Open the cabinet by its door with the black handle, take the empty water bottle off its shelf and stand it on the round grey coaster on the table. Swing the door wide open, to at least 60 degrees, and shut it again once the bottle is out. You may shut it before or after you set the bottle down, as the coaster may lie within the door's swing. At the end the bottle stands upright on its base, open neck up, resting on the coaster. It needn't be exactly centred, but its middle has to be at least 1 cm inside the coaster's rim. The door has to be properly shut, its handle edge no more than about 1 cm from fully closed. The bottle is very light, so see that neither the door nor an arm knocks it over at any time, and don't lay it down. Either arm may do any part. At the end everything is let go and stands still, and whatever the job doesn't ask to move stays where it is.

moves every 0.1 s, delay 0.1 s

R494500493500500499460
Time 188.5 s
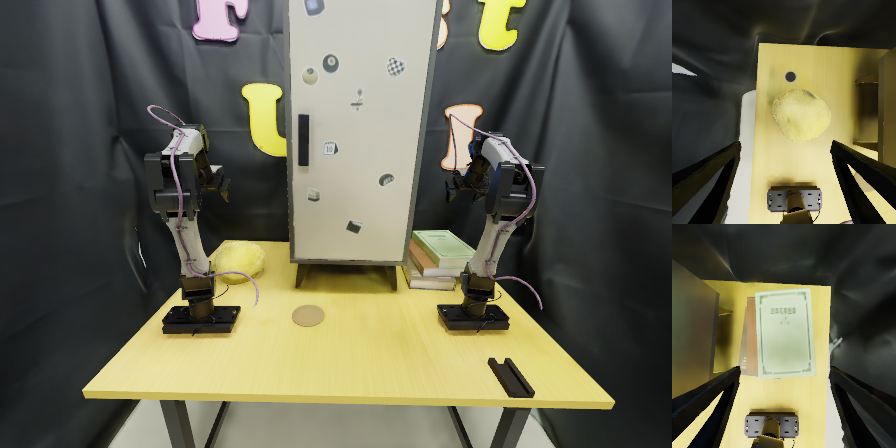C521 R616566495497587548600499506090 L396568481499589546600498506090

R488499485500501498460
R472502466499500496470
R459504449499500495490
R455508435499498497495
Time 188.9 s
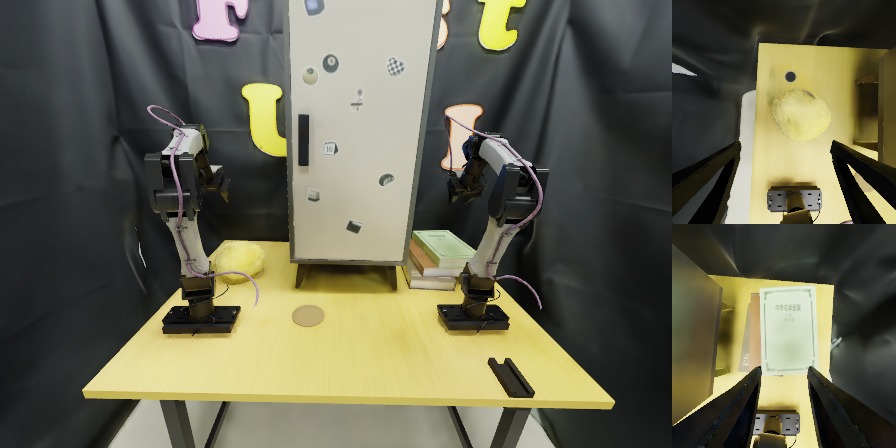C521 R607567488497587549599496512041 L396568481499589546600498506090

R460511430499499498500
R470513436500500500500
R476513443501500501500
R483510453503500503500
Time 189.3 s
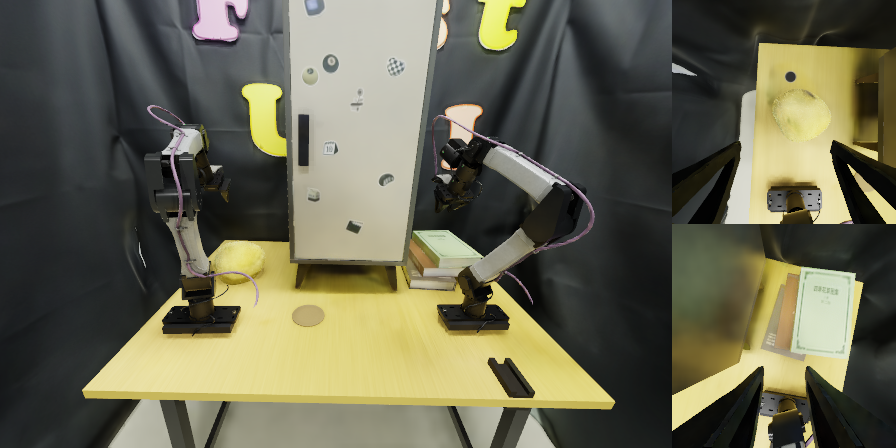C521 R589569466489586549596496528041 L396568481499589546600498506090

R486505460505499505500
R485498468507498509500
R483492473509497513500
R471483476510494518500
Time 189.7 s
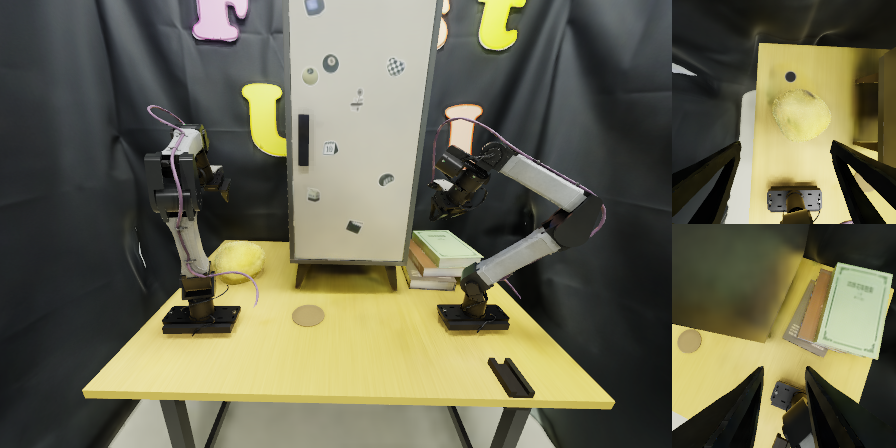C521 R581569453475583550591502542041 L396568481499589546600498506090

R461475477512491523500
R450463479514491526500
R440454481515492529500
R432445486517495528500
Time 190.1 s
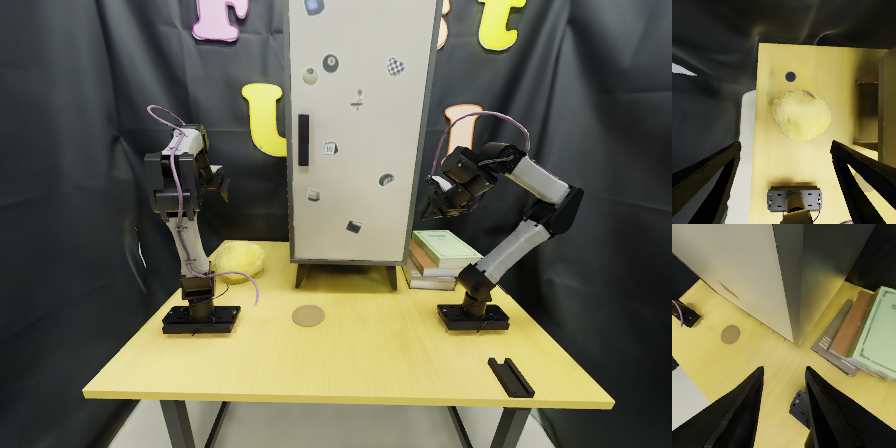C521 R565562441446568549577515563041 L396568481499589546600498506090

R427438488519496528500
R425431492522497527500
R425428494524497525500
R425426497525498524500
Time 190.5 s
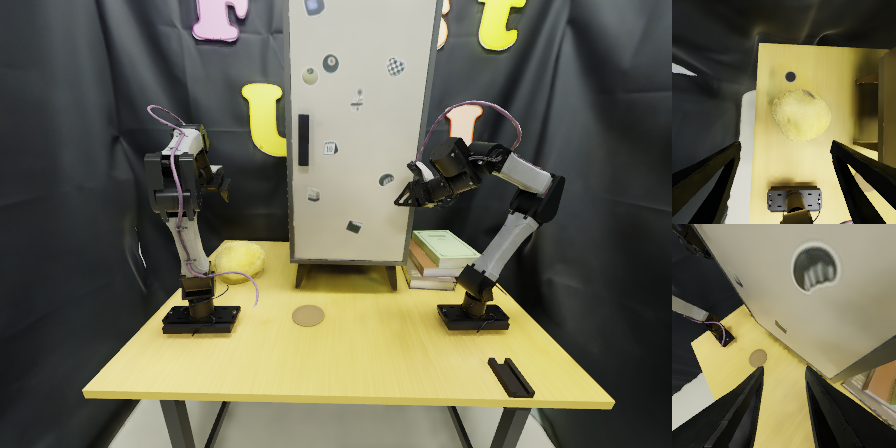C521 R541549436431546556568517571041 L396568481499589546600498506090

R425425498525499523500
R429424500524500524500
R432423501523500524500
R437426502523500525500
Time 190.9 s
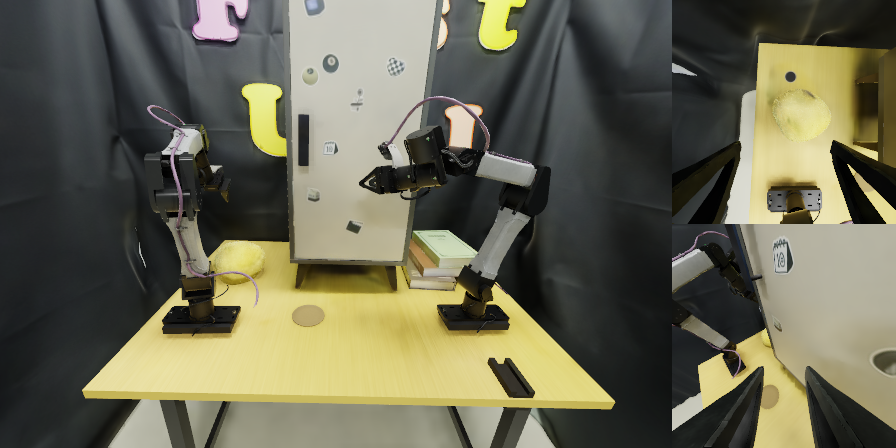C521 R515535434423521560563509577041 L396568481499589546600498506090

R441429504523500525500
R448436508523501525500
R453441510523501524500
R468451510520501521500
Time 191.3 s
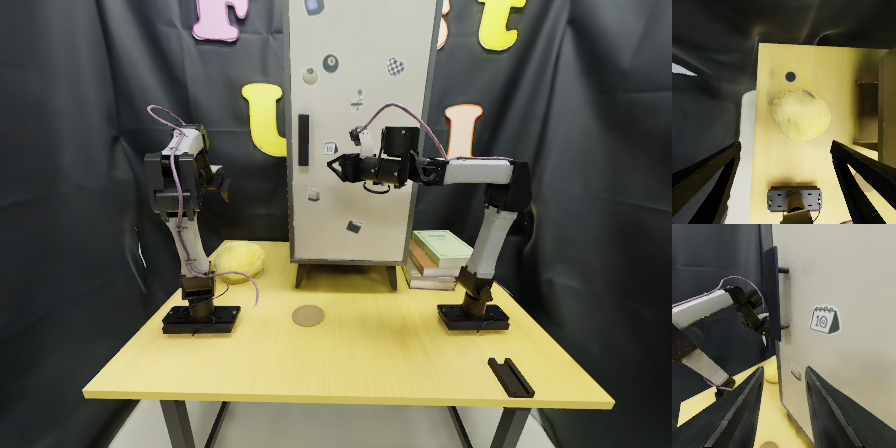C521 R495525437423495563563501577041 L396568481499589546600498506090

R481458509516501518500
R495463504510499514500
R502469501506499511500
R503476498504498508500
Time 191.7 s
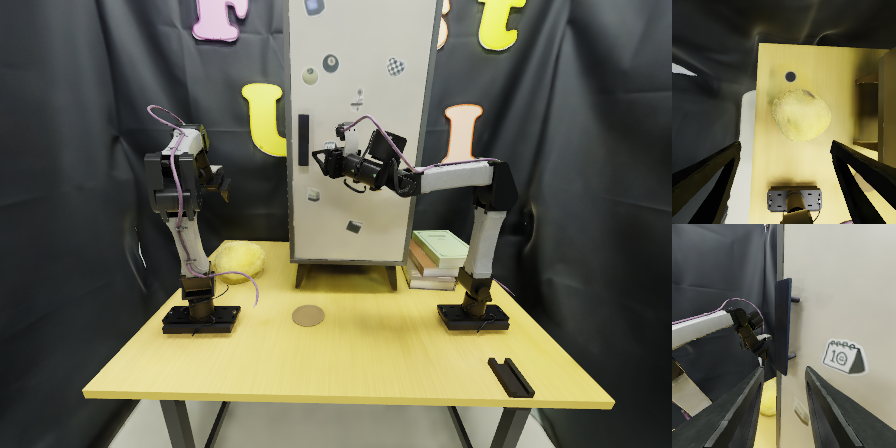C521 R490519440425480563565498576041 L396568481499589546600498506090

R502482498502498506500
R501486498502498505500
R500488498501498504500
R500489499501499503500
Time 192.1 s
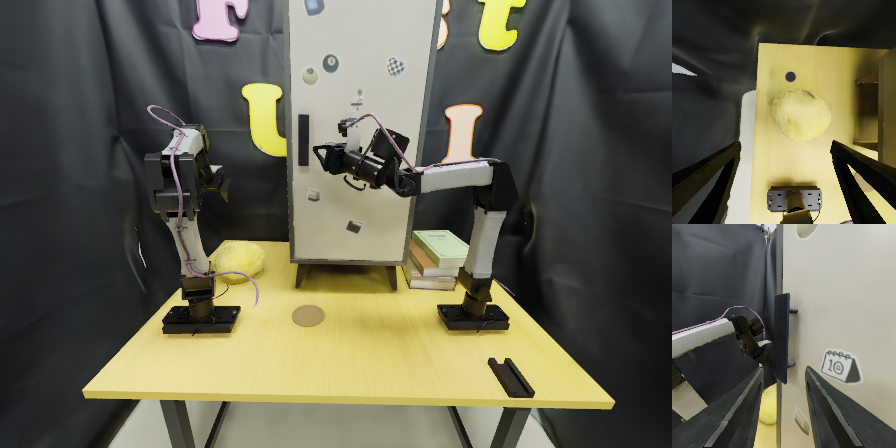C521 R490516439425476562564499577041 L396568481499589546600498506090

R500493500
R499498500
R498503500
R498504500
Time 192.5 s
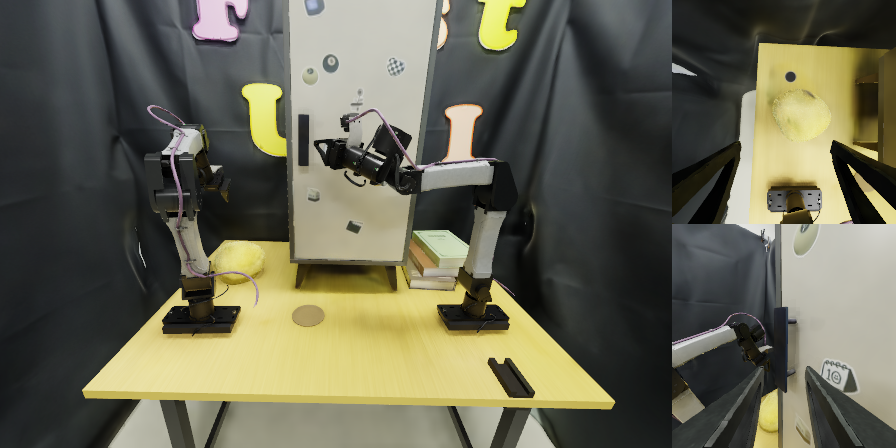C521 R490514439425474561563500577041 L396568481499589546600498506090

R499503500
R499502500
R500502500
R500502500
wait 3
R494502504
R488502507
R476501514
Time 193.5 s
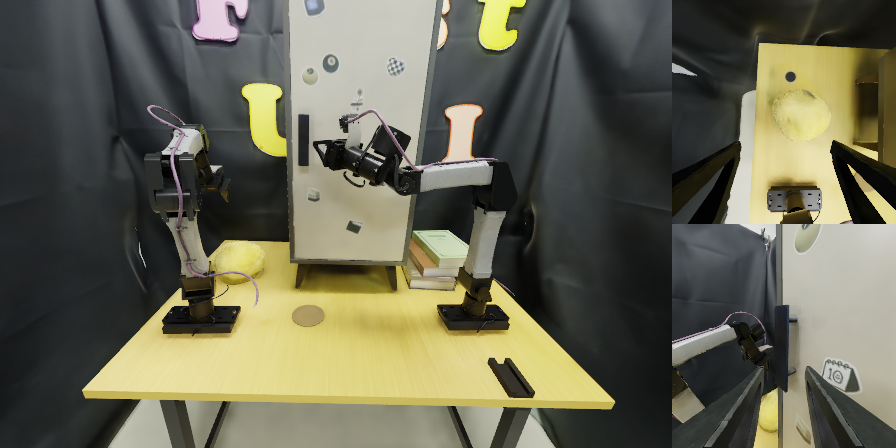C521 R490514440426474562564499577041 L396568481499589546600498506090

R469500518
R468499519
R471500517
R479499511499497501500
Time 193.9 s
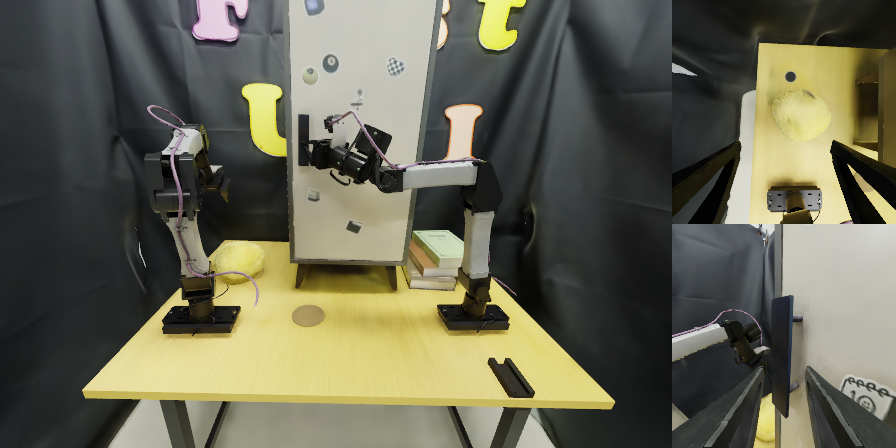C521 R479515448427475563565498576041 L396568481499589546600498506090

R485498506499497501500
R493498502499497501500
R496497499499497501500
R498497499
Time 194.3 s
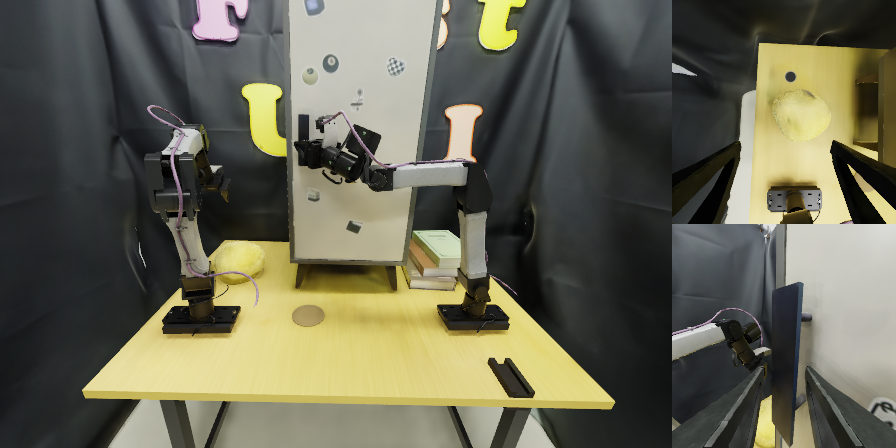C521 R476515450425475562564498577041 L396568481499589546600498506090

R499497499
R500497500
R500497500
R500497500
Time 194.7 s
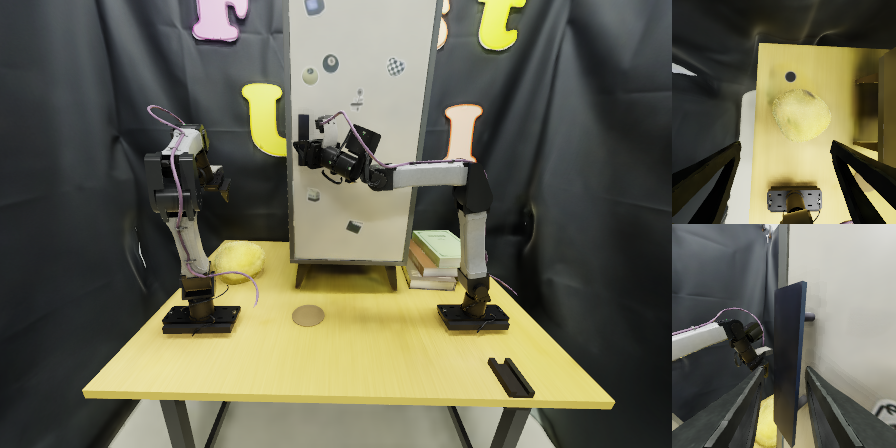C521 R476515449425475561563498577041 L396568481499589546600498506090

R500498500
hold
hold
hold
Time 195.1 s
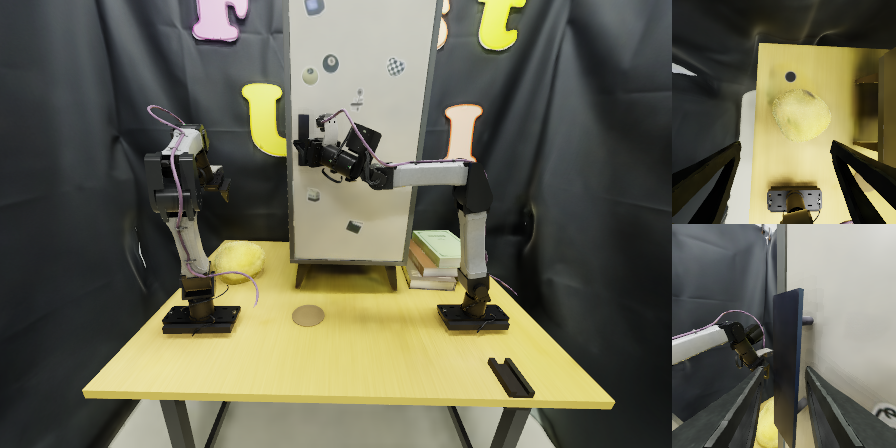C521 R476514449425475561563499578041 L396568481499589546600498506090

R500501500500501500472 L504499498
R500501500500501500472 L509497496501501500500
R500501500500501500486 L520493491502502501500
R500501500500501500492 L531489485504504501500
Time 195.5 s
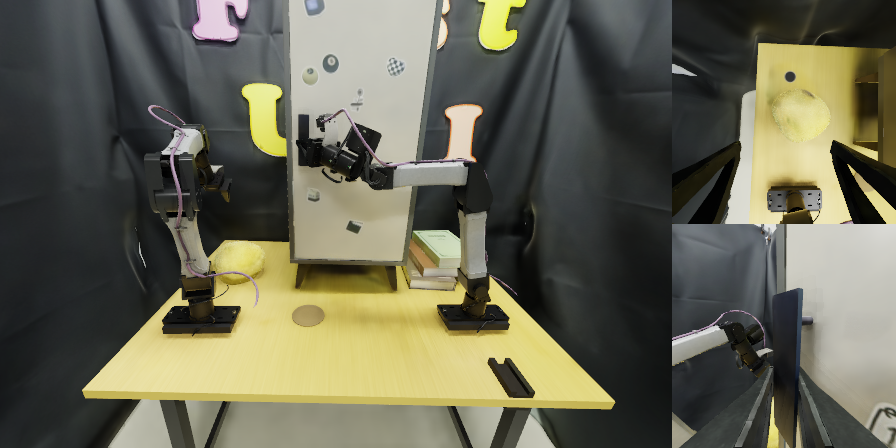C521 R476514449425475561563500578022 L398568481499588547600499504090

R500501496500499500492 L545483476507506501500
R501501493500498500492 L551481469508506500500
R504501478500493500490 L555480464509507498500
R507502465501488500490 L553482462509507497500
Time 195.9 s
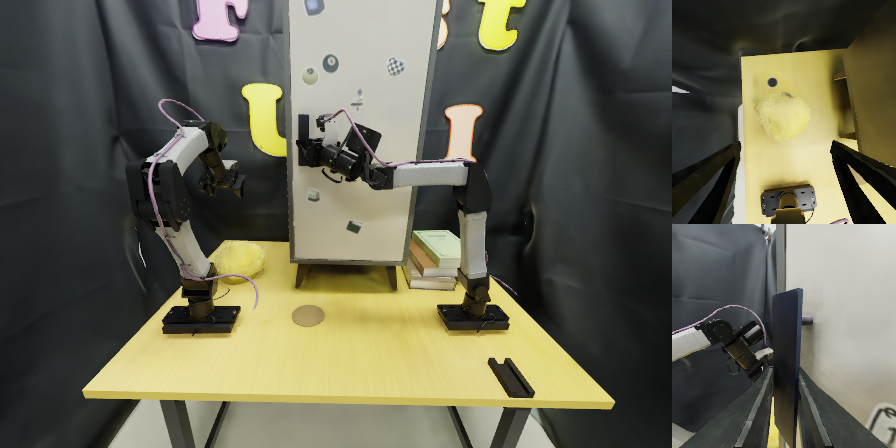C521 R476514449425475561563500578022 L417561473507582556599499488090

R515502443501480500490 L547484463508507495500
R522502425500474499490 L543486465508507495500
R530502417500471498490 L538486469508506494500
R536502419500471498490 L536485471509506494500
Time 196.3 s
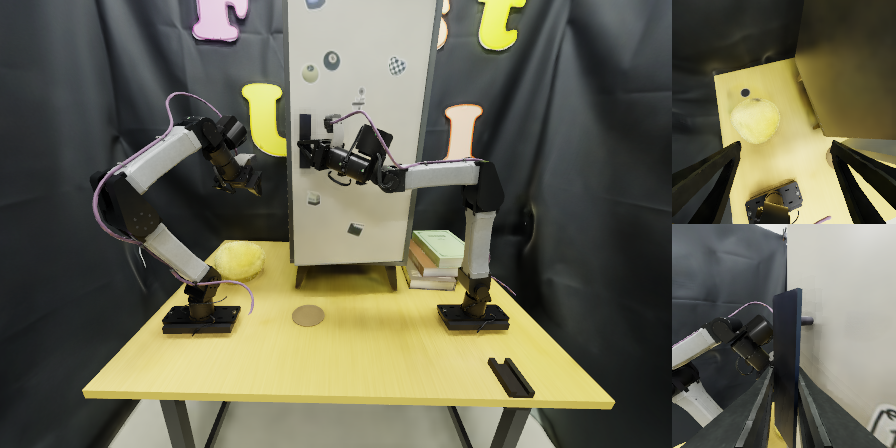C521 R480514431412473540542500591022 L436555460524575561595496468090

R542502425501472498490 L533485474509505493500
R547503429501473498490 L533483476510505492500
R553503434501473499490 L536480477512505490500
R557503438501473499490 L540476477513505489500
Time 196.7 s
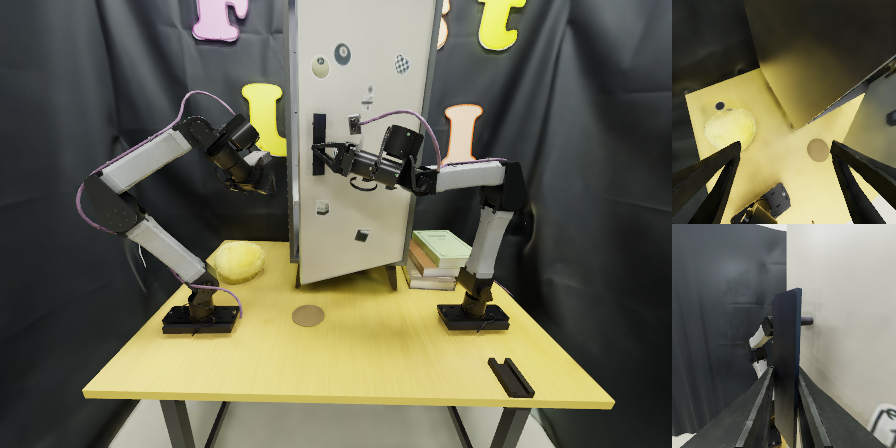C521 R492514408404474511511501599022 L451551448540568561586494450090

R562503444501474499490 L547472478516504487500
R565503449502474499490 L552469480517503486500
R568503455502474499490 L559465488519499485500
R571503460502475499490 L561461496521495485500
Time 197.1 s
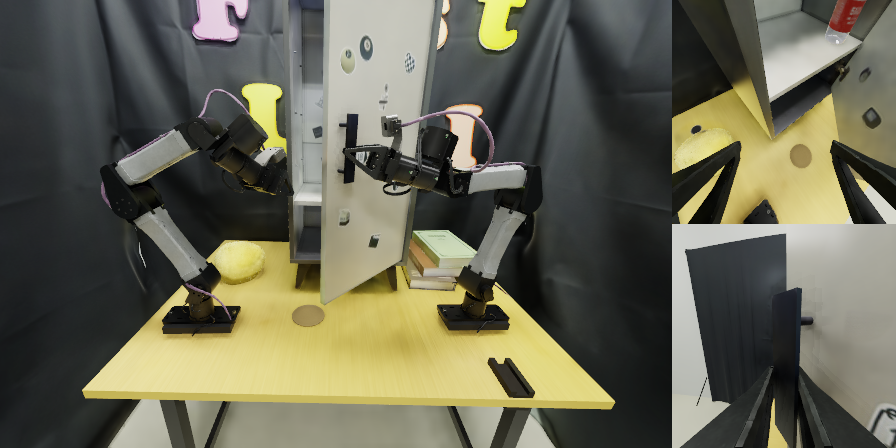C521 R508514392405474484484501599022 L466547438554557562578494438090

R572503467502476499490 L561457508522492485500
R573503472502476499490 L561456516522490487500
R559503481502482500490 L546459518519491489500
R544503489502487500490 L532463517515492490500
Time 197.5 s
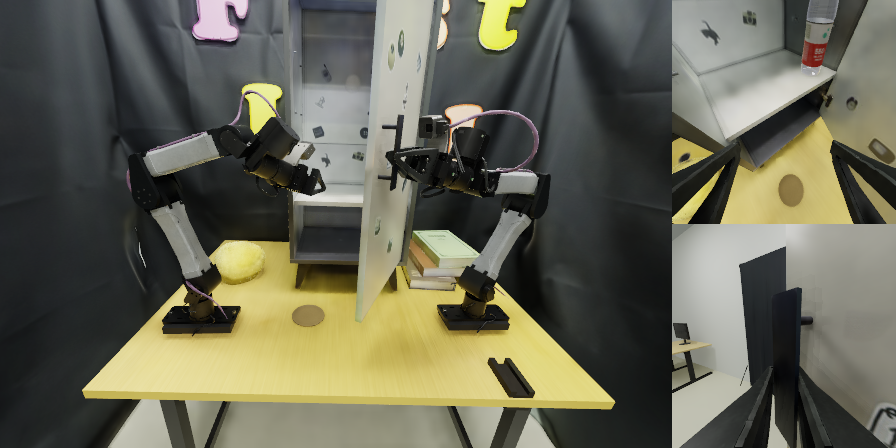C521 R530514381413475458456501590022 L488541438556540573579500439090

R524502496501494500490 L514472514510494493500
R512502499 L503477511507495494500
R507502500 L499482507504497496500
R506502501 L498487506503497497500
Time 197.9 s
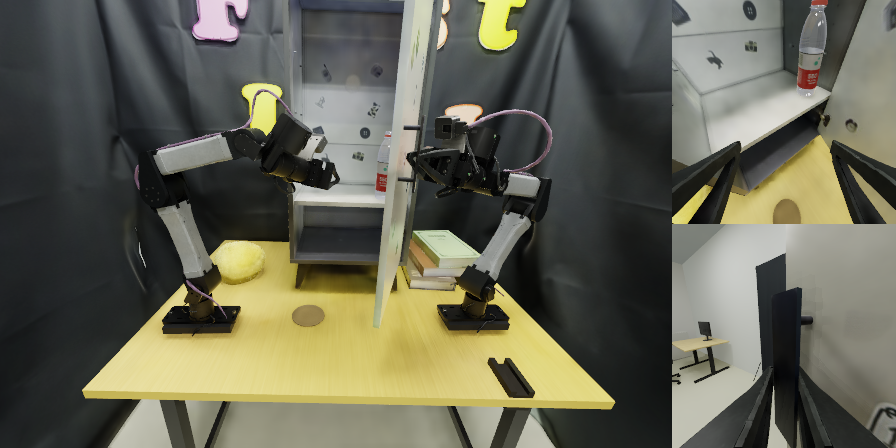C521 R537514378417475450448501585022 L494536440555531578581501442090

R506502501 L497489506502497498500
R506502501 L497490506502497498500
R505502501 L497492504502497498500
R504502501 L499496502
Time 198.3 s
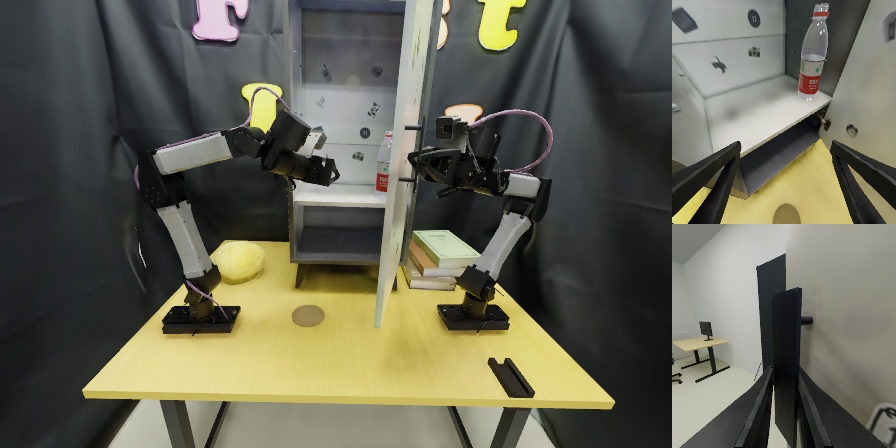C521 R537514378417475449448501585022 L494534441555529579582500443090

R504502501
R504502501
R504502501
R503502501
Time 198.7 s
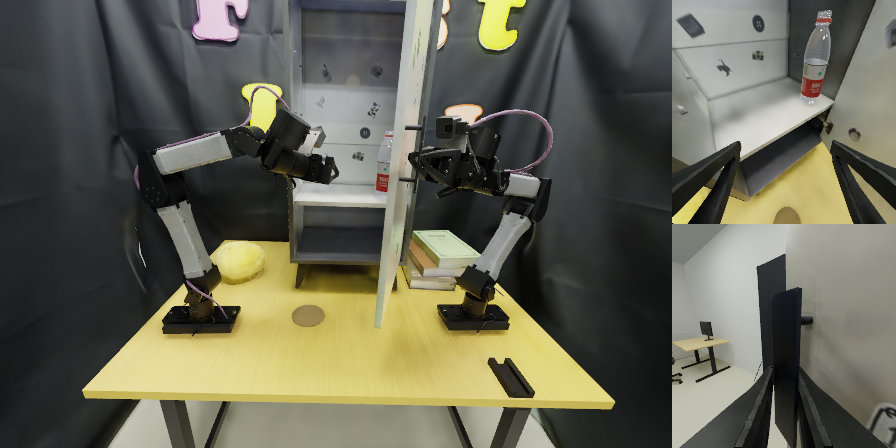C521 R538514378417475449447501585022 L494533442553527580583501444090

R503502501
R503502501
R503502501
R503502501
R503502501
R503502501 L507500504499502500500
R503502501 L514499508499503500500
R503502501 L531498519500507499500
R503502501 L546497527500511498500
R503502501 L558497532502516497500
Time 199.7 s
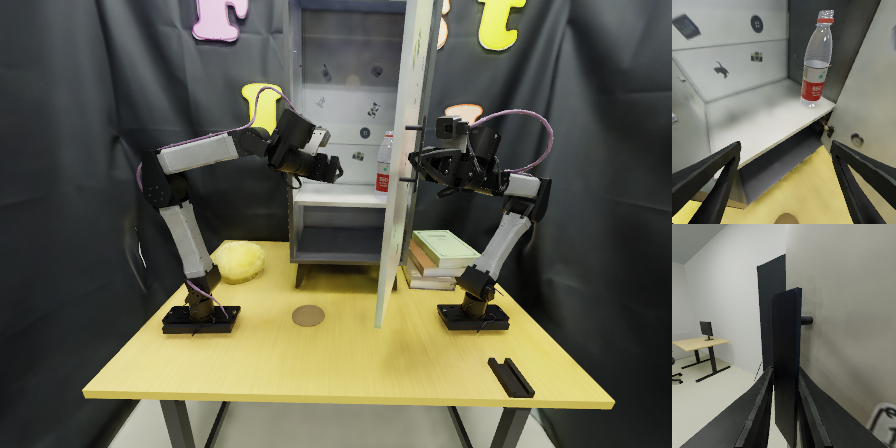C521 R538514378417475449447501585022 L498533446553527580583501444090

R503502501 L566495533503520495500
R503502501 L567492531505523494500
R503502501 L566489530507524492500
R503502501 L553487520507522492500
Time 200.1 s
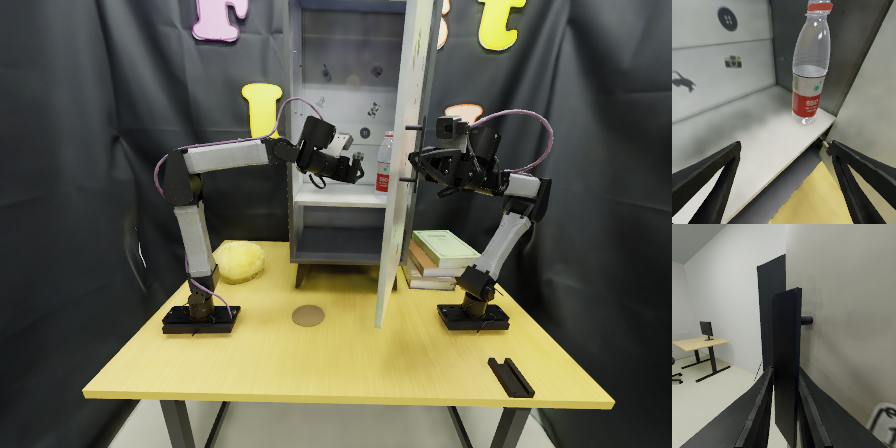C521 R538514378417475449447501585022 L517535462563526573575502434090

R503502501 L541486511506519492500
R503502501 L526484500505515493500
R503502501 L515483496503510493500
R503502501 L508486495502507495500
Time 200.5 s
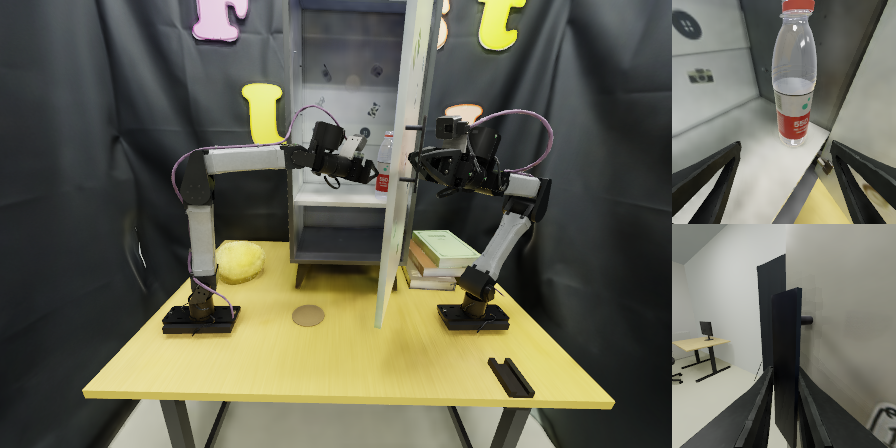C521 R538514378417475449447501585022 L526534466572520566567502426090

R503502501 L506490497501505496500
R503502501 L505493497501504497500
R503502501 L504494498501504497500
R503502501 L503496499500503498500
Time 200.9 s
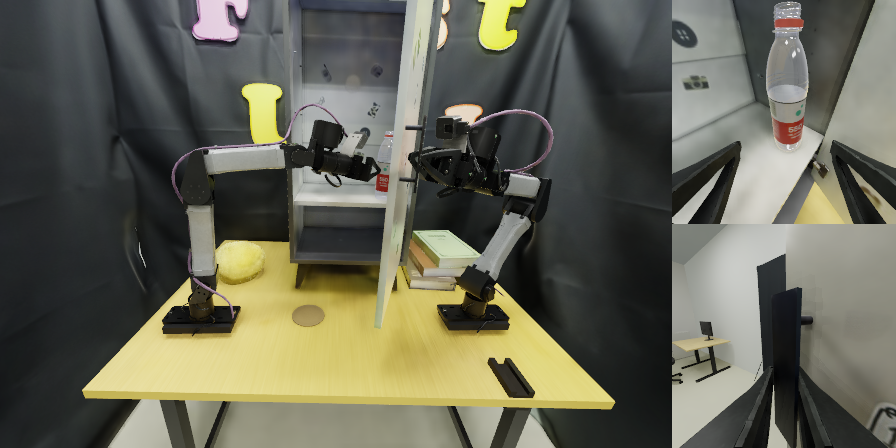C521 R538514378417475449447501585022 L527533465575518564565501424090

R503502501 L502498500
R503502502
R503502501
R503502501
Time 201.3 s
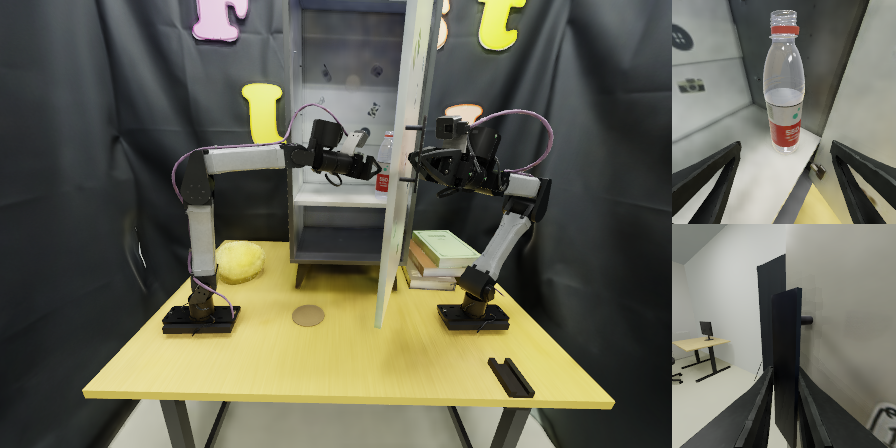C521 R538514378418475449447501585022 L528532465576517562563500423090

R502502502
R501502502
R501502502
R501502502
R501502502
R501502502
R500502502
R501502502
R501502502
R501502502
R500502502 L504501504
R500502502 L509500508
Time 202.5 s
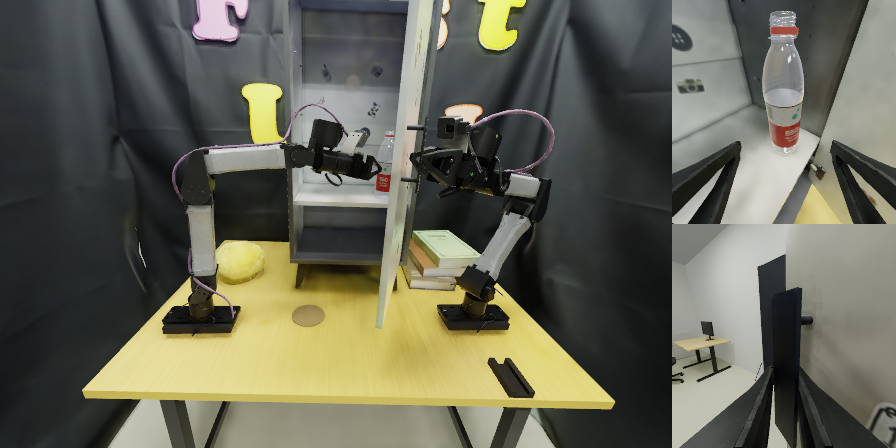C521 R538514378418475449447501585022 L528532465576517563563500423090

R500502502 L518501516
R500502502 L525503521
R500502502 L529505523
R500502502 L530507522
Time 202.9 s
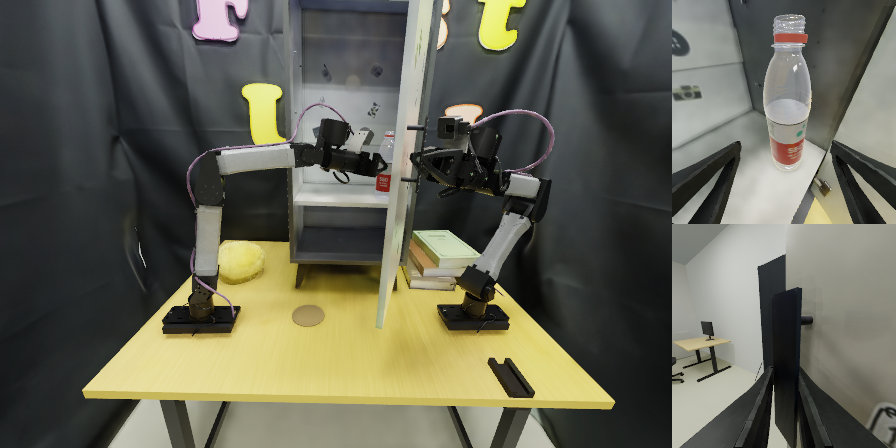C521 R538514378418475449447501585022 L535530473575515564565499424090

R500502502 L528507518500502503500
R500502502 L525507516500502503500
R500502502 L518507510500502503500
R500502502501503501490 L512508506500502503500
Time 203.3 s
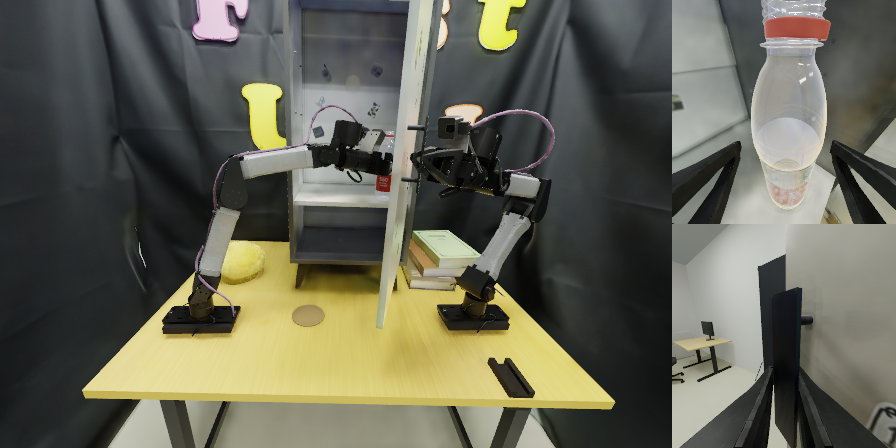C521 R538514378418475449447501585022 L544531479575514564565498424090

R499502502501503501490 L506508501500502504500
R499502502501503501490 L503506499500502503500
R499502502501503501490 L502505498500502503500
R499502502501503501490 L502506498499502503500
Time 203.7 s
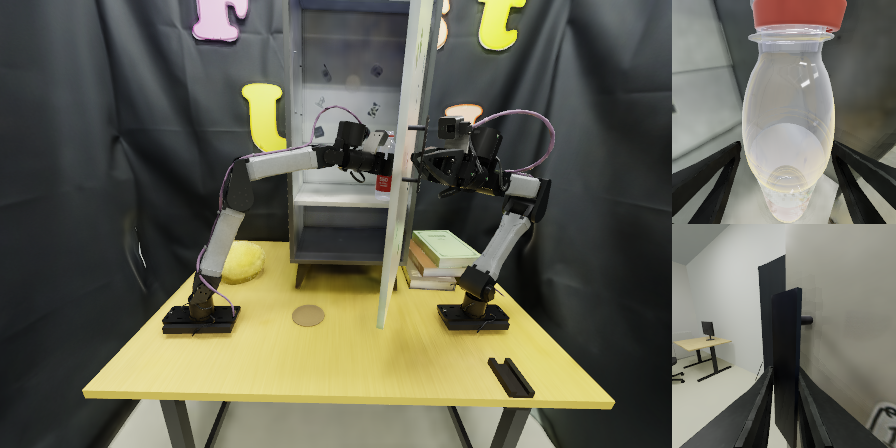C521 R539514378418475449447501585022 L545531480575515564565499424090

R499502502501503501490 L502506498499502503500
R498502502501503501490 L502506499500501503500
R498502502501503501490 L502507499
R498502502501503501490 L502506499
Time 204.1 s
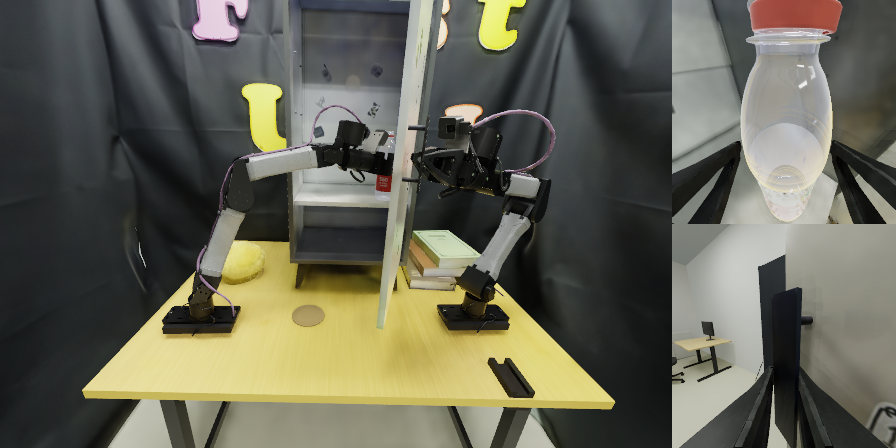C521 R539514378418475449447501585022 L545531480576516563564500423090

R498502502501503501490 L501504499
R499502502501503501490 L501502499
R498502502501503501490
R498502503501503501490
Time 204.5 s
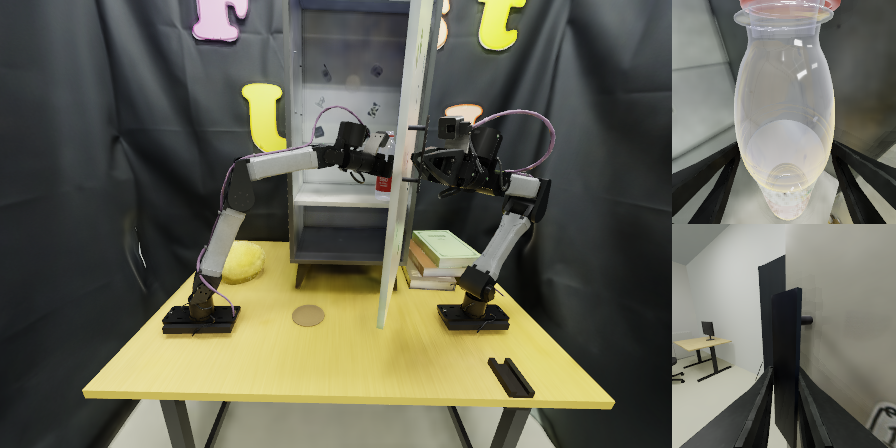C521 R539514378418475449447501585022 L545532480575517563564501423090

R498502502501503501490
R499502502501503501490 L500500499500501500464
R499502502501503501490 L500500499500501500464
R498502502501503501490 L500501500500500500482
R498502502501503501490 L500500500500500500493
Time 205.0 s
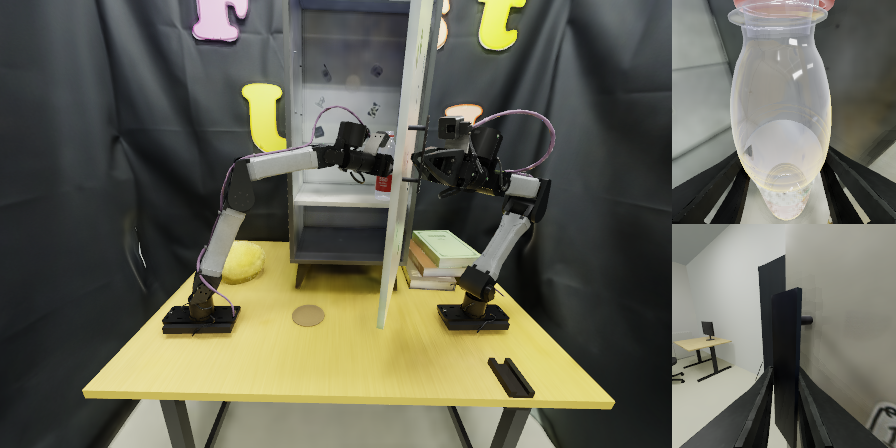C521 R539514378418475449447501585022 L545532480576517563564501423062

R498502502501503501490 L500500500499500499493
R498502502501503501490 L500500500500500499493
R498502502501503501490
R498502502501503501490
R498502502501503501490
R498502502501503501490
R498502502501503501490 L499497499
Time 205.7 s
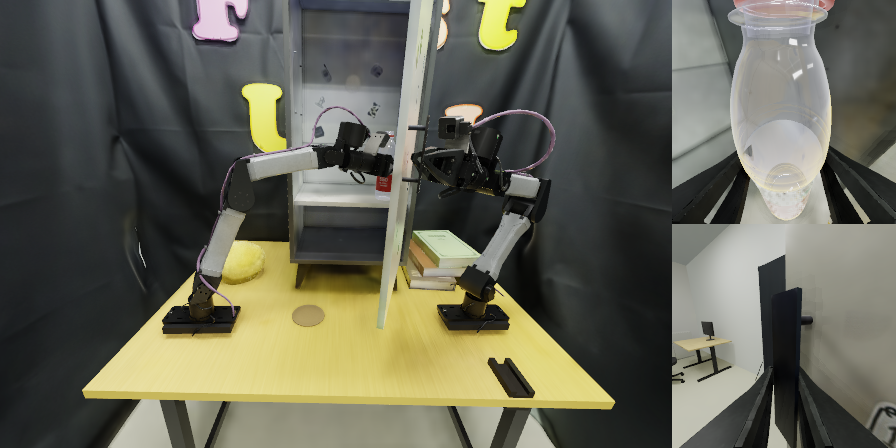C521 R539514378418475449447501585022 L546532480576516563564500423062

R498502502501503501490 L498494499
R498502502501503501490 L492488494
R498502502501503501490 L487482490
R498502502501503501490 L472477477
R498502502501503501490 L456473466499499501490
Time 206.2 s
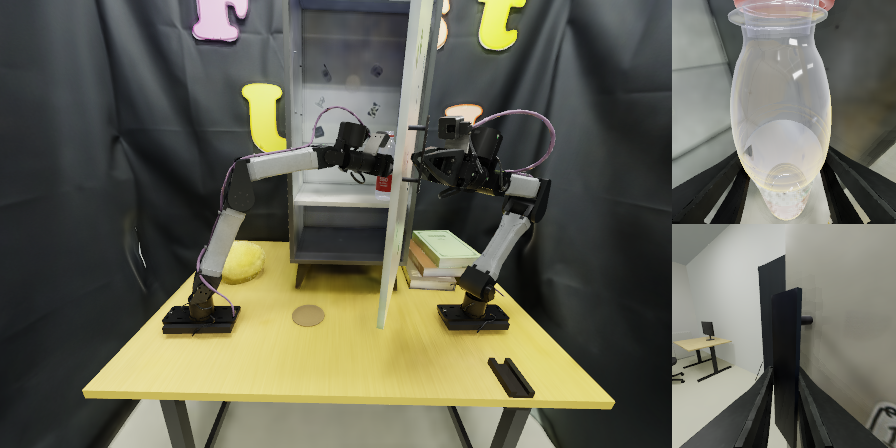C521 R539514378418475449447501585022 L545532479576517563564501423062

R498502502501503501490 L439471452499496500490
R498502502501503501490 L432471445500493498490
R498502502501503501490 L429481445500491497490
R498502502501503501490 L428492450500489497490
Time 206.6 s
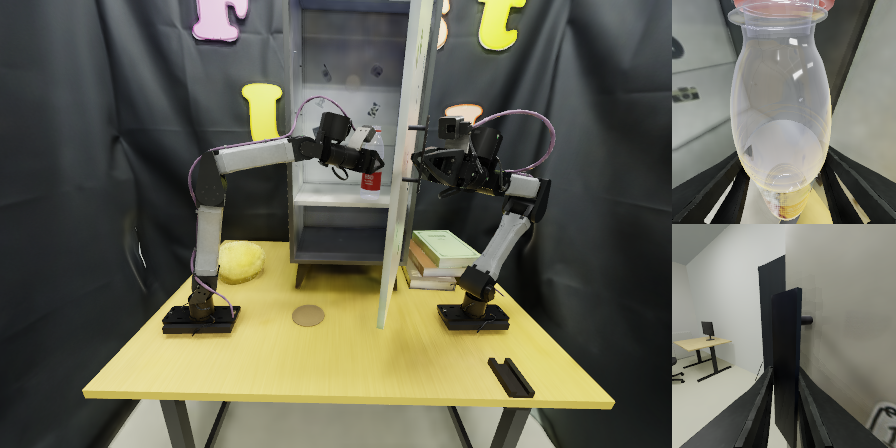C521 R539514378418475449447501585022 L527528461576519563563502423062

R498502502501503501490 L430507456500487497490
R498502502501503501490 L432515460500487497490
R498502502501503501490 L433522464500486497490
R498502502 L434522467500486495490
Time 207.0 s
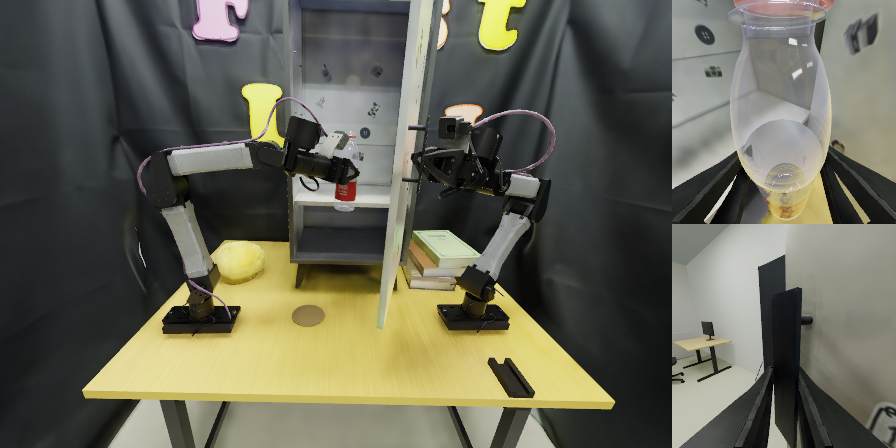C521 R539514378418475449447501585022 L508536444572522566567504426062

R498502502501503501490 L434526470500487494490
R498502502501503501490 L434529473500488494490
R498502502501503501490 L434534478500490494490
R498502502501503501490 L435539481500491495490
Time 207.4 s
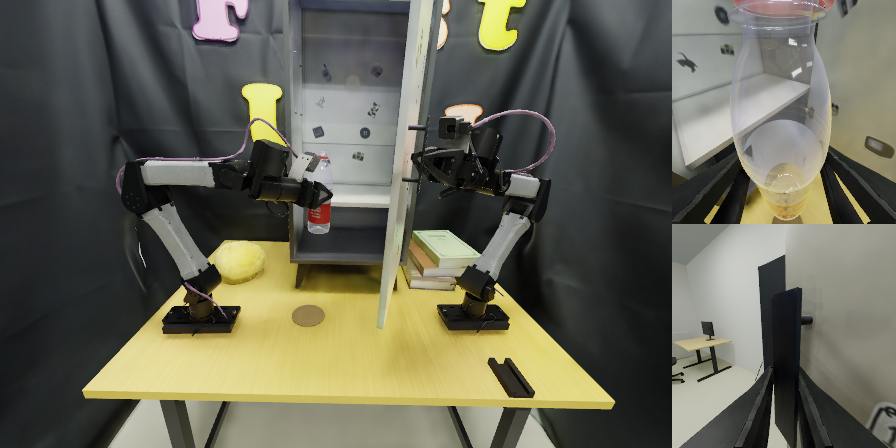C521 R539514378418475449447501585022 L489548430571520568569502427062

R498502502 L437547487500494497490
R498502502 L440551491501496498490
R498502502 L444555496502499498490
R498502502501503501490 L448556500502501498490
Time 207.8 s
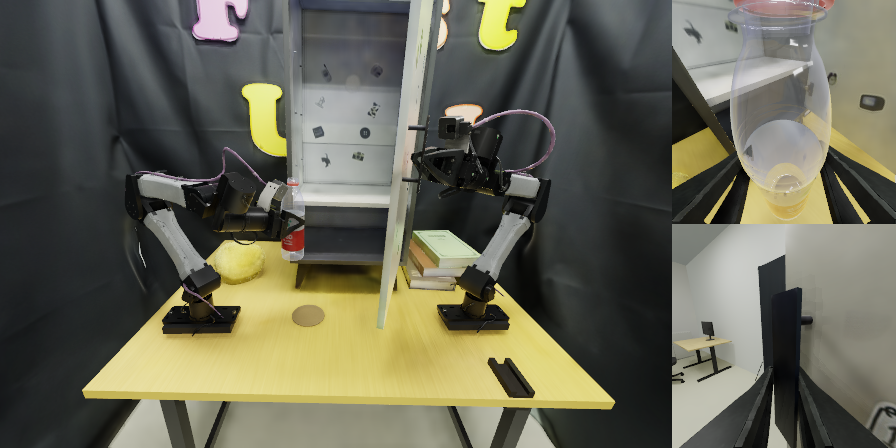C521 R539514378418475449447501585022 L475564423574521564566500425062

R498502502 L460542505502500498490
R498502502 L470527510503498497490
R498502502 L482510512504496497490
R498502502 L487501512504495497490
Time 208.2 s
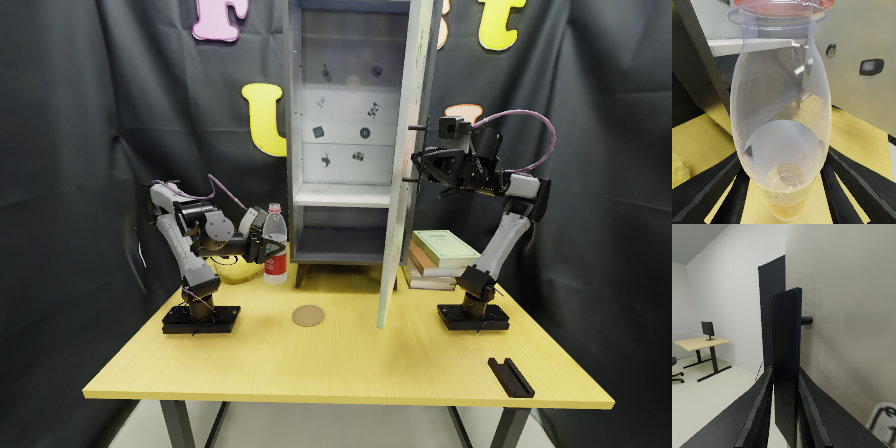C521 R539514378418475449447501585022 L464580421578522559561499421062

R498502502 L491494510504496497490
R498502502501503501490 L493492508504496497490
R498502502 L494492507505497498490
R498502502 L494491507505497498490
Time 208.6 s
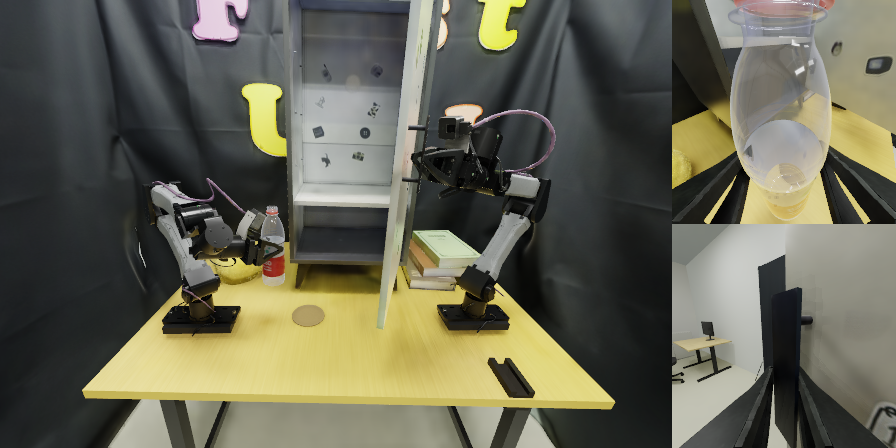C521 R539514378418475449447501585022 L463581422577521560562497422062

R498502502 L495492505505498499490
R498502502 L497493504503498499490
R498502502 L499494502
R498502502 L500495501
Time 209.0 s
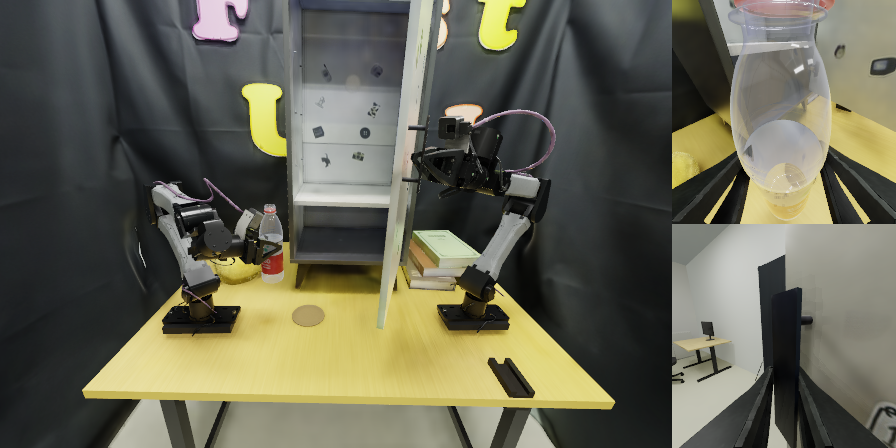C521 R539514378418475449447501585022 L461579423576518563564501423062

R498502502 L501497500
R498502502
R498502502
R498502502
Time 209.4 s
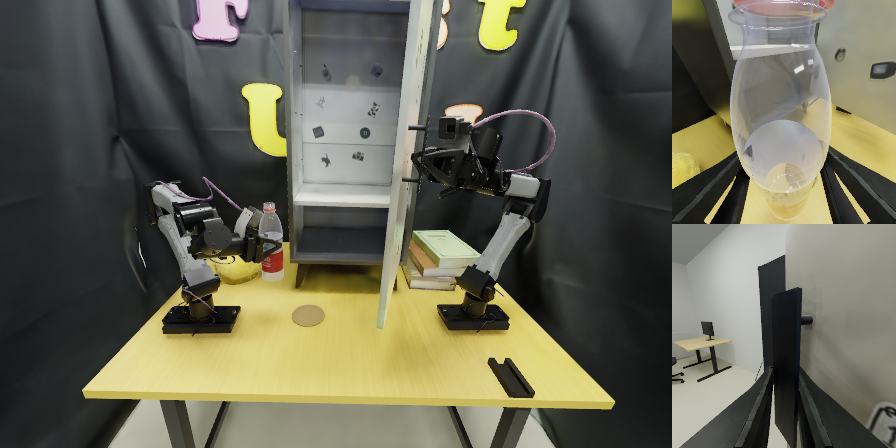C521 R539514378418475449447501585022 L461578423576517563564500423062

R490502504501506501490
R482502507501509501490
R460501514501517501490
R442498524500524502490
R427497534500531502490
R424497540500533502490
R430497546501532502490
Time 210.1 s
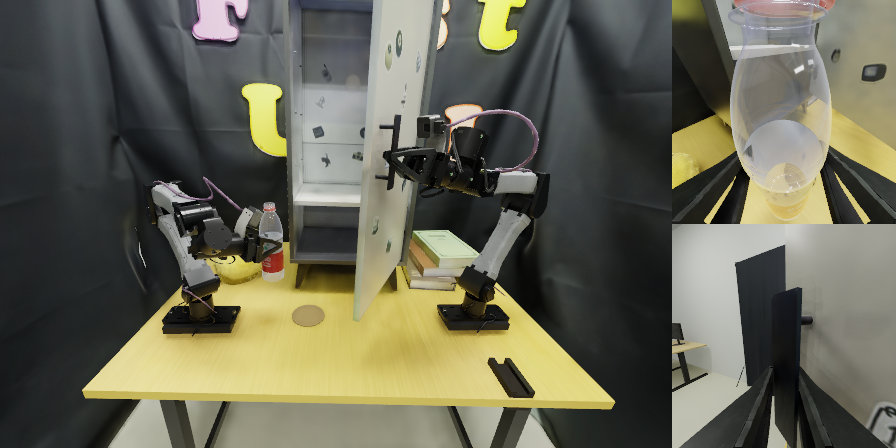C521 R519514385408475472470501595022 L462578423576517563564500423062

R433500549501531500490
R439500554501530500490
R441500559501530500490
R447500564501530500490
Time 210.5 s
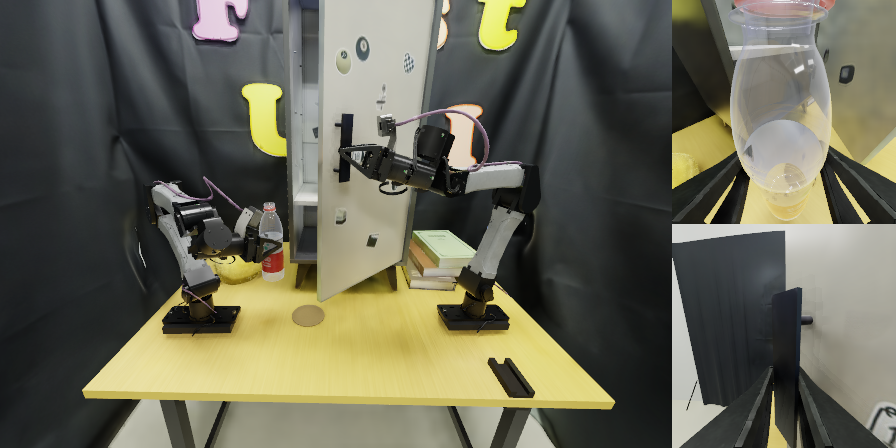C521 R498514401403475501501501600022 L462578423576517563564500423062

R451500567501530500490
R457500570501530500490 L501501500
R461500573501530500490 L502502500499499500490
R469500572501529500490 L507504501499497500490
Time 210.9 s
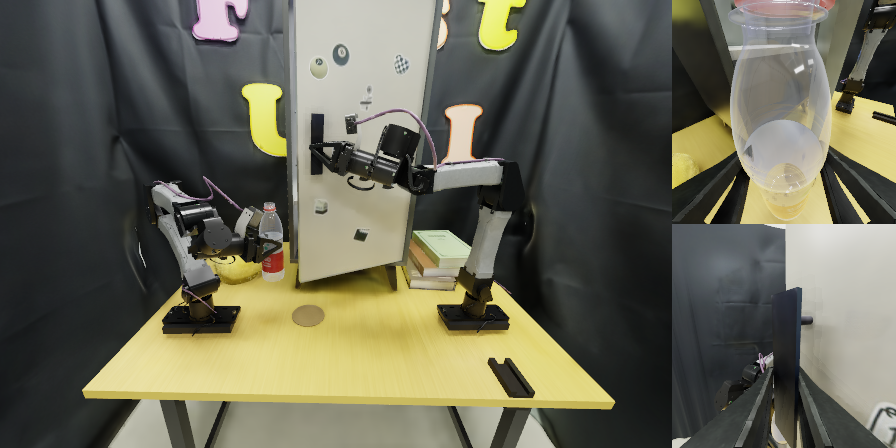C521 R484514422408475530531501595022 L462578423576517563564500423062

R475500570501527500490 L511506503500495500490
R482500559501523500490 L518512505500491500490
R488500552501519500490 L524519505501489500490
R492501541501515499490 L532529507501487501490
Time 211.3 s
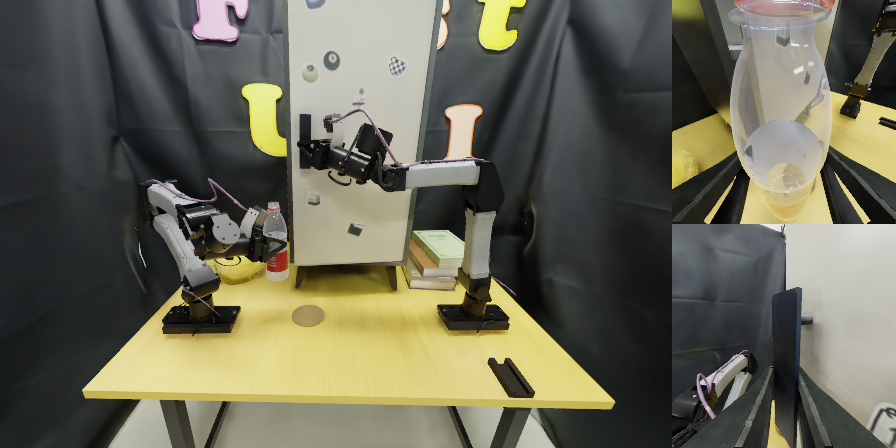C521 R477514441418475552554501584022 L466580425570517570571500429062

R495501533501513499490 L537533509499486499490
R497501526501510499490 L539537512498485497490
R498501521501508499490 L539538513497485494490
R498501515501506499490 L533541512496485493490
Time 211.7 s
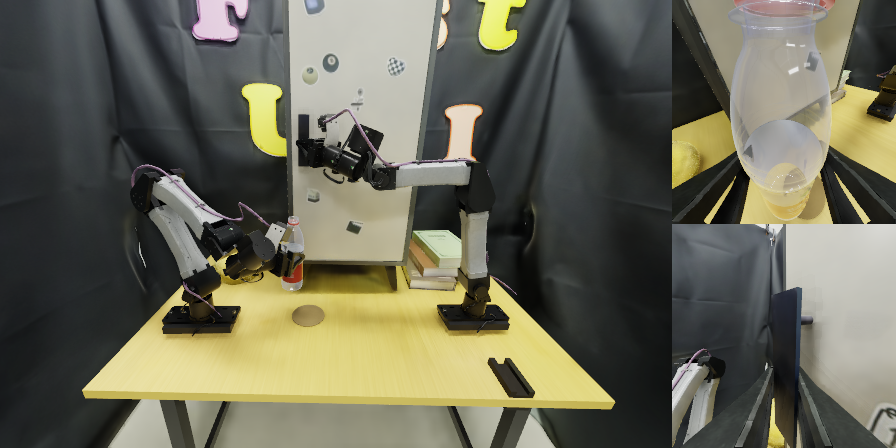C521 R476514447423475558560501580022 L478593428555518582582508443062

R499501512501505499490 L527541511496486492490
R499501511501505499490 L518534507496488490490
R499501510501505499490 L510527505497490489490
R499501510501505499490 L502520504498493489490
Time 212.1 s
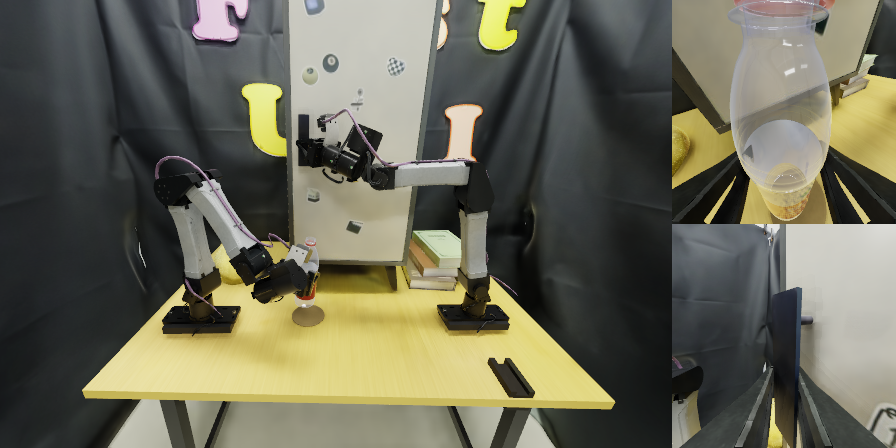C521 R476514448423475559561501580022 L486607430546521587587508452062

R499501510501505499490 L498516505499494491490
R499501508501504499490 L496512506500495492490
R500501505 L494511506502496495490
R500500505 L493509507502496496490
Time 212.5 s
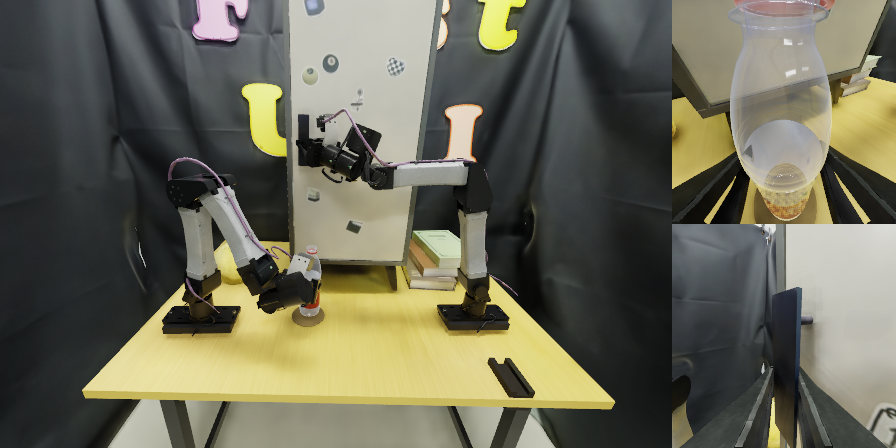C521 R476514449424475560562501579022 L488612429545521587589501454062

R500501505 L491509507503497498490
R500500505 L491508507503497499490
R500500504 L490507507503497499490
R499500503 L491505507504497500490
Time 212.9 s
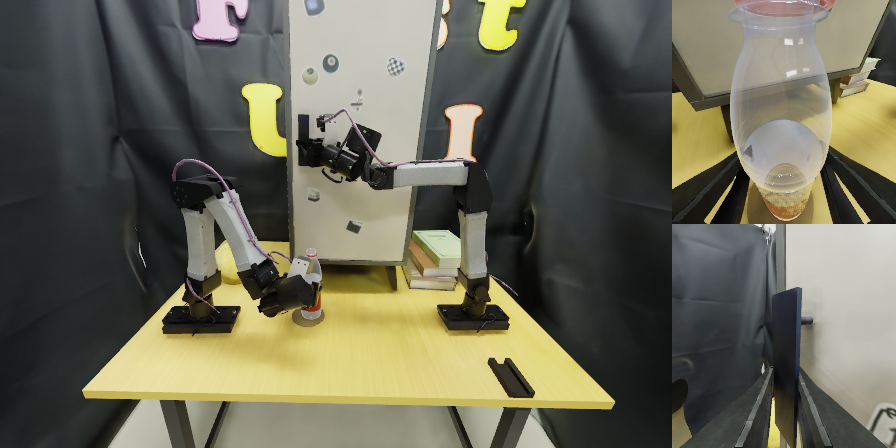C521 R476514449424475560562501579022 L488614429545520587589498454062

R499500503 L490503507504497501490
R500500503 L490503507504497502490
R500500503 L489503507504497502490
R499500503 L489503507504497502490
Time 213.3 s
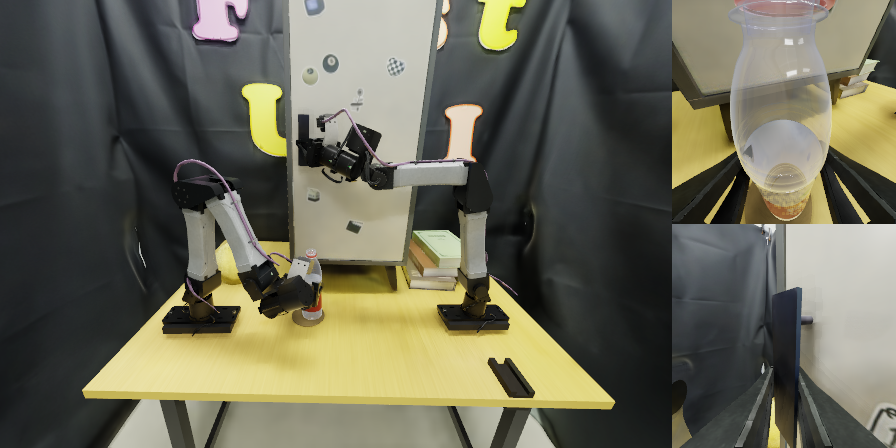C521 R476514449424475560562501579022 L488614430545519587589497454062

R500501504 L490503506503497502490
R500500504 L493503505502498502490
R500500504 L495502504
R499500503 L496502503
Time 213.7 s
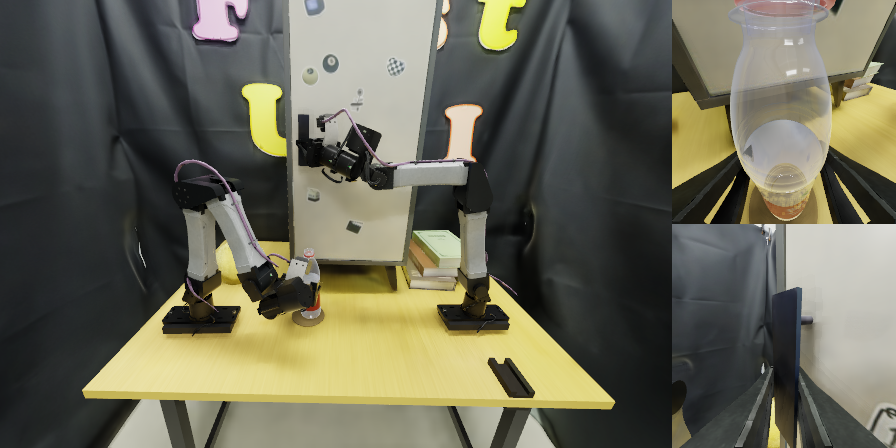C521 R476514449424475560562501579022 L486614431543517588590497456062

R499501503 L497502502
R499500503 L498502501
R500500503 L498502501
R500500503 L499502501
R500500503 L499502501
R500500503 L499502501
R500500504 L499502500
R500500504 L499502500
R500500503 L499502500
R499500503 L499502500
R499501503 L499502500
R500500503501502500518 L499502500500500502529
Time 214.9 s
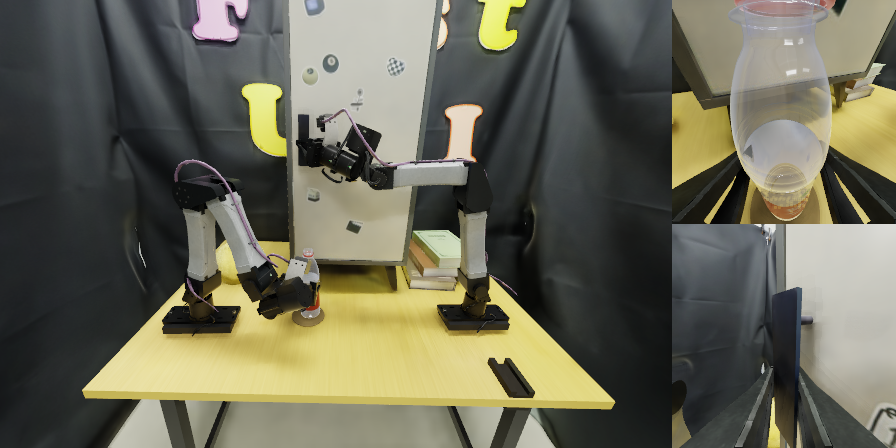C521 R476514449424475560562501579022 L486614431543517589590497457062

R500500503501502500518 L499502500500500502529
R499500502500500500513 L501500499500500500518
R500497498499497502500 L507497495498501495500
R500495497499496503500 L508496495497501493500
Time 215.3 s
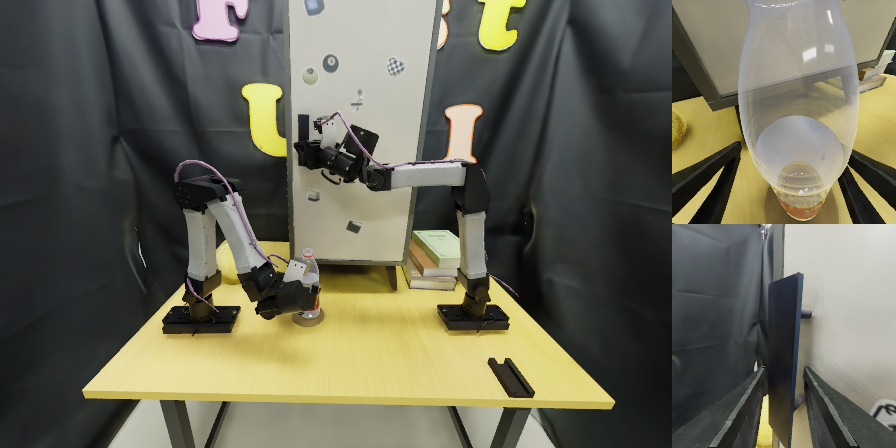C521 R476516451427476564566497575038 L483616433541518590590506458089

R500495497499496503500 L508495495497501493500
R500495497499496503500 L508496495498501494500
R500495497499496503500 L506496496498501495500
R504495495499497502500 L504495495499502496500
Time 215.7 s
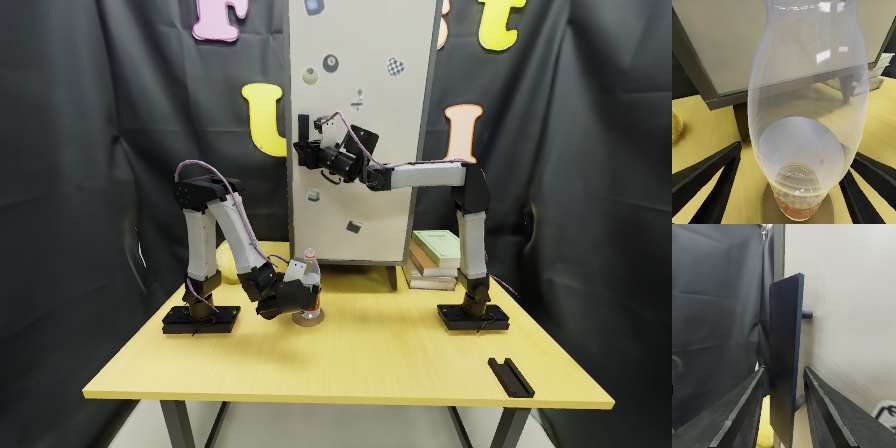C521 R475516451426476563565498576038 L484616432541518589590503458089

R508496493 L501495493499503498500
R517497486 L495493485500508499500
R526498481 L489491480500512500500
R534499471 L481488476500516500500
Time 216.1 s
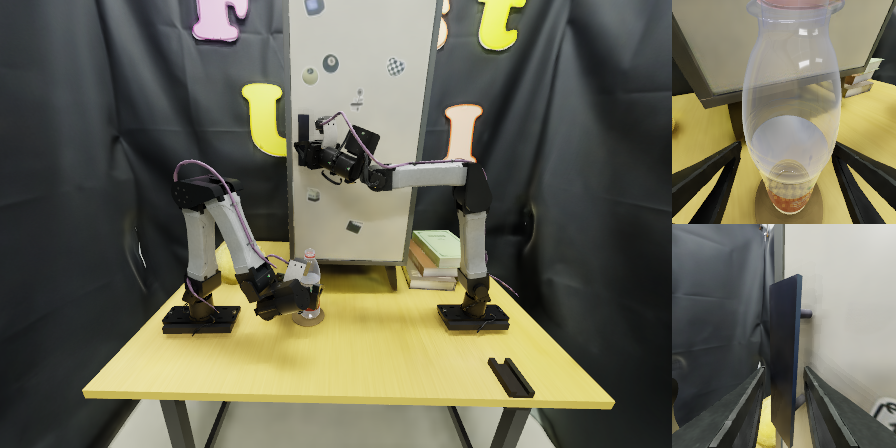C521 R477517449425476561564499577038 L484615428548518586587500451089

R537499465 L477487475500517500500
R537501464 L473488475501518501500
R535505467 L469490478502518503500
R528506477501504499500 L467493485503516504500
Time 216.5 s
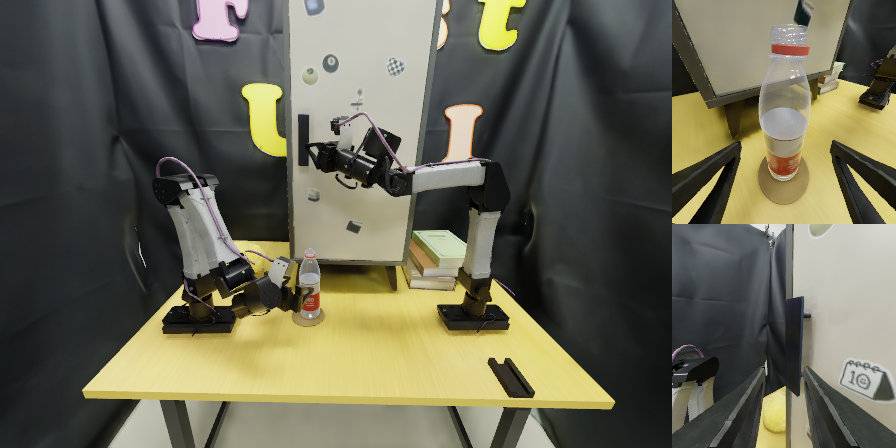C521 R487516436423474559561500579038 L477609418566517573575496434089

R522506485501504499500 L467496492504513504500
R515504495500504499500 L473499499504508504500
R511503499500504499500 L479502504505505505500
R508503500500503498500 L485502508506501504500
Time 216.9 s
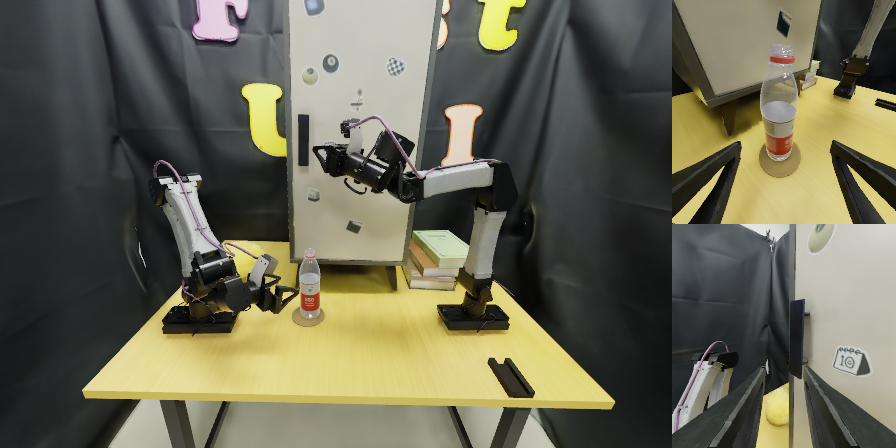C521 R490517432424474560562501579038 L471607414575519564566495425089

R507503500501503498500 L489502508505500503500
R507504499501502498500 L492502507505500502500
R506504499501502498500 L494501506504500501500
R505503499 L494501505503500501500
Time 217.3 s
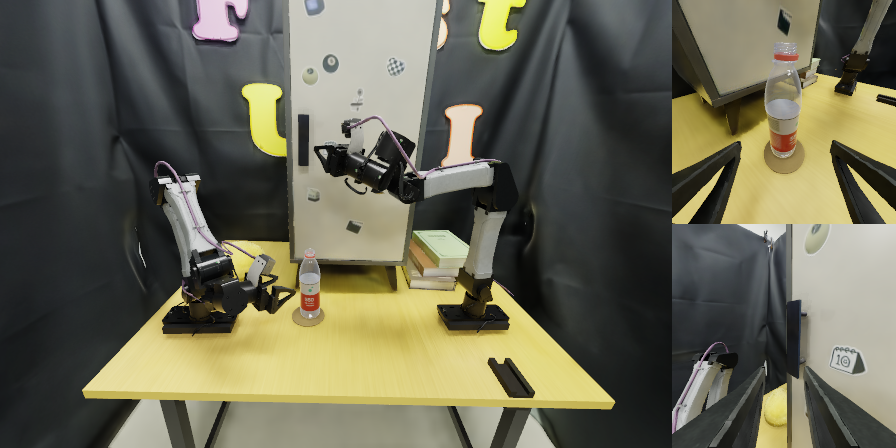C521 R491517432425474561563500578038 L469608415575519563565498424089

R503501499 L495500504503500500500
R502501500 L496499503503499500500
L497499503
L498498503
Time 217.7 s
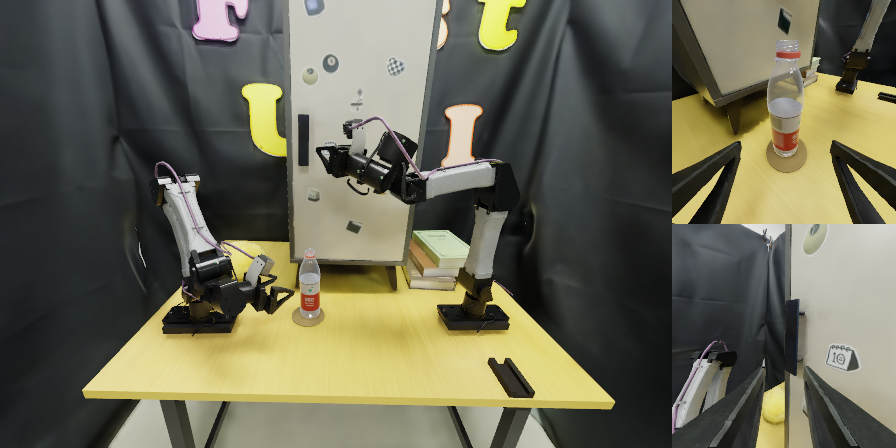C521 R492517432426474562564500577038 L468608415575519564565499424089

L500498501
hold
hold
hold
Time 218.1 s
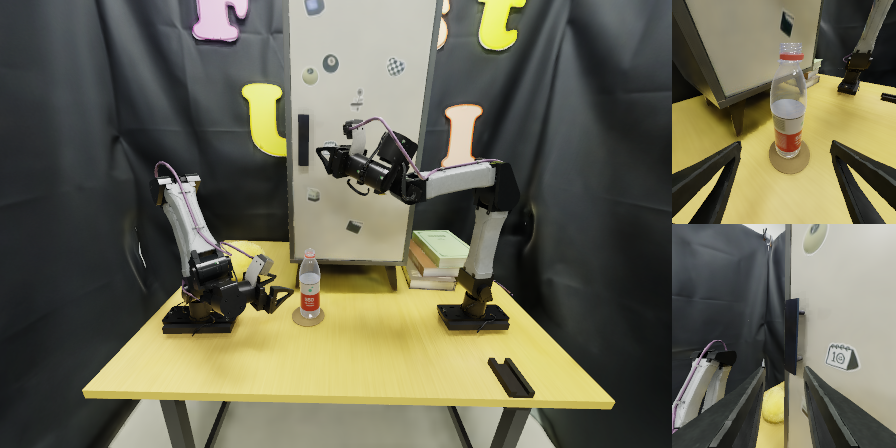C521 R492517432426474562564499577038 L468608416574518564565500424089

hold
hold
hold
hold
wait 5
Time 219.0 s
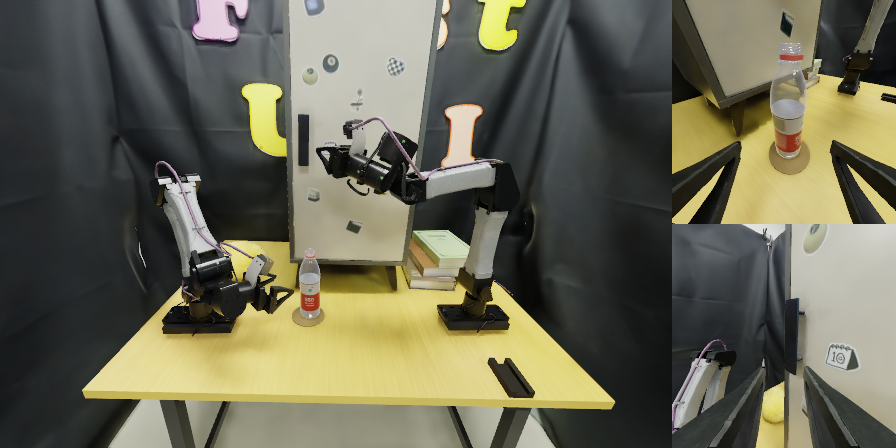C521 R492517432426474562564499577038 L468608416574517564566500424089

hold
hold
hold
hold
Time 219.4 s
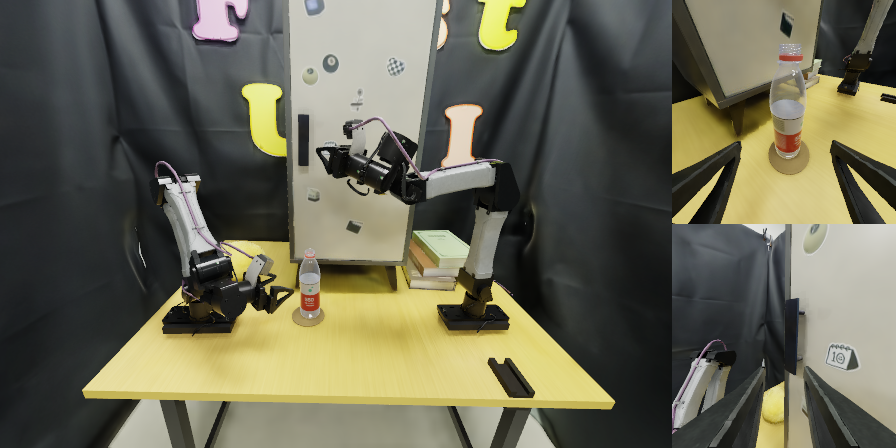C521 R492517432426474562564499577038 L468608415574517564566500424089

done
